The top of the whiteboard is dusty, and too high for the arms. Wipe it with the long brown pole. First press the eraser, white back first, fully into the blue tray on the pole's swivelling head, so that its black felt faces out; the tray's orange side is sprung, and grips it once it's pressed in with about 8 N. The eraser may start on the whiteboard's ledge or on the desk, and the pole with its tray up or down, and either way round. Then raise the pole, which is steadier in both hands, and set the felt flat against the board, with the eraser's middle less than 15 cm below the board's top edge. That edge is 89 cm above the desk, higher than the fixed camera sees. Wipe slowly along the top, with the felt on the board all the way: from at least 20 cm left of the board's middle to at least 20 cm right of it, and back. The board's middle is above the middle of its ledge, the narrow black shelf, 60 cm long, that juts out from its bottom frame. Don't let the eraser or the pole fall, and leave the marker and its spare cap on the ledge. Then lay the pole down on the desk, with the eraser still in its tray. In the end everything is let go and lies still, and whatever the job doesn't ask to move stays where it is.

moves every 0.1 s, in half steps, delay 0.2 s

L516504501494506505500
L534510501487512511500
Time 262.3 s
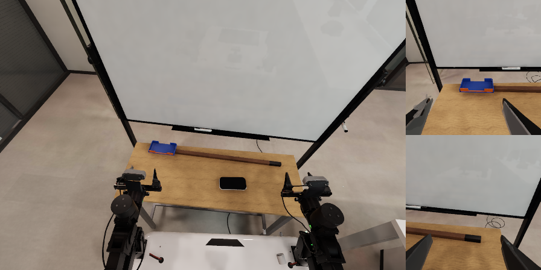C550 R595661336501506600600499499087 L443662343502508600600508497087

L552512502482518518500
L556512502478520524500
L559516503477522526500
L561520502477524526500
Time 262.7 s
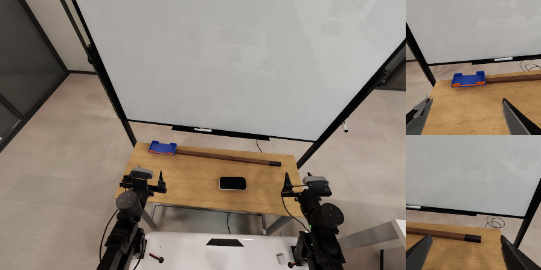C550 R595661336501506600600499499087 L454666343514524596596518481087

L561522502478524524500
L563522501478524524500
L562524499478524524500
L562524499481526525500
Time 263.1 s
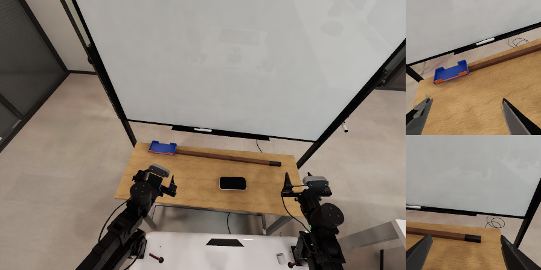C550 R595662336501506600600499500087 L466672342524542587588529462087

L562528499481526525500
L562530499480528523500
L563532497480528523500
L564534496480530523500
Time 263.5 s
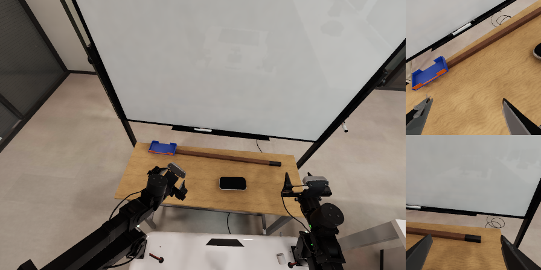C550 R595662336501506600600499500087 L478679342530559575574535442087

L566538495482530522500
L565540493481532520500
L565542493481532520500
L565542491481532520500
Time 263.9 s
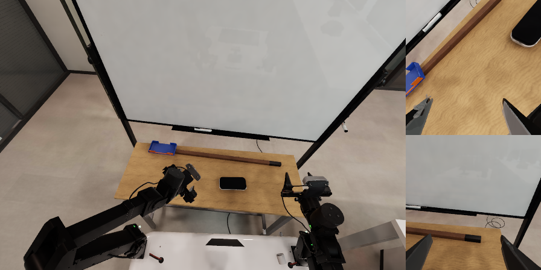C550 R595662336501506600600499500087 L489687341533573560556536425087

L540526492486522513500
L541524494486522513500
L553532495484526517500
L565538493479530521500
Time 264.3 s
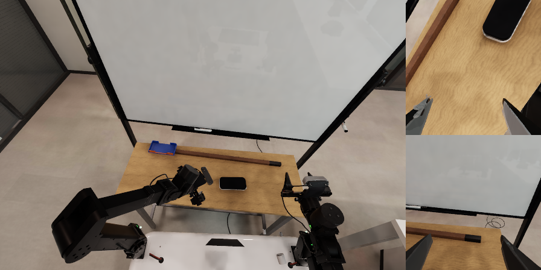C550 R595662336501506600600499500087 L497692340533581549542534416087

L569534491478532524500
L571524495476530525500
L569520496475528526500
L566504499475524526500
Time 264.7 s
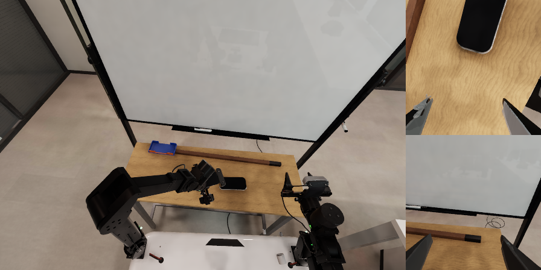C550 R595662336501506600600499500087 L512699341527592530519525405087

L564494500474522528500
L543490497479516521500
L546468503478512524500
L561444515474508528500
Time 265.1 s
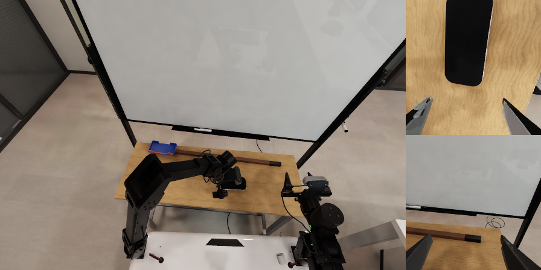C550 R595662336501506600600499500087 L524699343518597517505516401087

L569434520474508528500
L554444510473506531500
L517480494479504526500
L486506480485502516500
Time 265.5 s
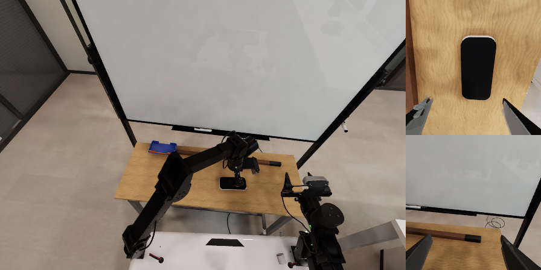C550 R595662336501506600600499500087 L540688351503600504499504400087

L483510484493500508500
L494508492
L498504496
L501500497
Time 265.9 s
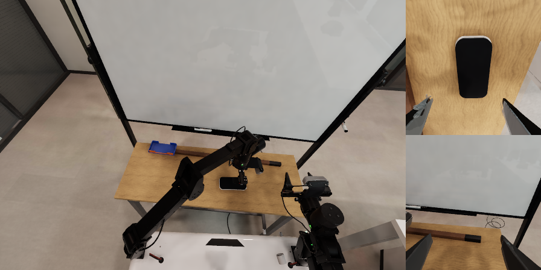C550 R595662336501506600600499500087 L538692349496600499498499400087

L501496497
L498490496
L498486496
L497486495
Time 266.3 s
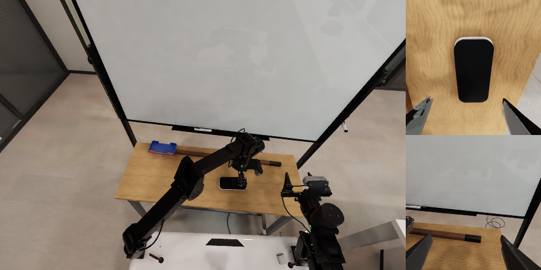C550 R595662336501506600600499500087 L539693349497600499498499400087

L497486495
L497486495
L497490495
L498496496
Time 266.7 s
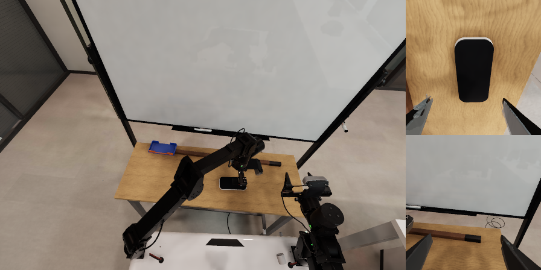C550 R595662336501506600600499500087 L539692349497600500498500400087

L498498496
hold
hold
hold
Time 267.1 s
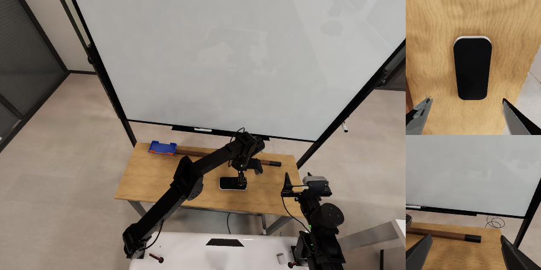C550 R595662336501506600600499500087 L538692348497600499498499400087

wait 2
L501516497
L502532495
L505550496
L505550497
L507544501
L508522503
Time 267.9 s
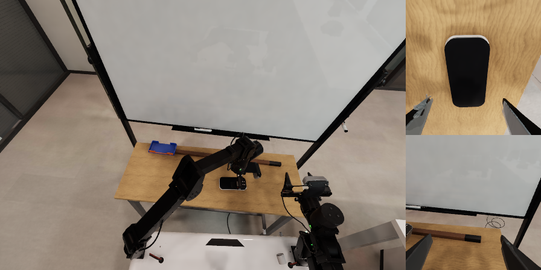C550 R595662336501506600600499500087 L537700346496600498498498400087

L508518503
L505520502
L503524501
L503522501
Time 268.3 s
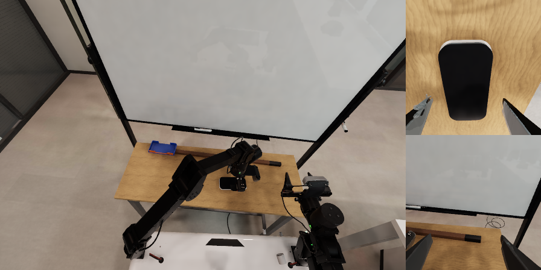C550 R595662336501506600600499500087 L538704346497600499498499400087

L503516501
L503516501
L503518501
L501520502
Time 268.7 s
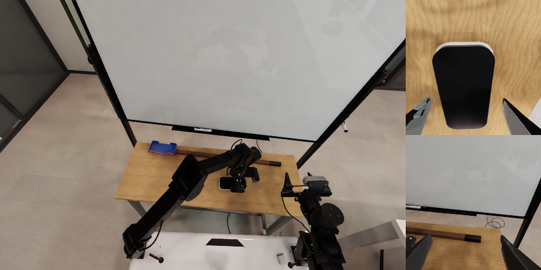C550 R595662336501506600600499500087 L538707346497600499498499400087

L502518504
L501514502
L501510502
L500510500498502501493
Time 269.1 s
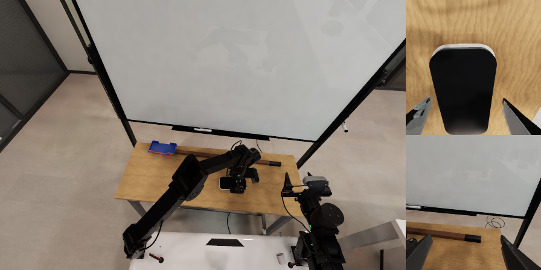C550 R595662336501506600600499500087 L538708346498600499498499400087

L500510500498502501493
L498510501
L499506503
hold
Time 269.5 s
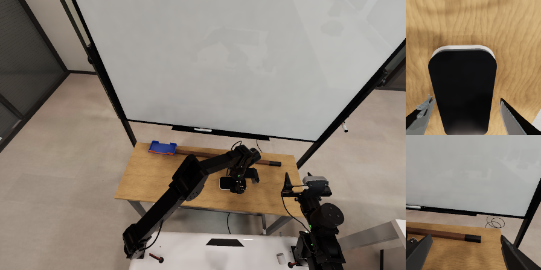C550 R595662336501506600600499500087 L538709346498600499498499400081

hold
L500502500500500500460
L500500500500500500460
L500500500500500500460
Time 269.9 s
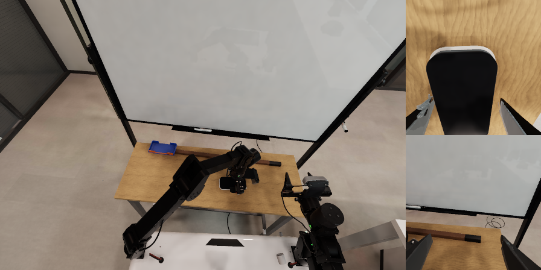C550 R595662336501506600600499500087 L538709346498600499497499400064

L500500500500500500460
L500500500500500500460
L500500500500500500460
hold
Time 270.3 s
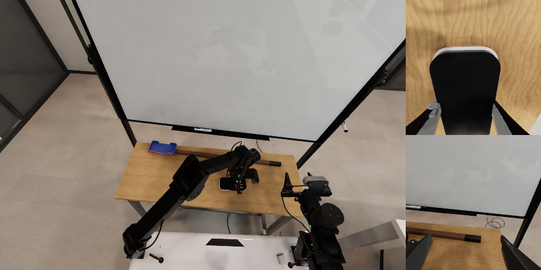C550 R595662336501506600600499500087 L538709346498600499497499400061

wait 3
R489504510493492495500 L500478500
R478508519487486491500 L500454500
R464502526486478485500 L488434503
R459496531487474482500 L477424507
R467494525491478486500 L478436506
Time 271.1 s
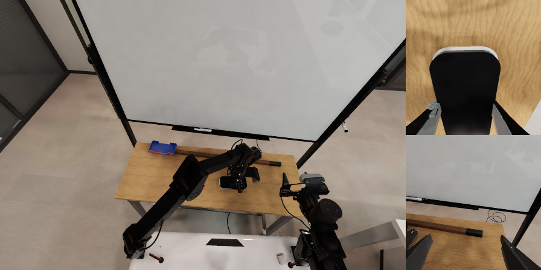C550 R593665339495517599600495506087 L538704346497600498497498400061

R469494524492480488500 L459460517503500496490
R466496525491478486500 L440482522503502496490
R466498525490478485500 L434488529505504496490
R464500526489478486491 L437488535507504492490
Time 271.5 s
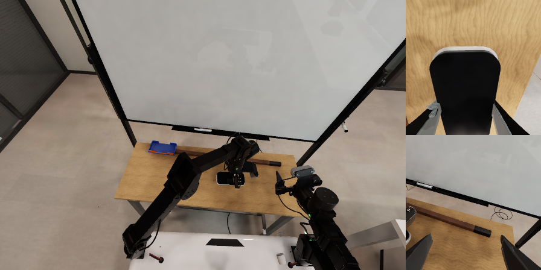C550 R586667344482529594597488522087 L529697349497600498497498400061

R463502529489478486491 L437492530507504492490
R466502525489478486495 L440494529506504495490
R464504526487476486495 L440496529508504494490
R460508528487476486495 L436496528509504496490
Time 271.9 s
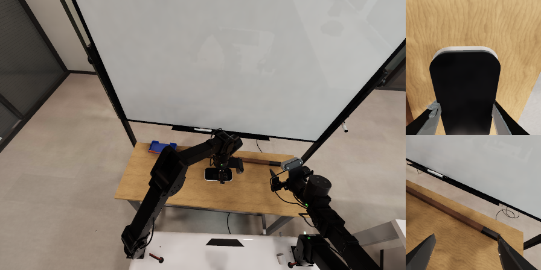C550 R580668348475538589592483534079 L517696353500600500496500400061

R464512526485476487500 L438494528510504497490
R464512526485476487495 L438494528512506497490
R460512528484476485495 L432496528514506498490
R461512525487478486500 L434494529515504499490
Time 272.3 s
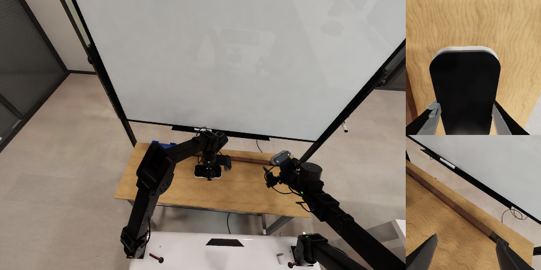C550 R575670354467550580585480548072 L505697357502600503494503400061

R461514525485476487495 L432494530516504501490
R460516528484476485495 L432496528518506500490
R459516526485476487500 L432496526516506501490
R458518524485476487495 L432494530518504500490
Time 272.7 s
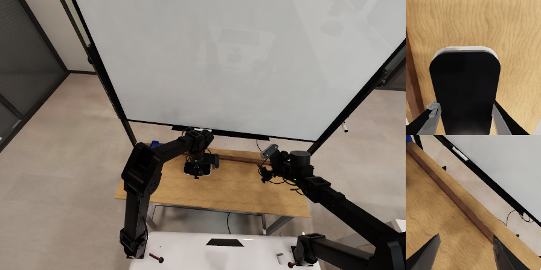C550 R568673360462561570576478561065 L492697361502599510492510401061

R459520526483476488495 L431494531518504500490
R461518525483476488500 L432494530517504503490
R460518524483476488495 L433494532515506504490
R458516524482474486495 L432492535514506502490
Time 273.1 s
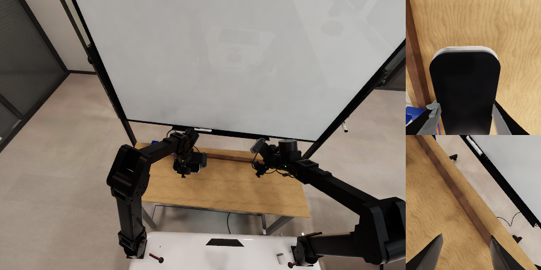C550 R561677366459571557565479573060 L478697365502598518490518402061

R461516521483476488500 L435490536512504501490
R462516518483476488500 L439486540507504501490
R460518519481476487500 L443484543504506500490
R462516518481476489500 L447484543
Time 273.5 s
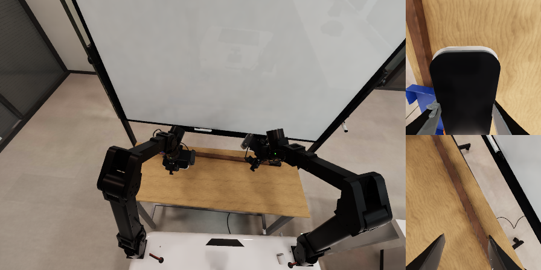C550 R553681373459581542551482584056 L465696372502597524488524404061

R464516517481476489500 L453484545492504502490
R464516517481476487500 L458480551486504502490
R466514516481476487500 L462480549485504501490
R467514514481476487500 L464480546479502501490
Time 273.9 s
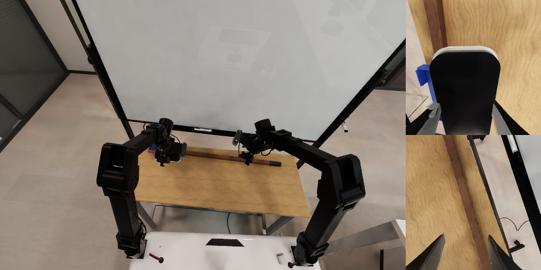C550 R546684379461588528537488592056 L455692383501598520486520403061

R469516515480478485500 L472478549474502501490
R472516511481480487500 L477478544474502501490
R484510499485486492500 L486488518482502500490
R485510501487486491500 L489500510485502501490
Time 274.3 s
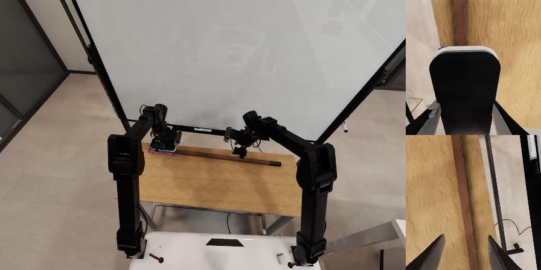C550 R540687384465593514525495597056 L450688394500600508485508401061

R479512508487484491500 L491504518485502501490
R477516509486484489500 L487506524487500500490
R486512498485488492500 L487506511487500500490
R494510492491494495500 L493506499491500500490
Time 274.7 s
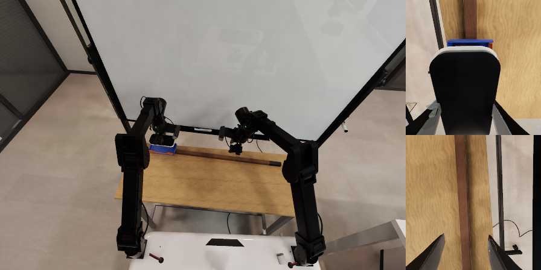C550 R536689387469595506517499598056 L448689398499600501485501401061

R497512488495496498500 L501510493
R496514491 L502512495
R495512494 L502510499
R496514495 L503506501
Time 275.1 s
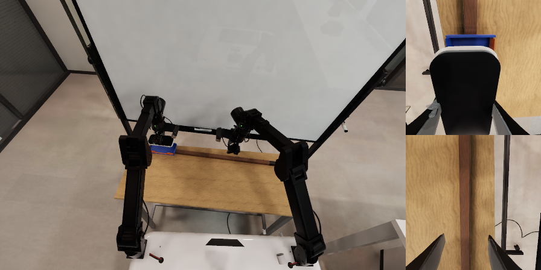C550 R535692387471596503515502599056 L447692398499600496485496401061

R496514495 L503504501
R496510495 L503500501
R497504495 L504492503
R497500495 L503490501
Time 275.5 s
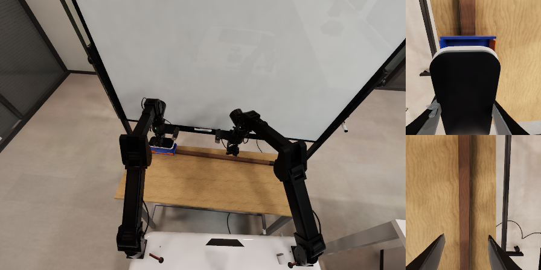C550 R534694387471596503514502599056 L447695398499600496485495401061

R499500494 L503490501
R499500494 L503490501
R499498494 L503490501
R500498496 L503490501
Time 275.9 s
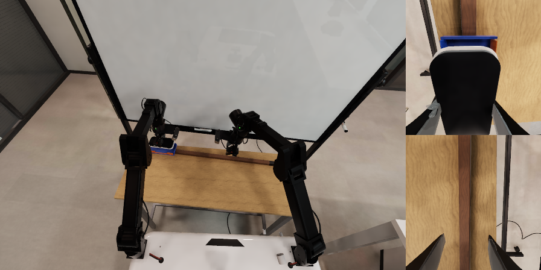C550 R534695387471596502514502599056 L447694398499600496485496401061

R500498496 L502494499
L500498500
hold
R498496501
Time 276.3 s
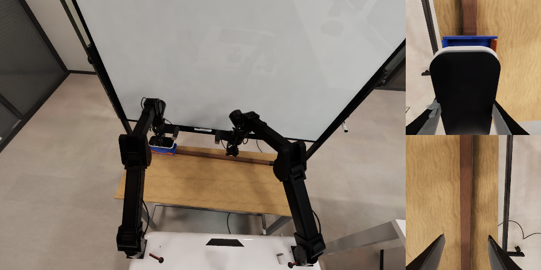C550 R534695386471596501514503599056 L447693398500600497485497401061

R498496501
R498496501
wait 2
R494514501 L499506498501500497490
R488530499 L501510497499500494490
R484546499 L502514499498500492490
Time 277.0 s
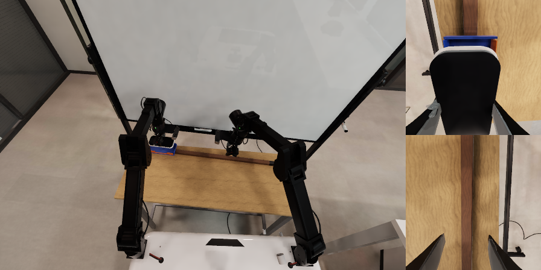C550 R534695386471596501514503599056 L447693398500600497485497401061

R482552500 L497514499500500491490
R486550502 L496516497499500494490
R492534502 L497510499
R495528503 L499504503
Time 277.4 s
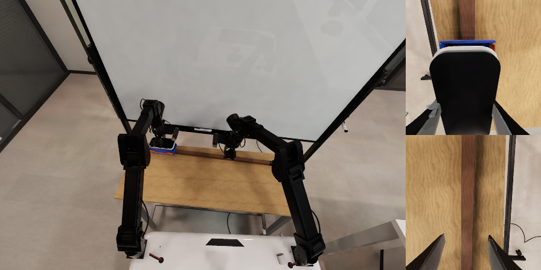C550 R531702385470595501513503599056 L448696397505600495485496401061

R495528503 L499506503
R496532500 L499506503
R496530500 L500506500
R498522501 L500506500499500498490
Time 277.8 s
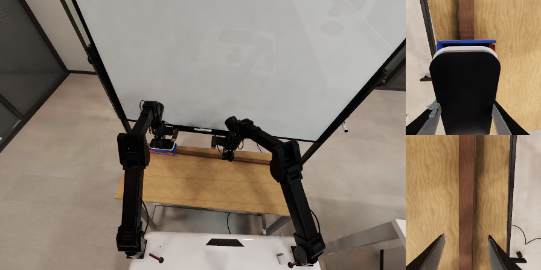C550 R530706386470595502513502599056 L448697397505600496484497401061

R498522501 L500504500
R498524501 L498506501
R496526500 L497510499
R497522499 L497510499
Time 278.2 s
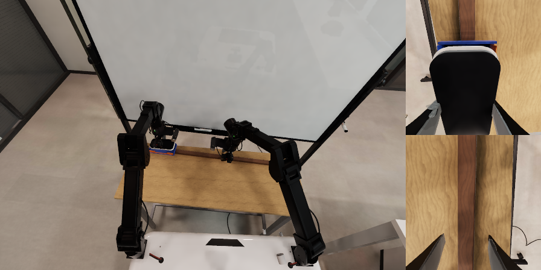C550 R529709386470595502513502599056 L448698397506600496484497401061

R500516500 L498506501
R503512501 L498504501
R503512501499502498490 L498504501
R503512501499502498490 L498504501
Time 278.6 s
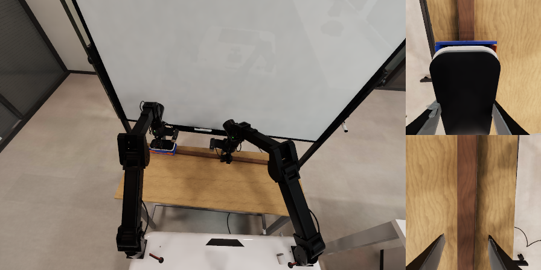C550 R528710386470595502513502599056 L448698397506600496484497401061

R503512501499502498494 L498504501
R503508501 L498504501
R503504501
hold
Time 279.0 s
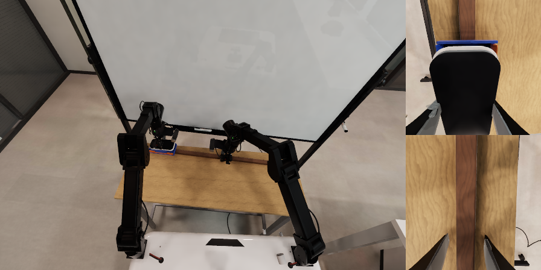C550 R529711386470595502514503599046 L447698397506600496484497401061

R502502499500500500460
R502502499500500500460
R500500500500500500469
R500498500500500500481
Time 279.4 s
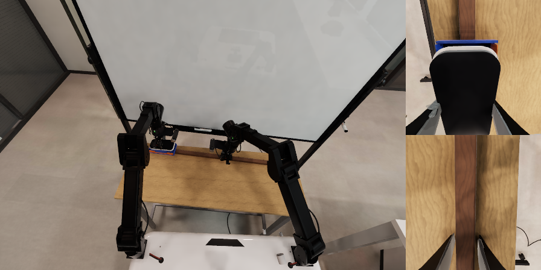C550 R529711386470595502514503599021 L447699397506600496484497401061

R500498500500500500481
R500498500500500500481
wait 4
L499506498
L497510499
L497514499
L498514501
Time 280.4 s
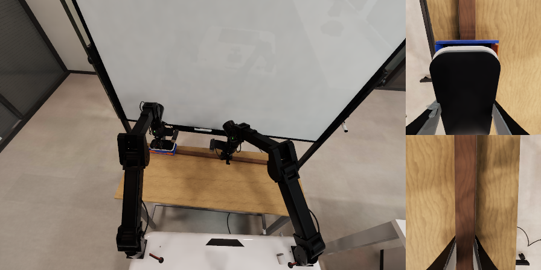C550 R529711386470595502514503599021 L447700397506600495484496401061

L500516500
L501516502
L501516502
L501520502
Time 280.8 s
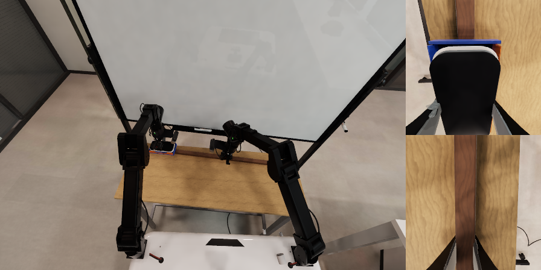C550 R529711386470596502514503599020 L447702397506600496485496401061

L501522502
L501524502
L499520503
L499524503
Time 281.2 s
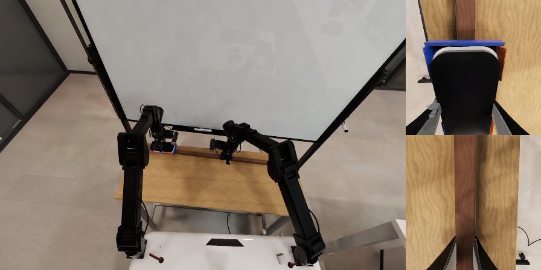C550 R529711386471596502514503599020 L447703397507600496486497401061

L499530503
L499528503
L499528503
L500526504
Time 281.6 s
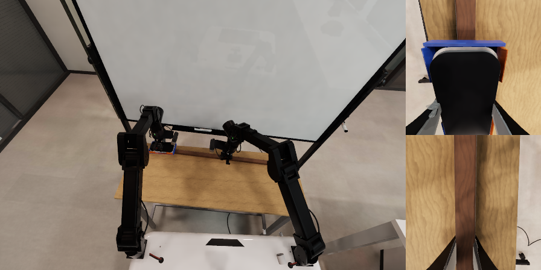C550 R529711386471596502514503599020 L447703397507600496486497401061

L499528503
L499526503
L500526504
L500526504
L499528503
L499528503
L500526504
L500528504
L501510502
L500490500500500500490
L500496500500500500517
L499502498500500500517
L500502500500500500514
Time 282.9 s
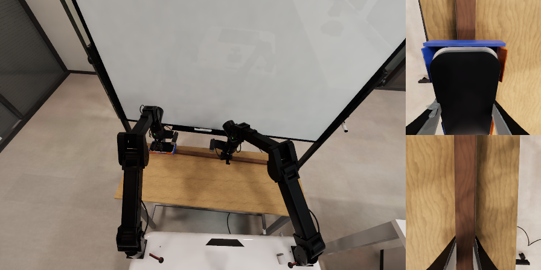C550 R529711386471596501514503599020 L447703397507600496486497401062

hold
hold
hold
hold
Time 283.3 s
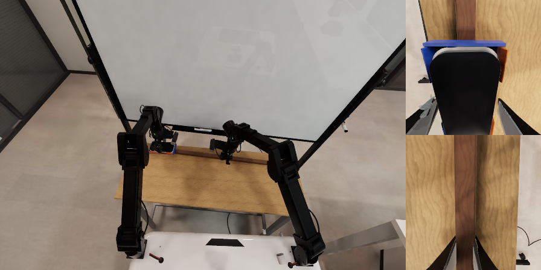C550 R529711386471596501514503599020 L447703397507600496486497401076

hold
L499472498
L499444498
R500490500 L512430488504502498500
R500478500 L524428475510502497500
R500470500 L527432474512502497500
R499456503 L542442473521504497500
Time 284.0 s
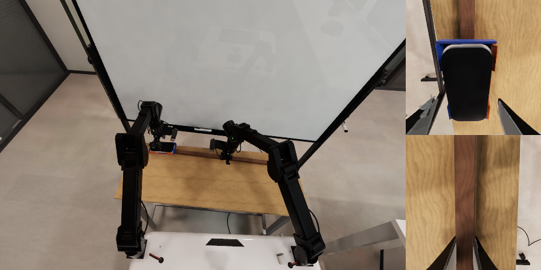C550 R529711385471596500514504599020 L448691394508600499485500401076

R498446505 L550456465526504494500
R498438505 L555458462531506494500
R498448505 L539466484524502495500
R496444502503502505490 L538470482524502495500
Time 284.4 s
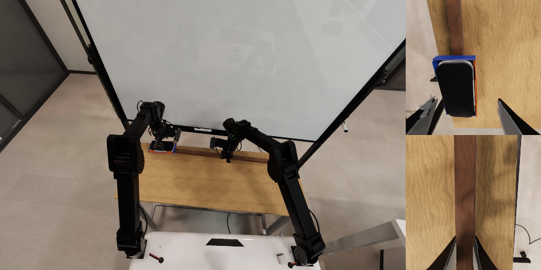C550 R529706385472596499514505599020 L456684387510599510481512402076

R493438499503502510490 L543474470524502495500
R491428495502502513490 L551462462529504495500
R488438499503502512490 L540470481525502497500
R487444495503504516490 L534472479522500496500
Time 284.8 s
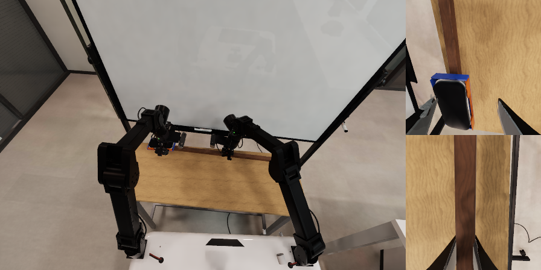C550 R528697384469595499515506599020 L466678379515596524478527406076

R487446491502506519490 L538472473522498494500
R484440490500506522490 L549462463523500491500
R484448499502504519490 L539470479519500493500
R482450495503504521490 L532470478510494489495
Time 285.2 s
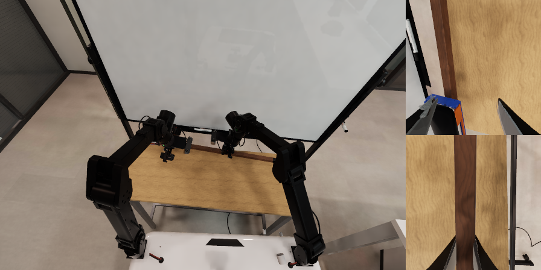C550 R527691382461592499517508598020 L474673373520592535477539411076

R484450490501506521490 L537464471505490482495
R481444489500506524490 L544458463504490476500
R478432491502506532490 L548460461493490468500
R474428488503508534490 L543462468485488463500
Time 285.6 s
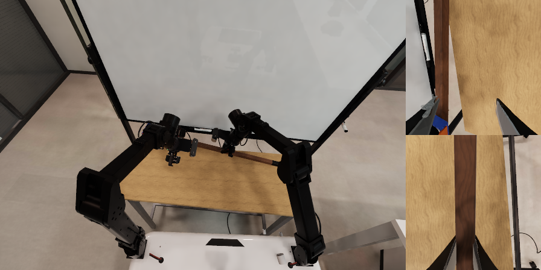C550 R526685380453588500520511597020 L481667367528588538485543411071

R473424484500508538490 L534464475477486462500
R473422484501508539490 L527464478476486463500
R473420482501506539490 L519470484473486466494
R474418483501506539490 L518472487471486467494
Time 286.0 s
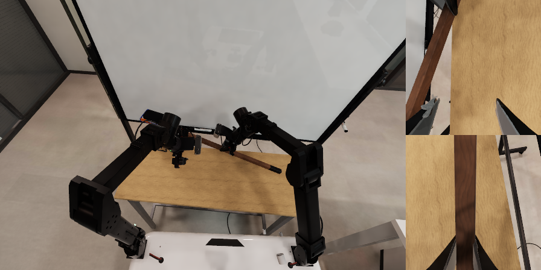C550 R524677377441581502524515596020 L487662362543585530499534406071

R477414484501506539490 L515476490469486468494
R479414484502506541490 L513478489467488467500
R482412482500504542490 L512480492467488467500
R485408483500504542490 L512480492467488467500
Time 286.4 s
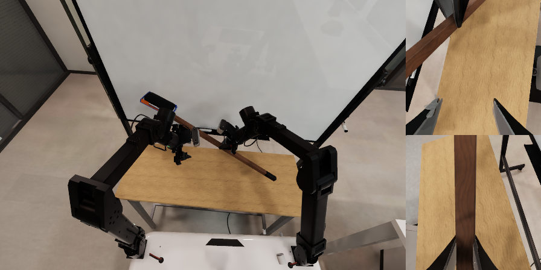C550 R522667373428569505527521594020 L489657360557580519512515402064

R487406482502502541490 L512478492469488468500
R489406481502500541490 L510476493469488468500
R492404479503500543490 L510476493468490466494
R496402478503498543490 L512474492470490466494
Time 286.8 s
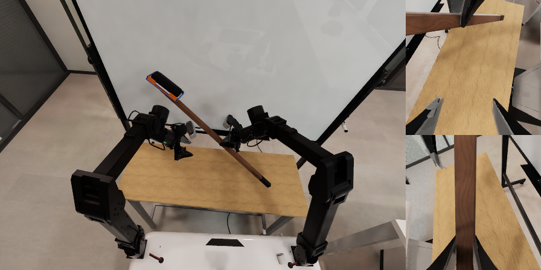C550 R522656370417555508528529592020 L490654359570571509521492403063

R498400477503498543490 L513472489469490464494
R497400475503498543490 L513470489471490463500
R496402473505496542490 L512472488471490463500
R499404474504496540490 L514470489473490462500
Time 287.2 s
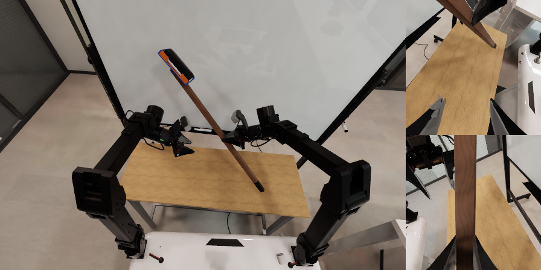C550 R523645367408537511525536590020 L492649357583556503524469408056

R499406474506496539490 L516462488476490460500
R500406471506498539490 L515454486480490459500
R500406471507498539490 L516450483484490457500
R501406471507498539490 L516448483487490455500
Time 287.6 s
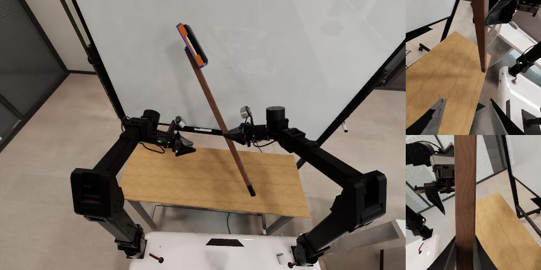C550 R523632363402516513519545587020 L494643354594533502521447417055

R501408471508500536490 L519442480496490455500
R503410470508502536490 L522434476501490455500
R505410473508504536490 L525426473510490455500
R504410476508506536490 L526422470517488456500
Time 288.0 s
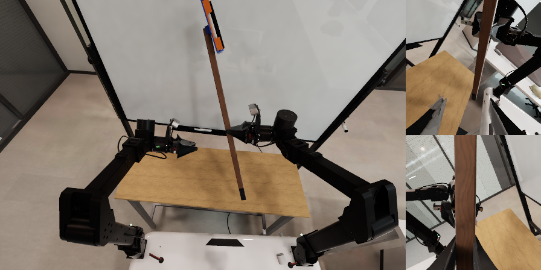C550 R523621358401496514510550586020 L498636350599508509512440421055

R505412478507510534490 L523420469519486457500
R506414480507512534490 L521420470520484455500
R508422485507512532490 L522426472519484457500
R510428489507512532490 L524430475517484461500
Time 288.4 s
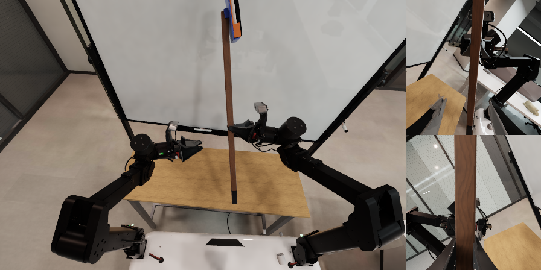C550 R523612353403483514503552586020 L502626344598485514504445416055

R511442495508512525490 L520450490509488473500
R511450499507512519490 L514470502504492485500
R510456502508512516490 L511484508501494493500
R510460502508512516490 L511484508502494495500
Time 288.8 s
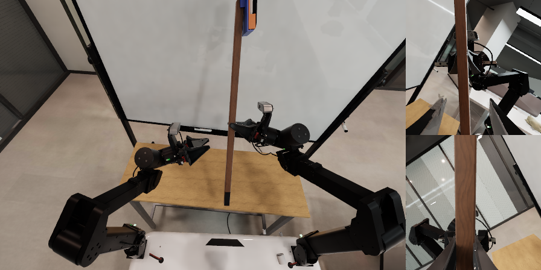C550 R523606351405473516499553585020 L507618340594470517499450413055

R510460502510512515490 L511486508503494496500
R511460504510512515490 L511486510503494496500
R511460504509512514490 L509488509503494496500
R511462504509510514490 L503490507503496496500
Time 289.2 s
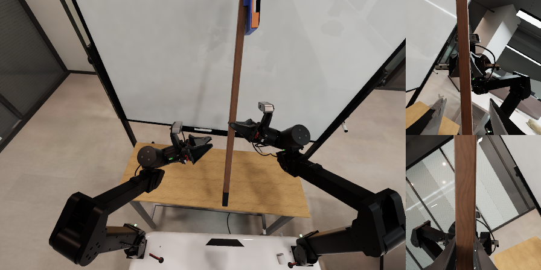C550 R523605350406471516499553585020 L510616341594470517500451413055

R512466506508510512490 L499492507503496496500
R512466506508510512490 L498492505503496496500
R510468506510510511490 L497492504503496496500
R509472505509510509490 L497490504503496496500
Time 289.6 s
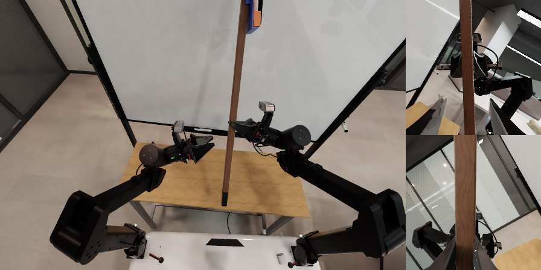C550 R523604350406470517499552585020 L510617341594470518500450413055

R506480504505506506490 L496490502503496496500
R503488501 L498494501
R500494500 L498496501
hold
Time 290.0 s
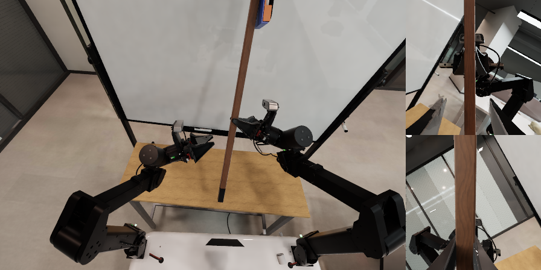C550 R524601351408466520500550587020 L510616342593468519501451413055

hold
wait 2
L516494501
L531486505
L546482509
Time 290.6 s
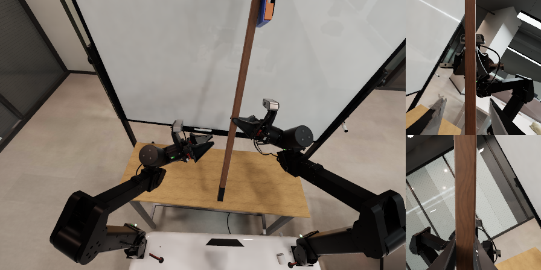C550 R524601351408466519500549587020 L512614342593467518501452412055

L548486512
L544490512
L527496509
L522498509
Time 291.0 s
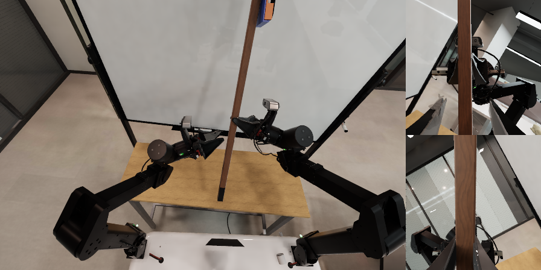C550 R524601351408466519500549587020 L519611343593467518501452412055

L523498507
L523498507
L519498507
L513500505
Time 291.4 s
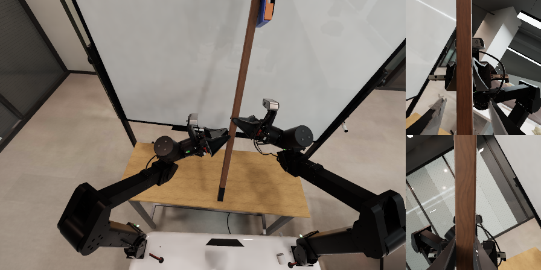C550 R524601351408466519500550587020 L523609344593468519501452412055

L513500505
L515500504
L518500505
L515500504
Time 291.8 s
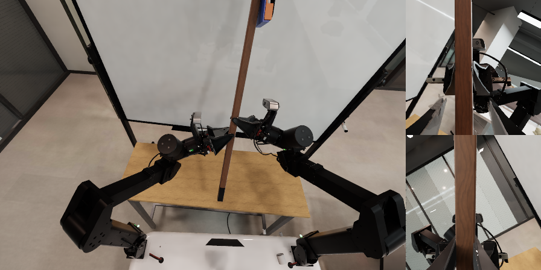C550 R524601351408466519500550587020 L525609345593468519501452412055

L508502503
L504504503
L503504501498500501490
L503504501498500501490
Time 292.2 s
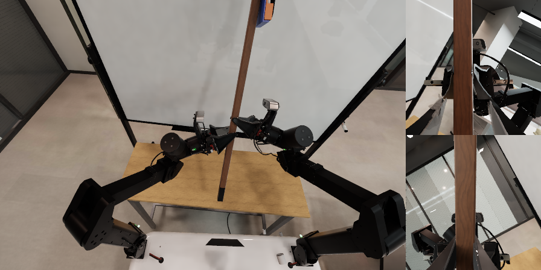C550 R524601351408466519500550587020 L527608345593468519501452412055

L503504501498500501494
L503504501
hold
hold
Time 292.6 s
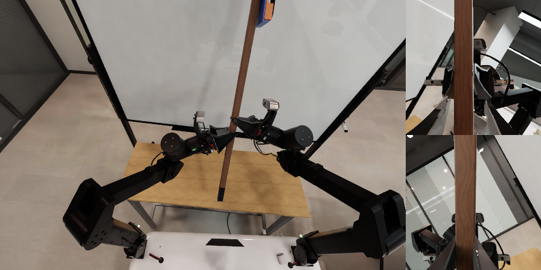C550 R524601351408466519500550587020 L527608345593468519502451413046

L500500500500500500460
L500500500500500500460
L500500500500500500469
L499500498500502500481
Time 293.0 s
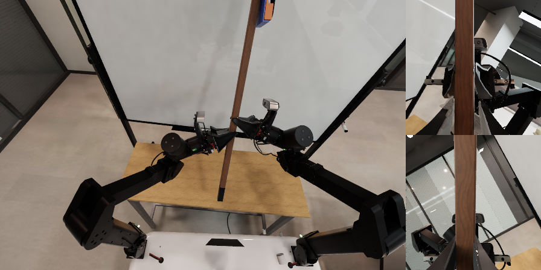C550 R524601351408466519500550587020 L527609345593468520502451413020

L499500498500502500481
L501500497500502500481
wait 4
R500502500500500500533
R500500500500500500533
R499504498499500498526
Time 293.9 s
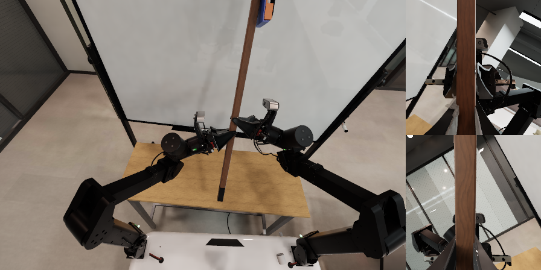C550 R524600351408465520500549587026 L528609345593469519502451413020

R494520496495496494507 L494480501505496493490
R495520498495496494500 L491472500509494491490
R495516498497496495500 L491476500507496492490
R496510497 L494484501505496496490
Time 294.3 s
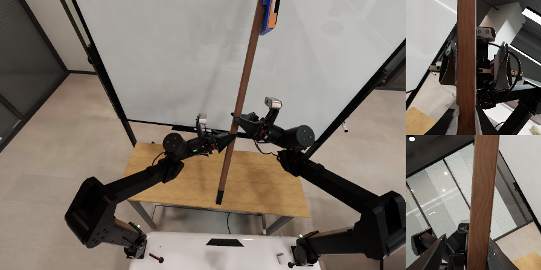C550 R524599351409465520500549587052 L528611345594470519501449414020

R497508499 L497490499
R500504500 L498494501
R514508498
R528512493
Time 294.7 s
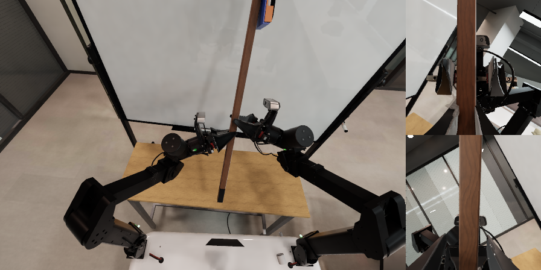C550 R524601351408466520500549587052 L527610345593469520502450413020

R548514488 L484498508500492504490
R561514484 L465498515502482508490
R533526480501496493500 L445500524501472515490
R498534477498492483500 L434506534498462519490
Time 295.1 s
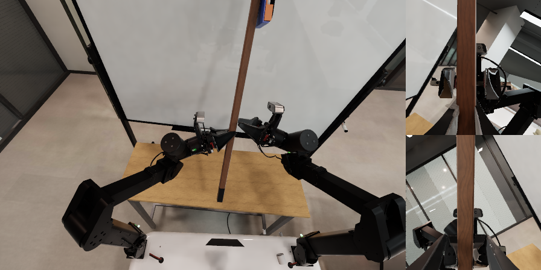C550 R532605349408467520501550587052 L523607346592471524508452412020

R467542478497490475500 L434512538495458522490
R453546485496490473500 L438516537495460522490
R446548488496490473500 L445514533496462524490
R445546487498492472500 L448508530496462524490
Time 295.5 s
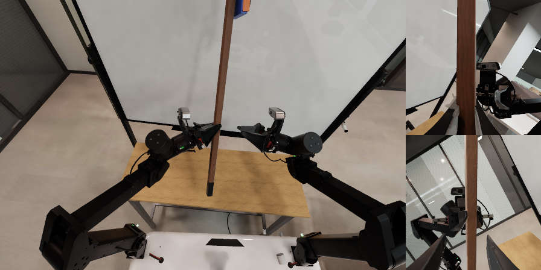C550 R527612345403481514502552585052 L511607352586481548536455418020

R444550485498492472500 L454498524498462523490
R447554486498494472500 L457492521501462521490
R468536493500498482500 L476496514501476515490
R468538493499498480500 L479496512501478515490
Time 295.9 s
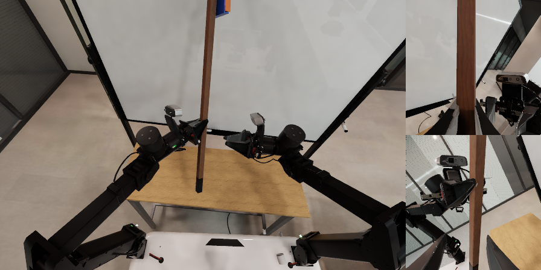C550 R516621341400498508505553584052 L501606357572492569561461432020

R458540491500494478500 L477494511500474518490
R451550486498492472500 L468490516501468520490
R454552487497492470500 L460484519502464519490
R459546489498492472500 L459484520502462519490
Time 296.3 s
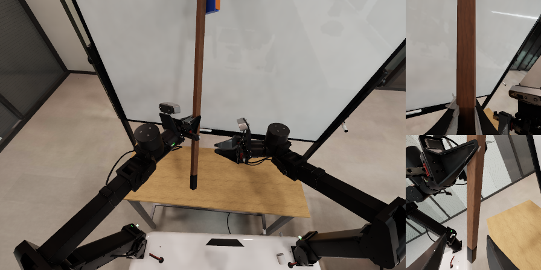C550 R510628340401510504509553584052 L496605360560499580575467443020

R464542489498492472500 L459488520501462520490
R466540490497492475500 L459488520501464520490
R469534491498492477500 L463490520501468520490
R480522494499496485500 L478496515500480513490
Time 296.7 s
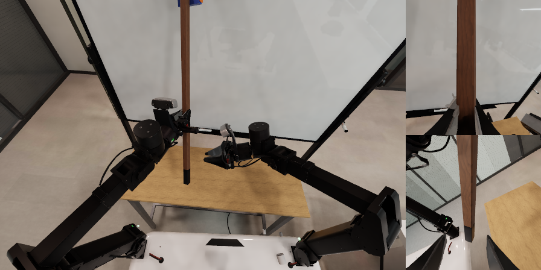C550 R502636337404528498514553584052 L487601364537504593591478465020

R482514495500498491500 L486500513499486512490
R481510498500498496500 L490500511498488510490
R479508499500498496500 L490498511500488509490
R482506500 L491498509499490507490
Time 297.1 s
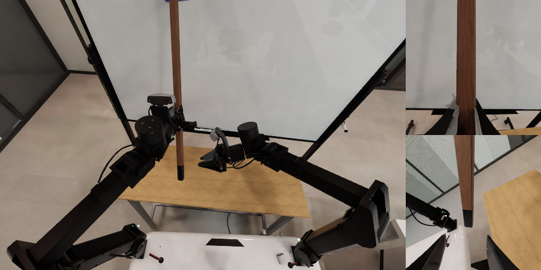C550 R498640336407535496516553583052 L482600366522506597597487479020

R487502500 L496498506500494504490
R487500502 L501498506499496503490
R486498502 L501500506500498504490
R483498502 L499500507500496504490
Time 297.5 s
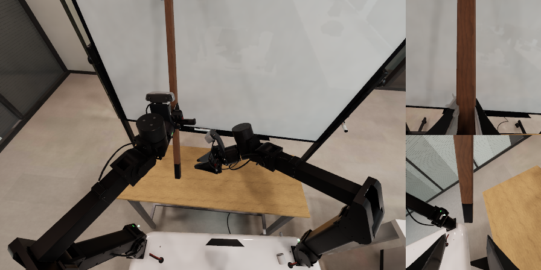C550 R496642335407537495517553583052 L479599367515507599599490486020

R484498503 L501502506500496504490
R489496505 L503502505
R495492504 L509502505
R497492504 L511502504
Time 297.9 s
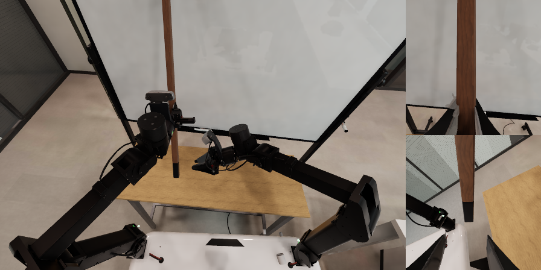C550 R494643335407538495517552584052 L477599368509507599599493491020

R497492504 L511502504
R497492504 L511502504
R498494501 L510500502
R498498501 L507498501
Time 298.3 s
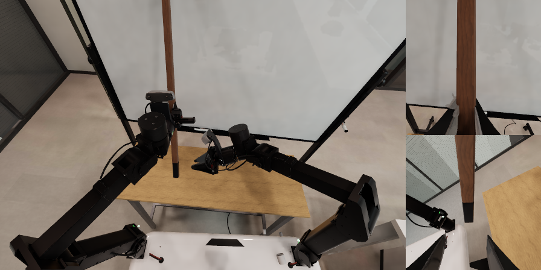C550 R494642335407537495516552584052 L477600368510507599599493490020

L504498500
hold
hold
hold
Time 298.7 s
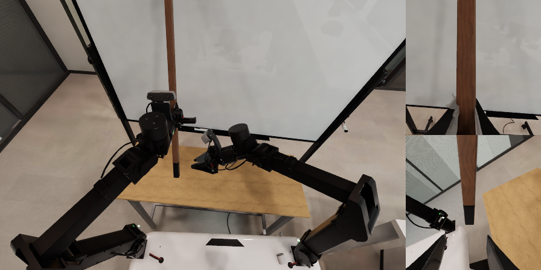C550 R493642336407536495516552584052 L478599368511507599599493489020

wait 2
R482506500
R465510501
R450518502
R451518504
R455514504499502503500
R473506504
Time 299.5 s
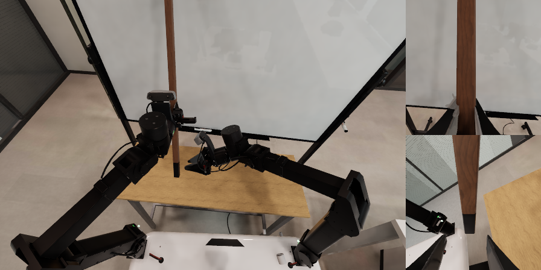C550 R485645335407537494516552584052 L478599368511507599599493489020

R478504504
R479504503
R479508501
R482506500
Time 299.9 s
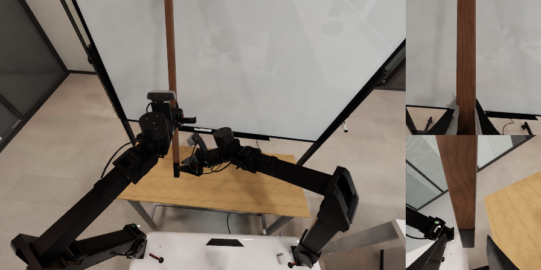C550 R480647336407536495516553583052 L478599368511507599599493489020

R487504502
R487502502
R486504502
R485504501
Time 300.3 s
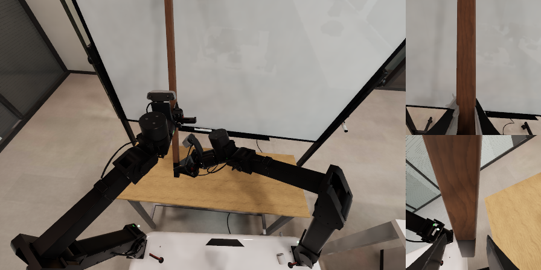C550 R477648335407536495516553583052 L478599368511507599599493489020

R487504502
R495502503
hold
R501500502500500500493
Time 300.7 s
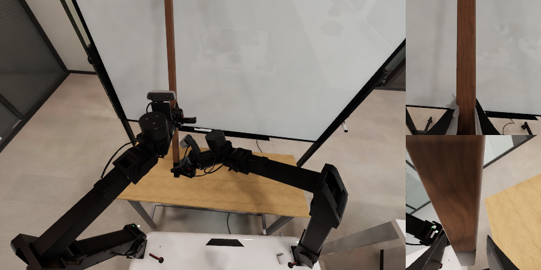C550 R475649335407536495516553583052 L478599368511507599599493489020

R501500502500500500493
hold
hold
hold
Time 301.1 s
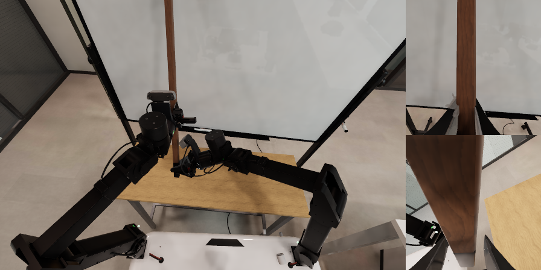C550 R475649335407536495516553583046 L478599368511507599599493489020

hold
R500500500500500500460
R500500500500500500460
R500500500500500500469
R500500500500500500481
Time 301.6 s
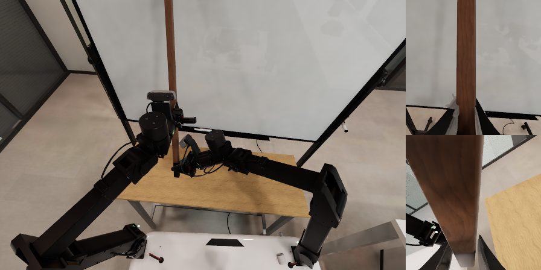C550 R475649335407536495516553583020 L478599368511507599599493489020

R500500500500500500481
R500500500500500500480
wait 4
R500492513499500498490 L494492516498500496490
R500484529499500494490 L491486531497500495490
R502482546498500492490 L494482547498502492490
R505484553498500492490 L494484556497502490490
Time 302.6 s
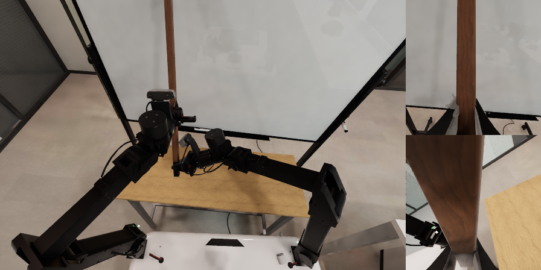C550 R474647339407537494516553583021 L477597372511507599599492489020

R505492533499500494490 L498494538497502493490
R504496527 L503498530497502495490
R504496531 L501496530
R504498536 L505498538
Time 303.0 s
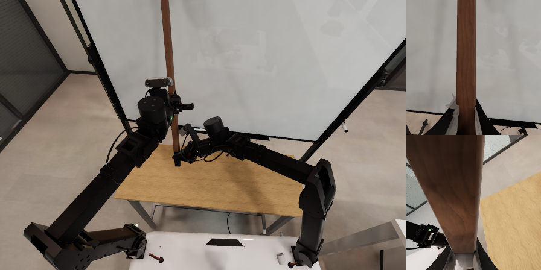C550 R475645345409540494518553583021 L476596379511507599599488489020

R504500531 L507502534
R502500519 L505502520
R503498516 L502500514
R503498516 L503500516
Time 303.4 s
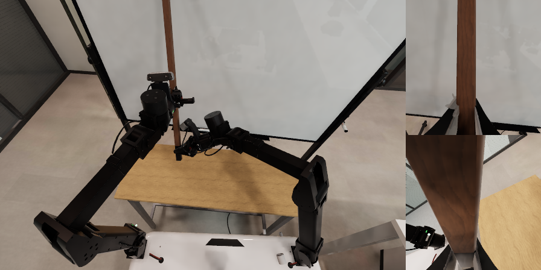C550 R476645352409540494518553583021 L477595385512507599599488489020

R502498517 L505502520
R501500511 L506504517
R502498508493500499490 L503506516
R501496506491500500490 L504506518
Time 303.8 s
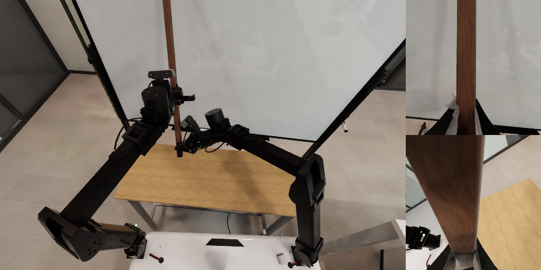C550 R476645356409540496518550585021 L477595387512507599599488489020

R501498506491500500490 L505508520
R502498499489500501490 L503510516
R500498491488500499490 L503512510
R498498486488498499490 L501512506
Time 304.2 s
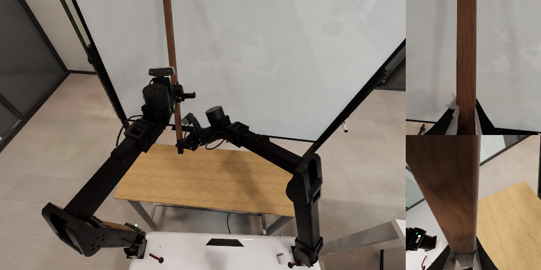C550 R477645359409541497519549585021 L478594390512506599599488489020

R498498486488498499490 L501512506
R498498486489498501490 L501512506
R497498484489498501490 L501512506
R498498486489498501490 L501512506
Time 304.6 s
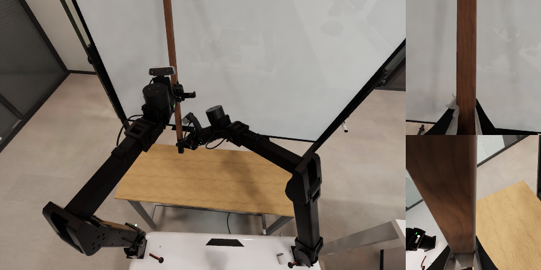C550 R477645359409541497519549585021 L478594390512506599599488488020

R498498486489498501490 L501512506
R498498486492498502490 L501512506
R498498486494496501490 L501512506
R498498487 L501512506
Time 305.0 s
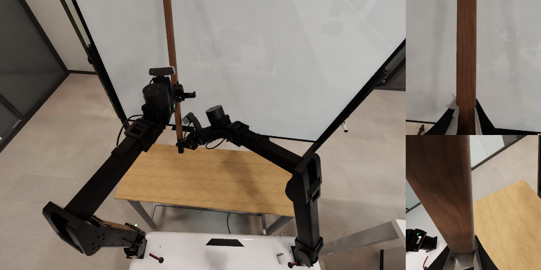C550 R477645359409541497520551583021 L478594390512506599599488488020

R498498487 L501512506
R498498487 L501512506
R500502491499496503490 L505514506
R501504493 L509516509496502502490
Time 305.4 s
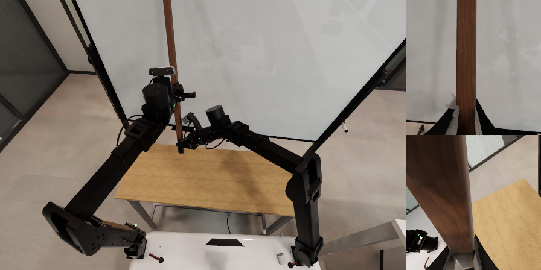C550 R477645359409541497521552583022 L478594390512506599599487488020

R502508499501498506490 L516518510498504505490
R504512503503498507490 L524520513501504506490
R506514508504498509490 L532522516503506510490
R508516507504498509490 L536524516503506512490
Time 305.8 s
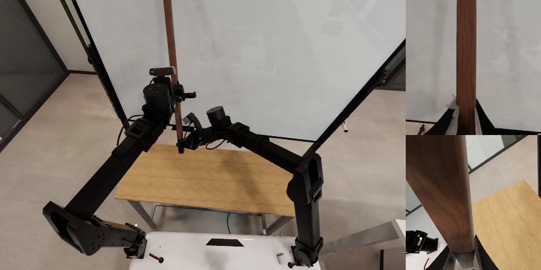C550 R478646360408538499520552583022 L478594390512506599599488489020

R506516508503498512490 L542522513502506514490
R505514506504496513490 L544520512503508516490
R503512507504496513490 L544520512504508518490
R505510506505496511490 L546520513504508518490
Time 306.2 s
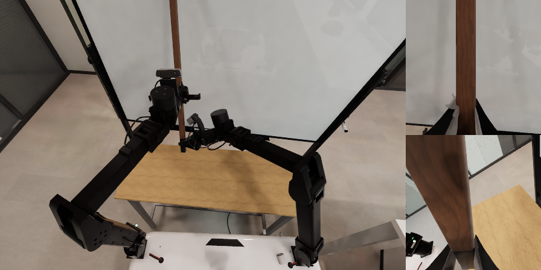C550 R480649363405531501518550585022 L483596392511504599599495490020

R504508505506494513490 L545520511504508518490
R503508505506494513490 L544520512502508519490
R501508506506494513490 L544522512502508519490
R501508506506494513490 L544522514501508520490
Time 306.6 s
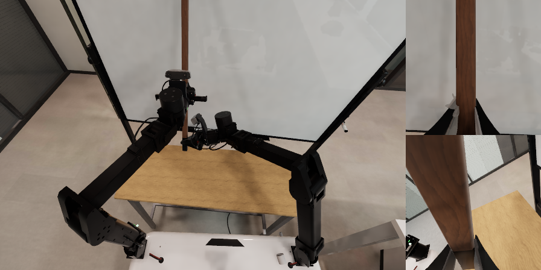C550 R481650366403526503515549586022 L487597393511500599599501489020

R501506506506494513490 L544522514501508520490
R503506505506494513490 L546522513501508520490
R503504505506494513490 L546524513501508520490
R503504505506494513490 L546524513501508520490
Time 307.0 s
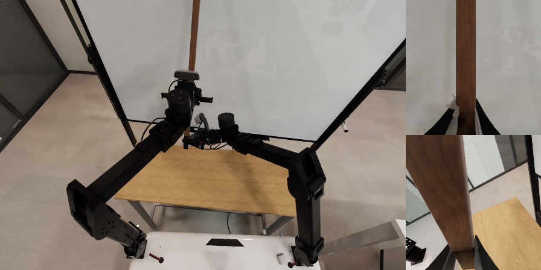C550 R482650369402518504512548587022 L493597394511497599599509490020

R500502504509494514490 L546522513499508521490
R501500506509494514490 L546522513500508522490
R502500504508494512490 L546524513500510522490
R503500505508494512490 L546522513499510521490
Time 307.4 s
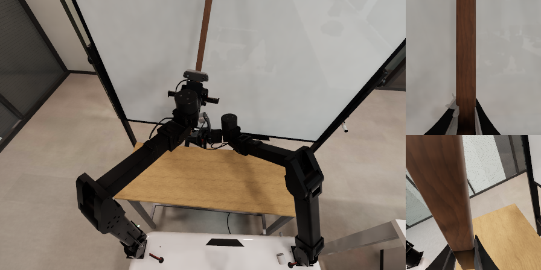C550 R484650372401511504508546588022 L497597395510495599598516491020

R503498505508496512490 L546522513499510521490
R503498505508496512490 L548522512499510521490
R503496505508496512490 L548522512499510521490
R503496507508496512490 L548522512499510521490
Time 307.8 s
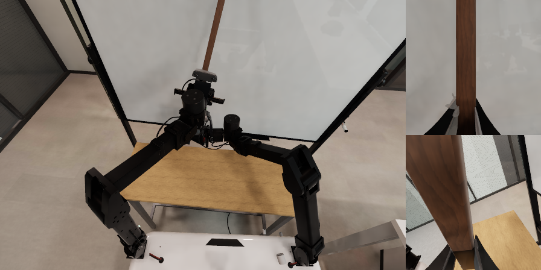C550 R485649375400503504505544590022 L503596397511493599597524490020

R503494507510496511490 L548522512499510521490
R503492507510496511490 L548520512499510521490
R503490507511498513490 L548518512499510521490
R503488507511498513490 L548518512499510521490
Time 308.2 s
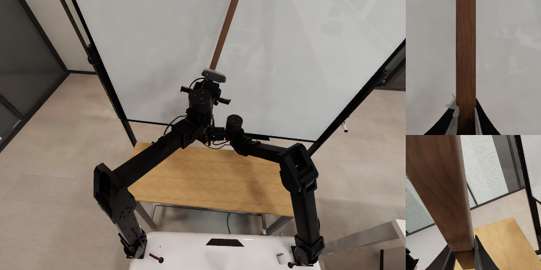C550 R487647378400496504502542591022 L509596398513491599595531491020

R506488508511498513490 L548518512499510521490
R506486508510498511490 L549518514499510521490
R506486508510498511490 L549518514499510521490
R506484508510500511490 L546516513499510521490
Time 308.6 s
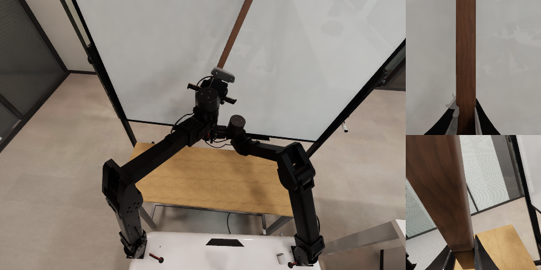C550 R489645381401489505500539592022 L515594399514490598592538491020

R505484506511500513490 L546518513499510521490
R506484508511500513490 L546518513499510521490
R507482510511500513490 L549518514499510521490
R507480510511500510490 L547516515499510521490
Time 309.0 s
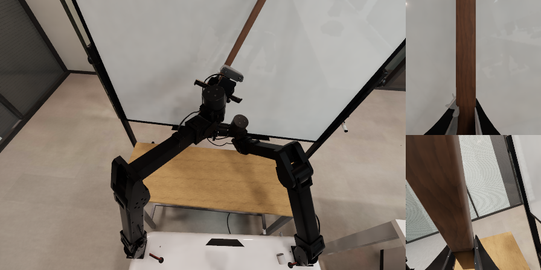C550 R491642383402482505498537593022 L520593400516488598589545491020

R509480509511502510490 L547516515499510521490
R509480509511502513490 L549516514497510521490
R509480509511502513490 L549518514497510521490
R509478509511502513490 L549518514497510521490
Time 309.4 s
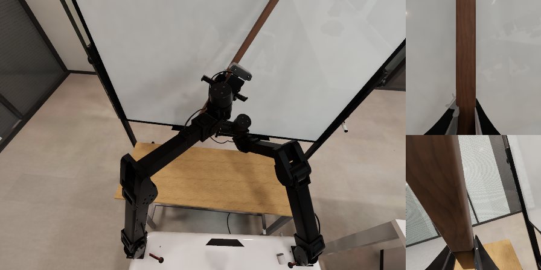C550 R494638386403476505497534594022 L527590401518486597586551491020

R509480509511502510490 L547518515499510521490
R508480507510502511490 L544518514498510519490
R504486505509502509490 L539522512497510517490
R504488503508502507490 L535522512494510516490
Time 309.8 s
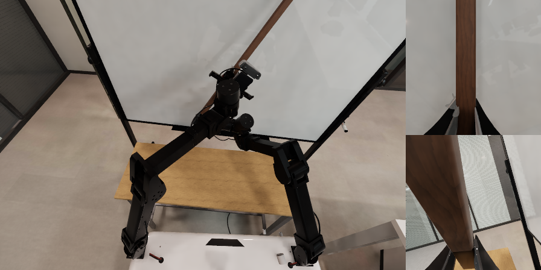C550 R496634389404471505495532595022 L531588403520485597583555492020

R504488503508502507490 L532522511494510516490
R502490504510502506490 L532524511496510515490
R501492502509504505490 L528526513495508513490
R503492501507504505490 L530526512495510513490
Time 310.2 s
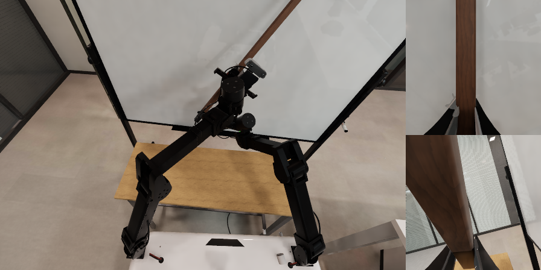C550 R497632390405468505495530595022 L534587403521485597581558492020

R501490502508504507490 L530524512496510515490
R498492501507502505490 L525526510495508513490
R497496499509502505490 L520528510494508512490
R496500497508502503490 L518530509494508512490
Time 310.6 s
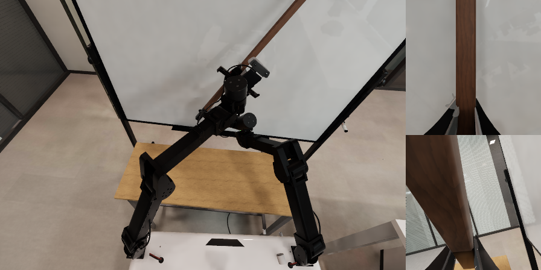C550 R499630391406466505495530595022 L537586403521485596580560492020

R496502497508502503490 L518530509494508512490
R496500497508502503490 L518530509494508510490
R496500497508502503490 L518530509494508510490
R496500497507502501490 L516530510494508510490
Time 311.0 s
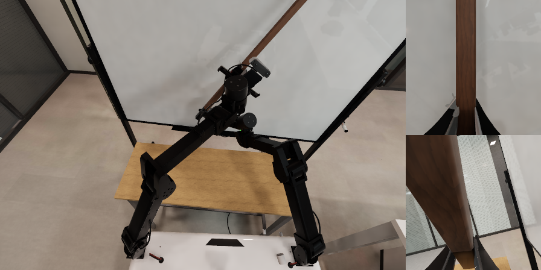C550 R499630391406465505494529595022 L537586403521485596580560492020

R496500495505502502490 L516530510494508510490
R493500495507500501490 L511526508495506509490
R489498492509498500490 L506524508497504508490
R485500487510494497490 L495522507496500506490
R481504483509492496490 L485520505496498502490
R476506478508492494490 L473520504496496500490
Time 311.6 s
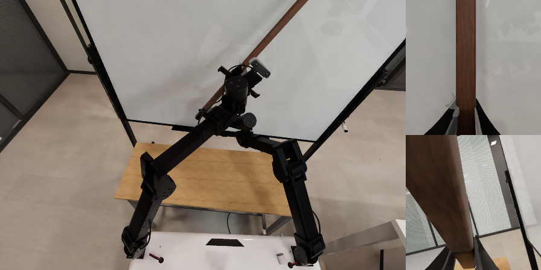C550 R498631390406467502492529596022 L536587403521484596579561493020

R474508477508492494490 L462516505496492495490
R474514479505496493490 L456518506496494491490
R474520479505498491490 L452520505494494487490
R477522480502500490490 L450518506494494483490
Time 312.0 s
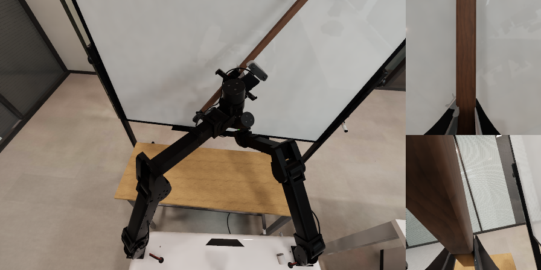C550 R494634387404471498489530595022 L533590402520486597579560493020

R479520479502500490490 L445514506494494483490
R478518477504500489490 L443512505495494480490
R481518478504498489490 L441510506495492480490
R481516478504498489490 L441508506494492478490
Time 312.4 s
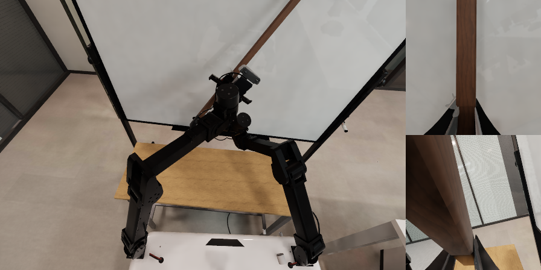C550 R491638384402478497490534594022 L527593400519488598582556491020

R482516477504498489490 L441508506494492478490
R484514476504500489490 L441508506494492478490
R485514478504498489490 L441508506494492478490
R485512478504498489490 L439506507494490478490
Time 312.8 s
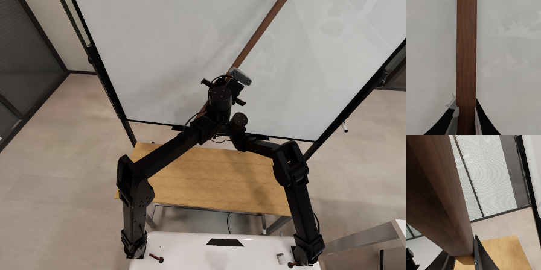C550 R489642381401485497492537593022 L522595399517490598586550490020

R485512478504498489490 L441506506494490478490
R487510477504498489490 L441508506494490478490
R486510476504498489490 L439508507494490478490
R487510477504498489490 L439508507494490478490
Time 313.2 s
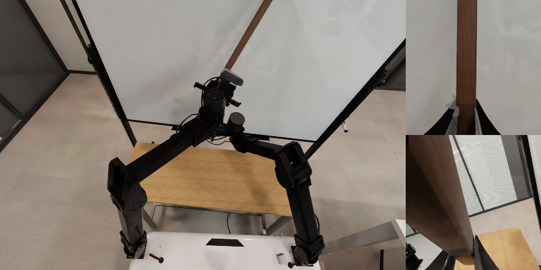C550 R486645378400493496494541591022 L516596397516492598590542489020

R487508477504498489490 L439508507492490479490
R489508477504498489490 L438506505492490479490
R488506475504498489490 L438508505492490479490
R491506476504498489490 L438508505492490479490
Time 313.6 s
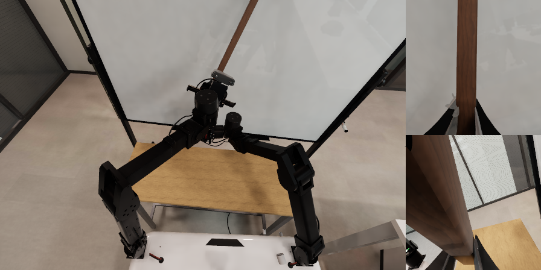C550 R484647375400500496497544590022 L510597396515495599593535488020

R491504477504498489490 L439506507492490479490
R491502477504496489490 L439506507492488479490
R491502476504496489490 L438506505492488479490
R491500476503496488490 L436506506492486479490
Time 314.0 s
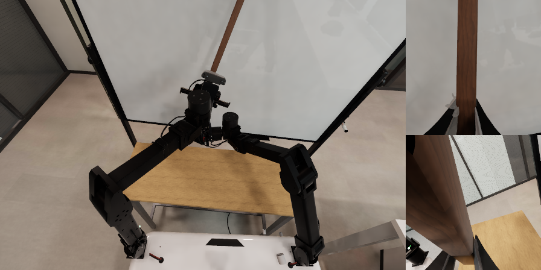C550 R483649372400507496500547588022 L505598395515497599595527486020

R491498476503496488490 L436504506492488479490
R492496475503496488490 L436504506492488479490
R492496475504496489490 L438504505492488479490
R492494475504494489490 L438504505493486481490
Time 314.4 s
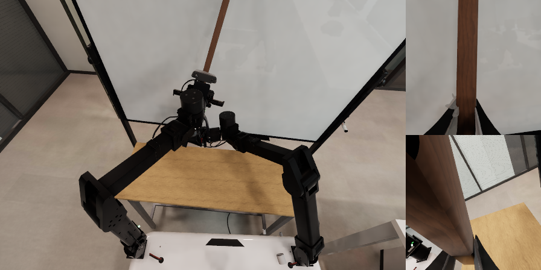C550 R481649369401515496504550587022 L500598394515499599597520486020

R492492475504494489490 L438504505493486481490
R492490475503494488490 L438502505492486479490
R492490475501496488490 L438502505490488480490
R492488475501496488490 L440502504490488480490
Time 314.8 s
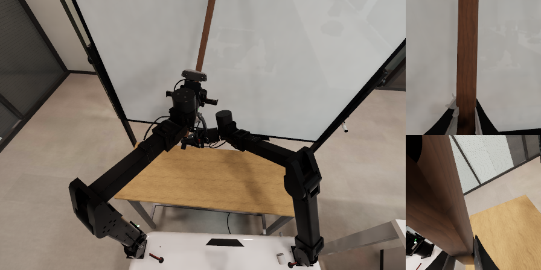C550 R480649366403523494507553585022 L493597392514502599598510486020

R492486475501496488490 L440504504490488480490
R495486476501496488490 L440502504490486480490
R495484476501496488490 L441502506491486482490
R493482477501494488490 L441500506491486482490
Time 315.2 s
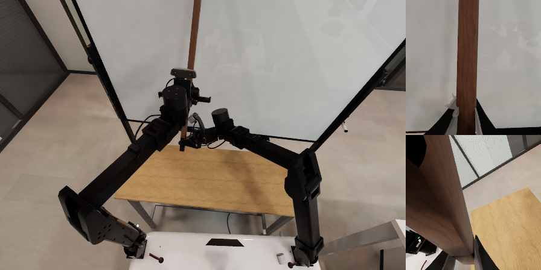C550 R478647362405531493512555583022 L488595391515505599599501485020

R493480477501494488490 L438500505491486482490
R493480477502494490490 L441502506491486482490
R492484479503494492490 L445506506490488483490
R494486483504494494490 L451508508491488486490
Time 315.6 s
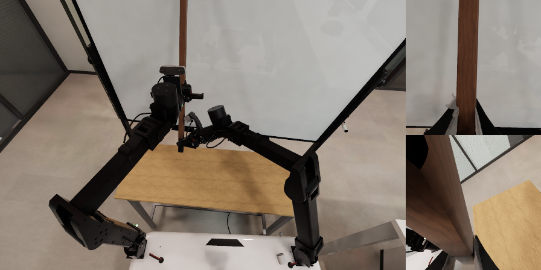C550 R477645360408538493516556581022 L483593390515506599599494485020

R495486485505494496490 L453510509492486488490
R496488487505494496490 L458510509492486488490
R494486487505494496490 L458510509490486489490
R495488489504494498490 L460510510491486491490
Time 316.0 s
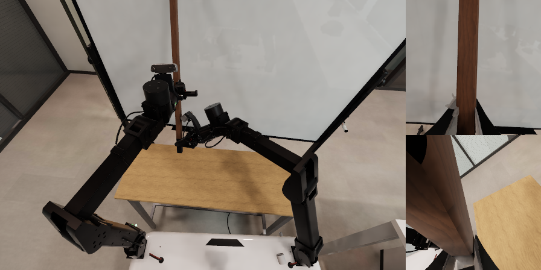C550 R476643358410543492520557580022 L479591389516508598598487485020

R496490491504494498490 L463512511492486493490
R496490491505494497490 L461512512493488490490
R497492493505494497490 L466514512494488492490
R498494492504494500490 L470516512493488495490
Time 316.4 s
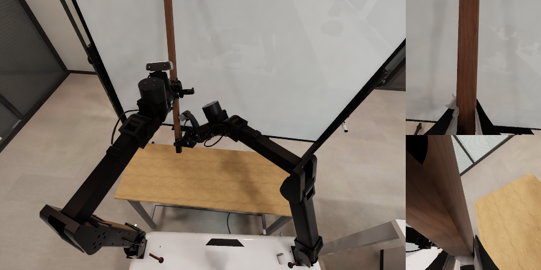C550 R475641357411545492521557579022 L477590389516508598598485486020

R499496494506494504490 L475516512494486496490
R499496494506494504490 L475518512494486496490
R500496496505494502490 L475518512494486496490
R500496496505494502490 L477516511494488496490
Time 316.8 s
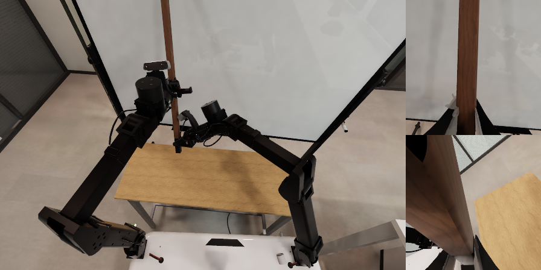C550 R475641357411545492521557579022 L476590388516509598598483486020

R500496496505494502490 L477516511494488496490
R500496496505494502490 L477516513495488498490
R500496496505494502490 L477516513495488498490
R500496496 L477516513495488498490
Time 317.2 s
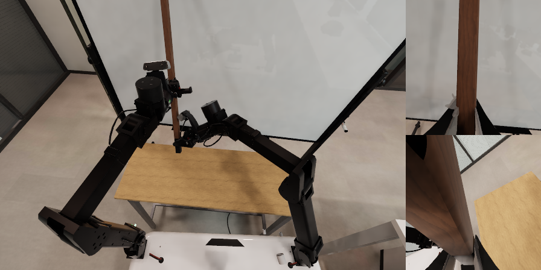C550 R475641356411546491521556580022 L476590388516509598598483486020

R500496496 L477516513495488498490
R498504483503498505490 L480522496497488499490
R500512467503498507490 L484528481498488501490
R498518450506500508490 L493530457500490504490
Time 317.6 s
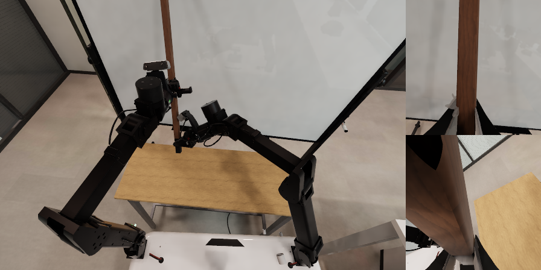C550 R475642356411545491520555581022 L476591388515510598598483487020

R498514450510502511490 L503520445505494506490
R495510467511506510490 L505510451507498505490
R498510487513510509490 L504500458511500504490
R500508500517512507490 L506494462510502502490
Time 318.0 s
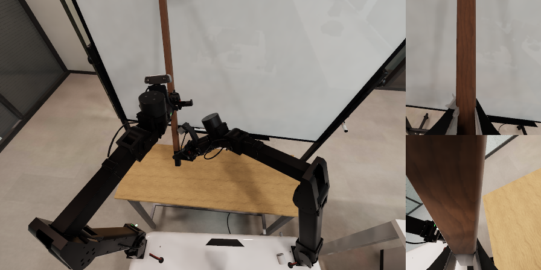C550 R475646342410541486515559580020 L476599379510512599599488491020

R502506504516512506490 L506492466510502502490
R502504508516512506490 L507490472509502500490
R502504513513512505490 L507492477507502501490
R502502517513510505490 L505490482506502499490
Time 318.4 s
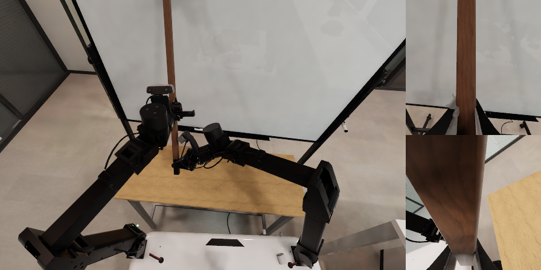C550 R475648336408538488513558581020 L477600372511510599599491490020

R502502519514510502490 L503490483506502499490
R502504519514512502490 L503490483506502499490
R502504519514512502490 L503492483506502499490
R502504519513512505490 L503492483506502499490
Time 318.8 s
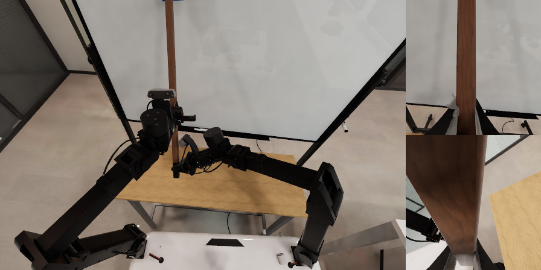C550 R475649334408537488513557581020 L478601370511509599599493490020

R502502523512512503490 L504490489
R502498528512512503533 L502488495
R504498531513510500533 L501486497
R503498534513512500526 L501488497
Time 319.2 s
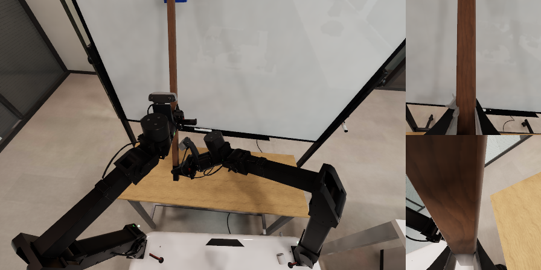C550 R474650331407535487510557581035 L479601368512508599599493489020

R506500546513518498507 L499494498
R505500548513520498500
R505500542513516498500
R504500531511512499500
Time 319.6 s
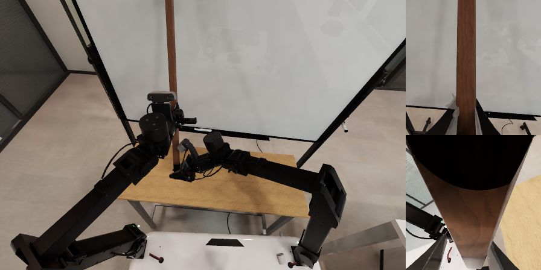C550 R474650331407535488511556582052 L479600368512506599599492488020

R502500519506508499500
R500500509
hold
hold
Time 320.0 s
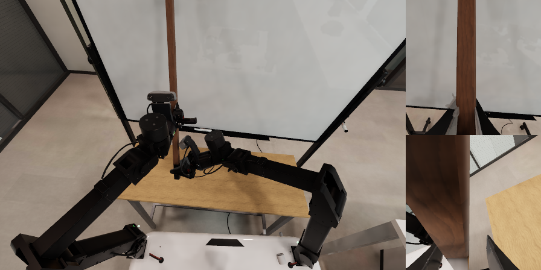C550 R475650335407536494515552584052 L479599368512506599599492488020

hold
hold
R518492500
R537486502
R559482503 L500508504503506505490
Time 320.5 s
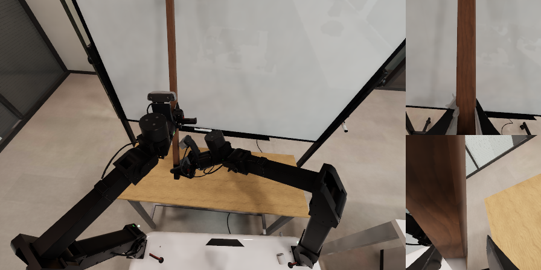C550 R475649335407536495516552584052 L479600368512506599599492488020

R571486499499500498500 L498518510504514509490
R557494495 L500518509506514508490
R557502495503510496500 L504528513508520512490
R567512497506520495500 L504532518510528517490
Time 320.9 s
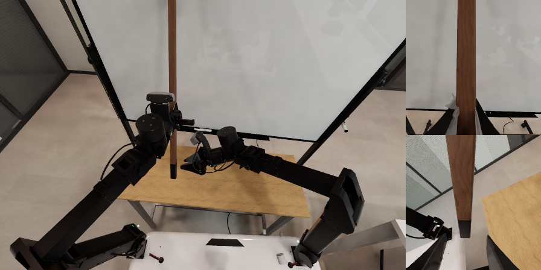C550 R487644337406535498517551585052 L477602369517506598599497483020

R549510501506518495500 L502522514509522514490
R547508506510520497500 L508526512509526514490
R556516506512524497500 L508534516510530515490
R568518507513530494500 L508546521509536523490
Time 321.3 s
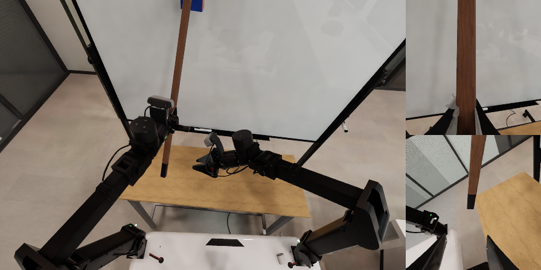C550 R499645336408537512529545584052 L477610372533505594594507467020

R567514510515532495500 L510554520505538524490
R569516509515532495500 L515558517500540524490
R571518510513532496500 L514558515498538523490
R576518510513532496500 L516560515496538524490
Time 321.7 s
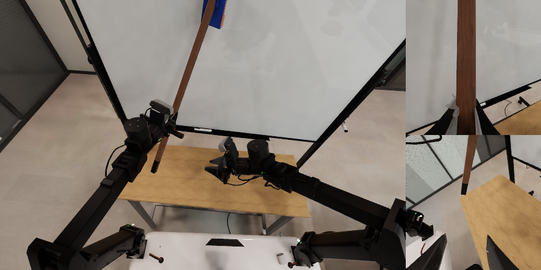C550 R512647336413537533547536581052 L477621376552511585583519447020

R578518509513532494500 L517560512494536525490
R548514508509520496500 L513538505494524516490
R548514508509520496500 L514538502492522515490
R563520505509524496500 L516544506488526517490
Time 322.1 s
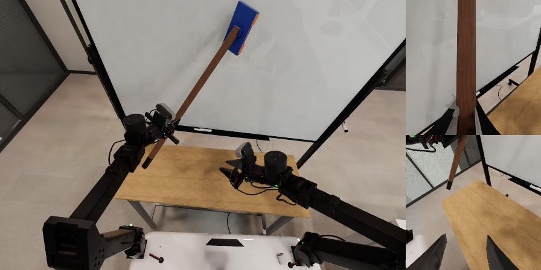C550 R524649337421535550560529575052 L479631378564522574569526433020

R554516505507520497500 L513542505490522516490
R554514507507520497500 L514552498485522516490
R563516507509522496500 L515552499484524517490
R556516506508520494500 L515544499486522513490
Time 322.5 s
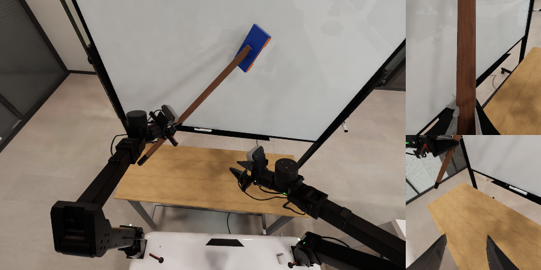C550 R533650338428533561569524569052 L480637380568532566560528425020

R558518505506520495500 L517550494483524515490
R566522504508524494500 L520554495481528516490
R557522504505520493500 L519544493484526512490
R558522505505522493500 L519552489482526513490
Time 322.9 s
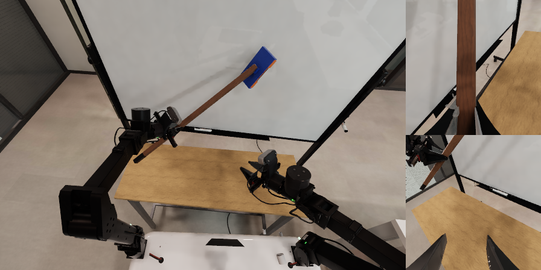C550 R545651338438529573578518560052 L480645383569546556548528417020

R568522503506524495500 L522556490478530515490
R555522503505520496500 L521544488483526510490
R555522504504520494500 L520552486478526510490
R564522505506524495500 L523556489476528514490
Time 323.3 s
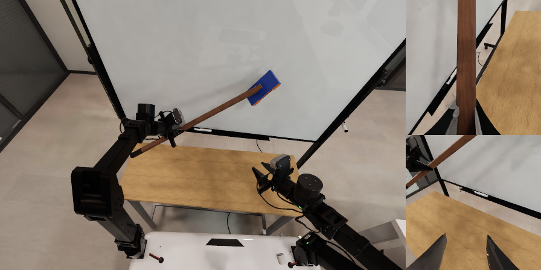C550 R557652339450525583586513549052 L481655384569558543535526410020

R551518504505520496500 L518546487480524510490
R551520504505520496500 L516554481477524513490
R563520503508524494500 L517558485474528515490
R547516502506518495500 L515546486480522510490
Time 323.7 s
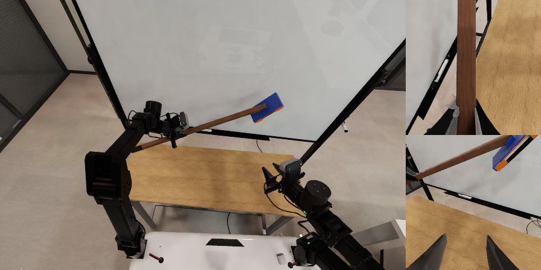C550 R569655340464521591593508536052 L483664386566570528518521404020

R548512503506520495500 L510556480477522511490
R562514504509524496500 L516560483471526514490
R576518506511530495500 L519574489470530517490
R573516505511530495500 L516586479467530520490
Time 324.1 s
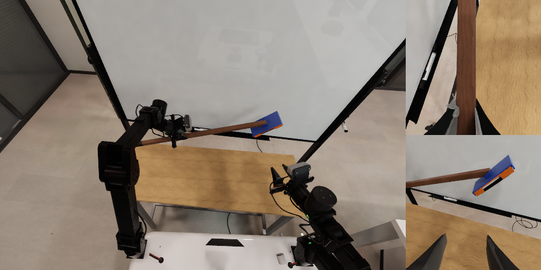C550 R580656340479515597598504521052 L484674390560579514503515401020

R541510502507516497500 L510556471472520511490
R532508502505512497500 L512550470477516507490
R532510502505512497500 L519556471477514502490
R532512502504512498500 L518562473477512502490
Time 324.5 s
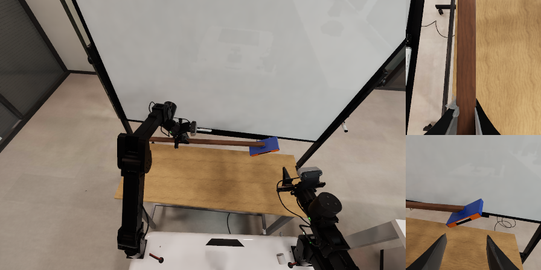C550 R590658340492510599600500508052 L485686391551586501490507401020

R528510502504512498500 L515568466479506501490
R528508502504512500500 L518562463481502498490
R519508502502508499500 L524550466484500494490
R510506502 L526542466484500494490
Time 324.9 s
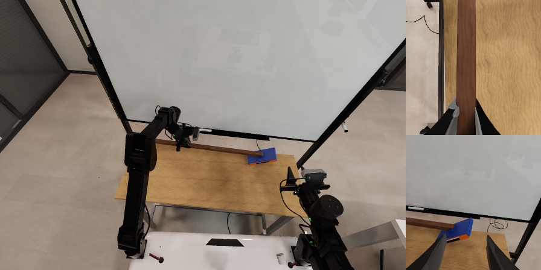C550 R594658341499506600600499501052 L486696391548588497486504401020

R501506502 L525534464484500494490
R499508503 L524534462482500495490
R498508501 L526532461480500496490
R498508501 L526528461480500496490
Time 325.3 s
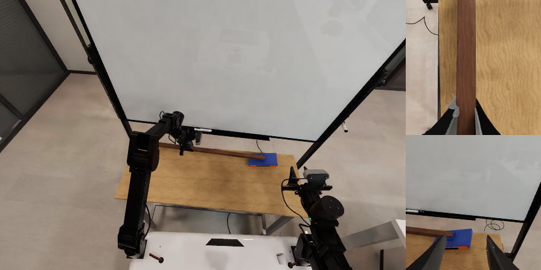C550 R596658341501505600600499499052 L490703391549587497485505401020

R498506501 L519518462481500498490
R498506501 L515518462483500497490
L513518463483498497490
L513520463481498498490
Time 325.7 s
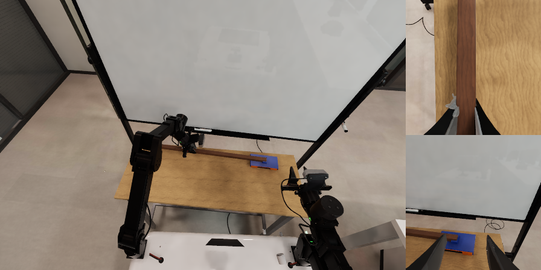C550 R596659341501506600600499499052 L493706390549587497485505401020

L510516464481500498490
L509518463482500500490
L509520463482500500490
L511522464482500500490
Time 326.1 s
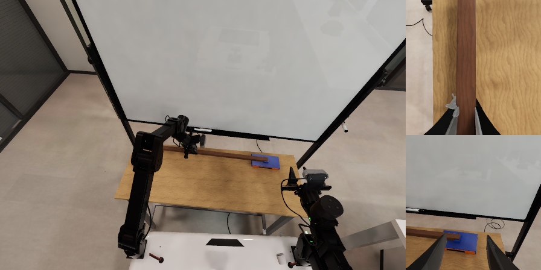C550 R596659341501506600600499499052 L495707390550587497485505401020

L509520463482500500490
L503516461482500500490
L500512462482500500490
L500510462480500501490
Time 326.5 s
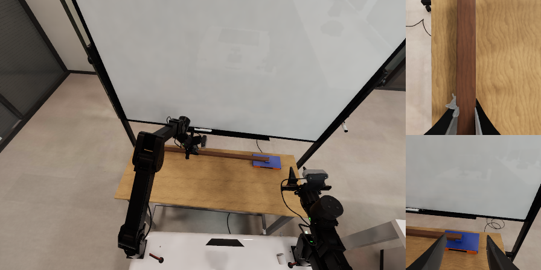C550 R596659341501506600600499499052 L496709390550586498485506401020

L500508462480500501490
L499508461482500500490
L500508467485500501490
L500506478489500501490
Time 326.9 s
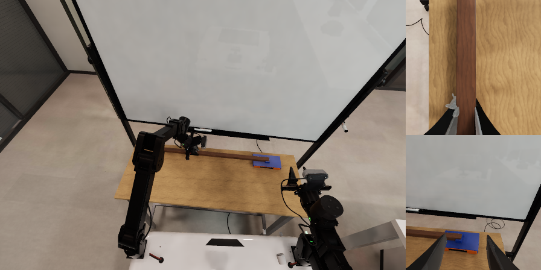C550 R596659341501506600600499499052 L496709389550586495486502401020

L501504479491500500490
L499504485494500501490
L499504489
L500504491
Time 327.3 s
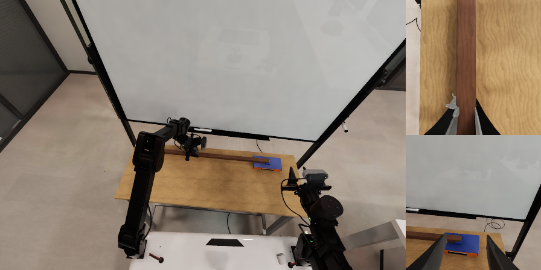C550 R596659341501506600600499499052 L496709387550586493486500401020

L500502491
L499502494
L500502496
hold
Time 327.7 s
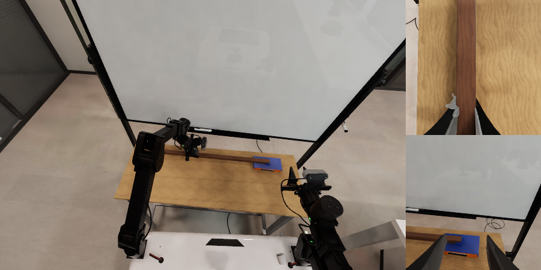C550 R596659341501506600600499499052 L496709386550586492486499401020

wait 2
L498502501500500500533
L500502500500500500533
L499502503500500500527
L497498517506500499508
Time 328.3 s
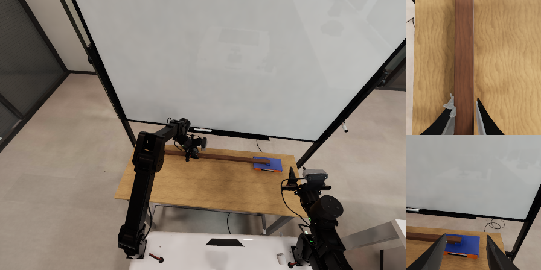C550 R596659341501506600600499499052 L496710383550586488485495401044

L499498516506500499500
L499500512
L497502508
L497502504
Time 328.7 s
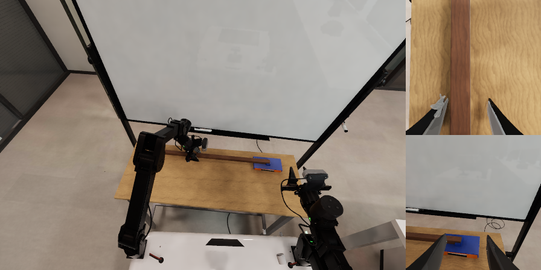C550 R596659341501506600600499499052 L497709385550586490485497401052

L488488503
L482474504
L467446505
L456422506
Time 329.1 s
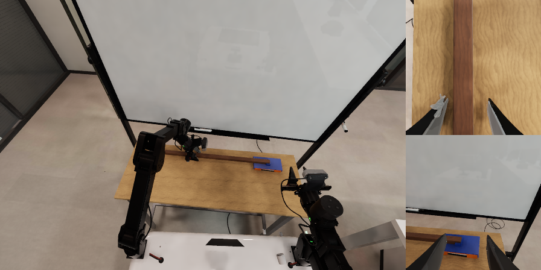C550 R596659341501506600600499499052 L495708385550586490485497401052

L454414506
L457420503
L471446496
L483462493
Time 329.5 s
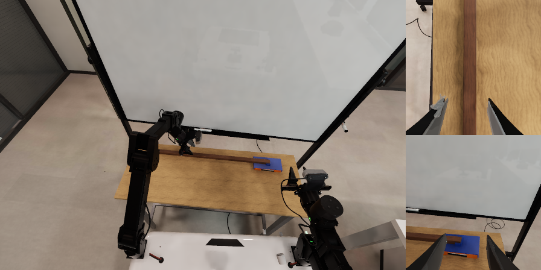C550 R596659341501506600600499499052 L488695388550586491486498401052

L493478495
L500486496
L501490497
L501490497
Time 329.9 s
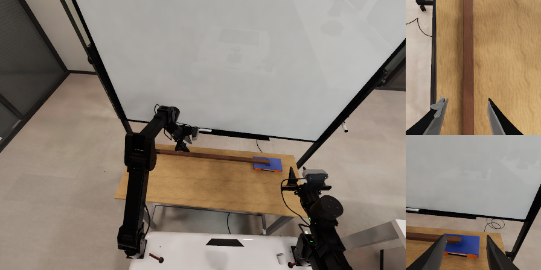C550 R596659341501506600600499499052 L485692388550586490485497401052

L499490498
L501490497
L501492497
L500494500
hold
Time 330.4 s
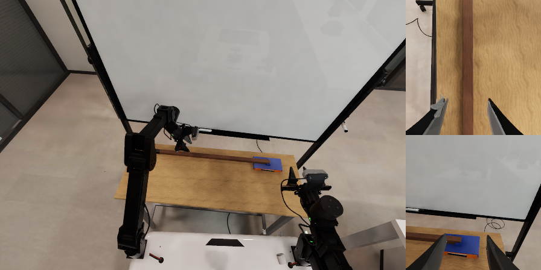C550 R596659341501506600600499499052 L485691387550586490485498401052

hold
hold
hold
hold
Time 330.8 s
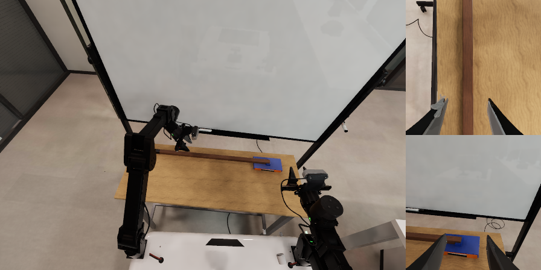C550 R596659341501506600600499499052 L485690387550586490485497401052

hold
hold
hold
hold
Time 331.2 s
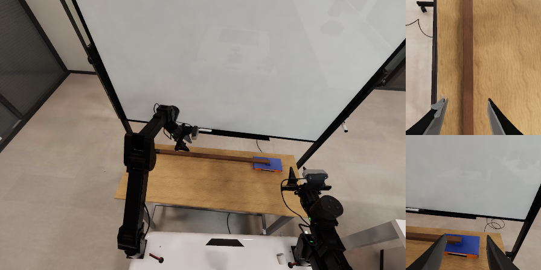C550 R596659341501506600600499499052 L485690387550586490485498401052

hold
hold
hold
hold
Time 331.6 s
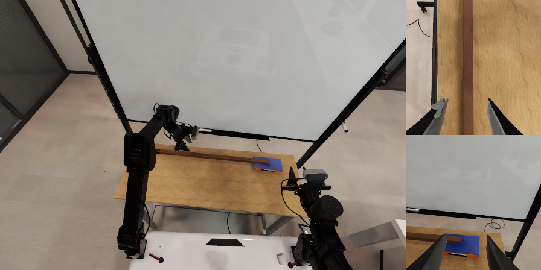C550 R596659341501506600600499499052 L485690387550586490485498401052

hold
hold
hold
hold
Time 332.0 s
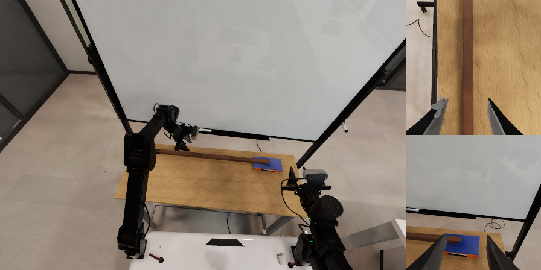C550 R596659341501506600600499499052 L485690387550586490485498401052

done
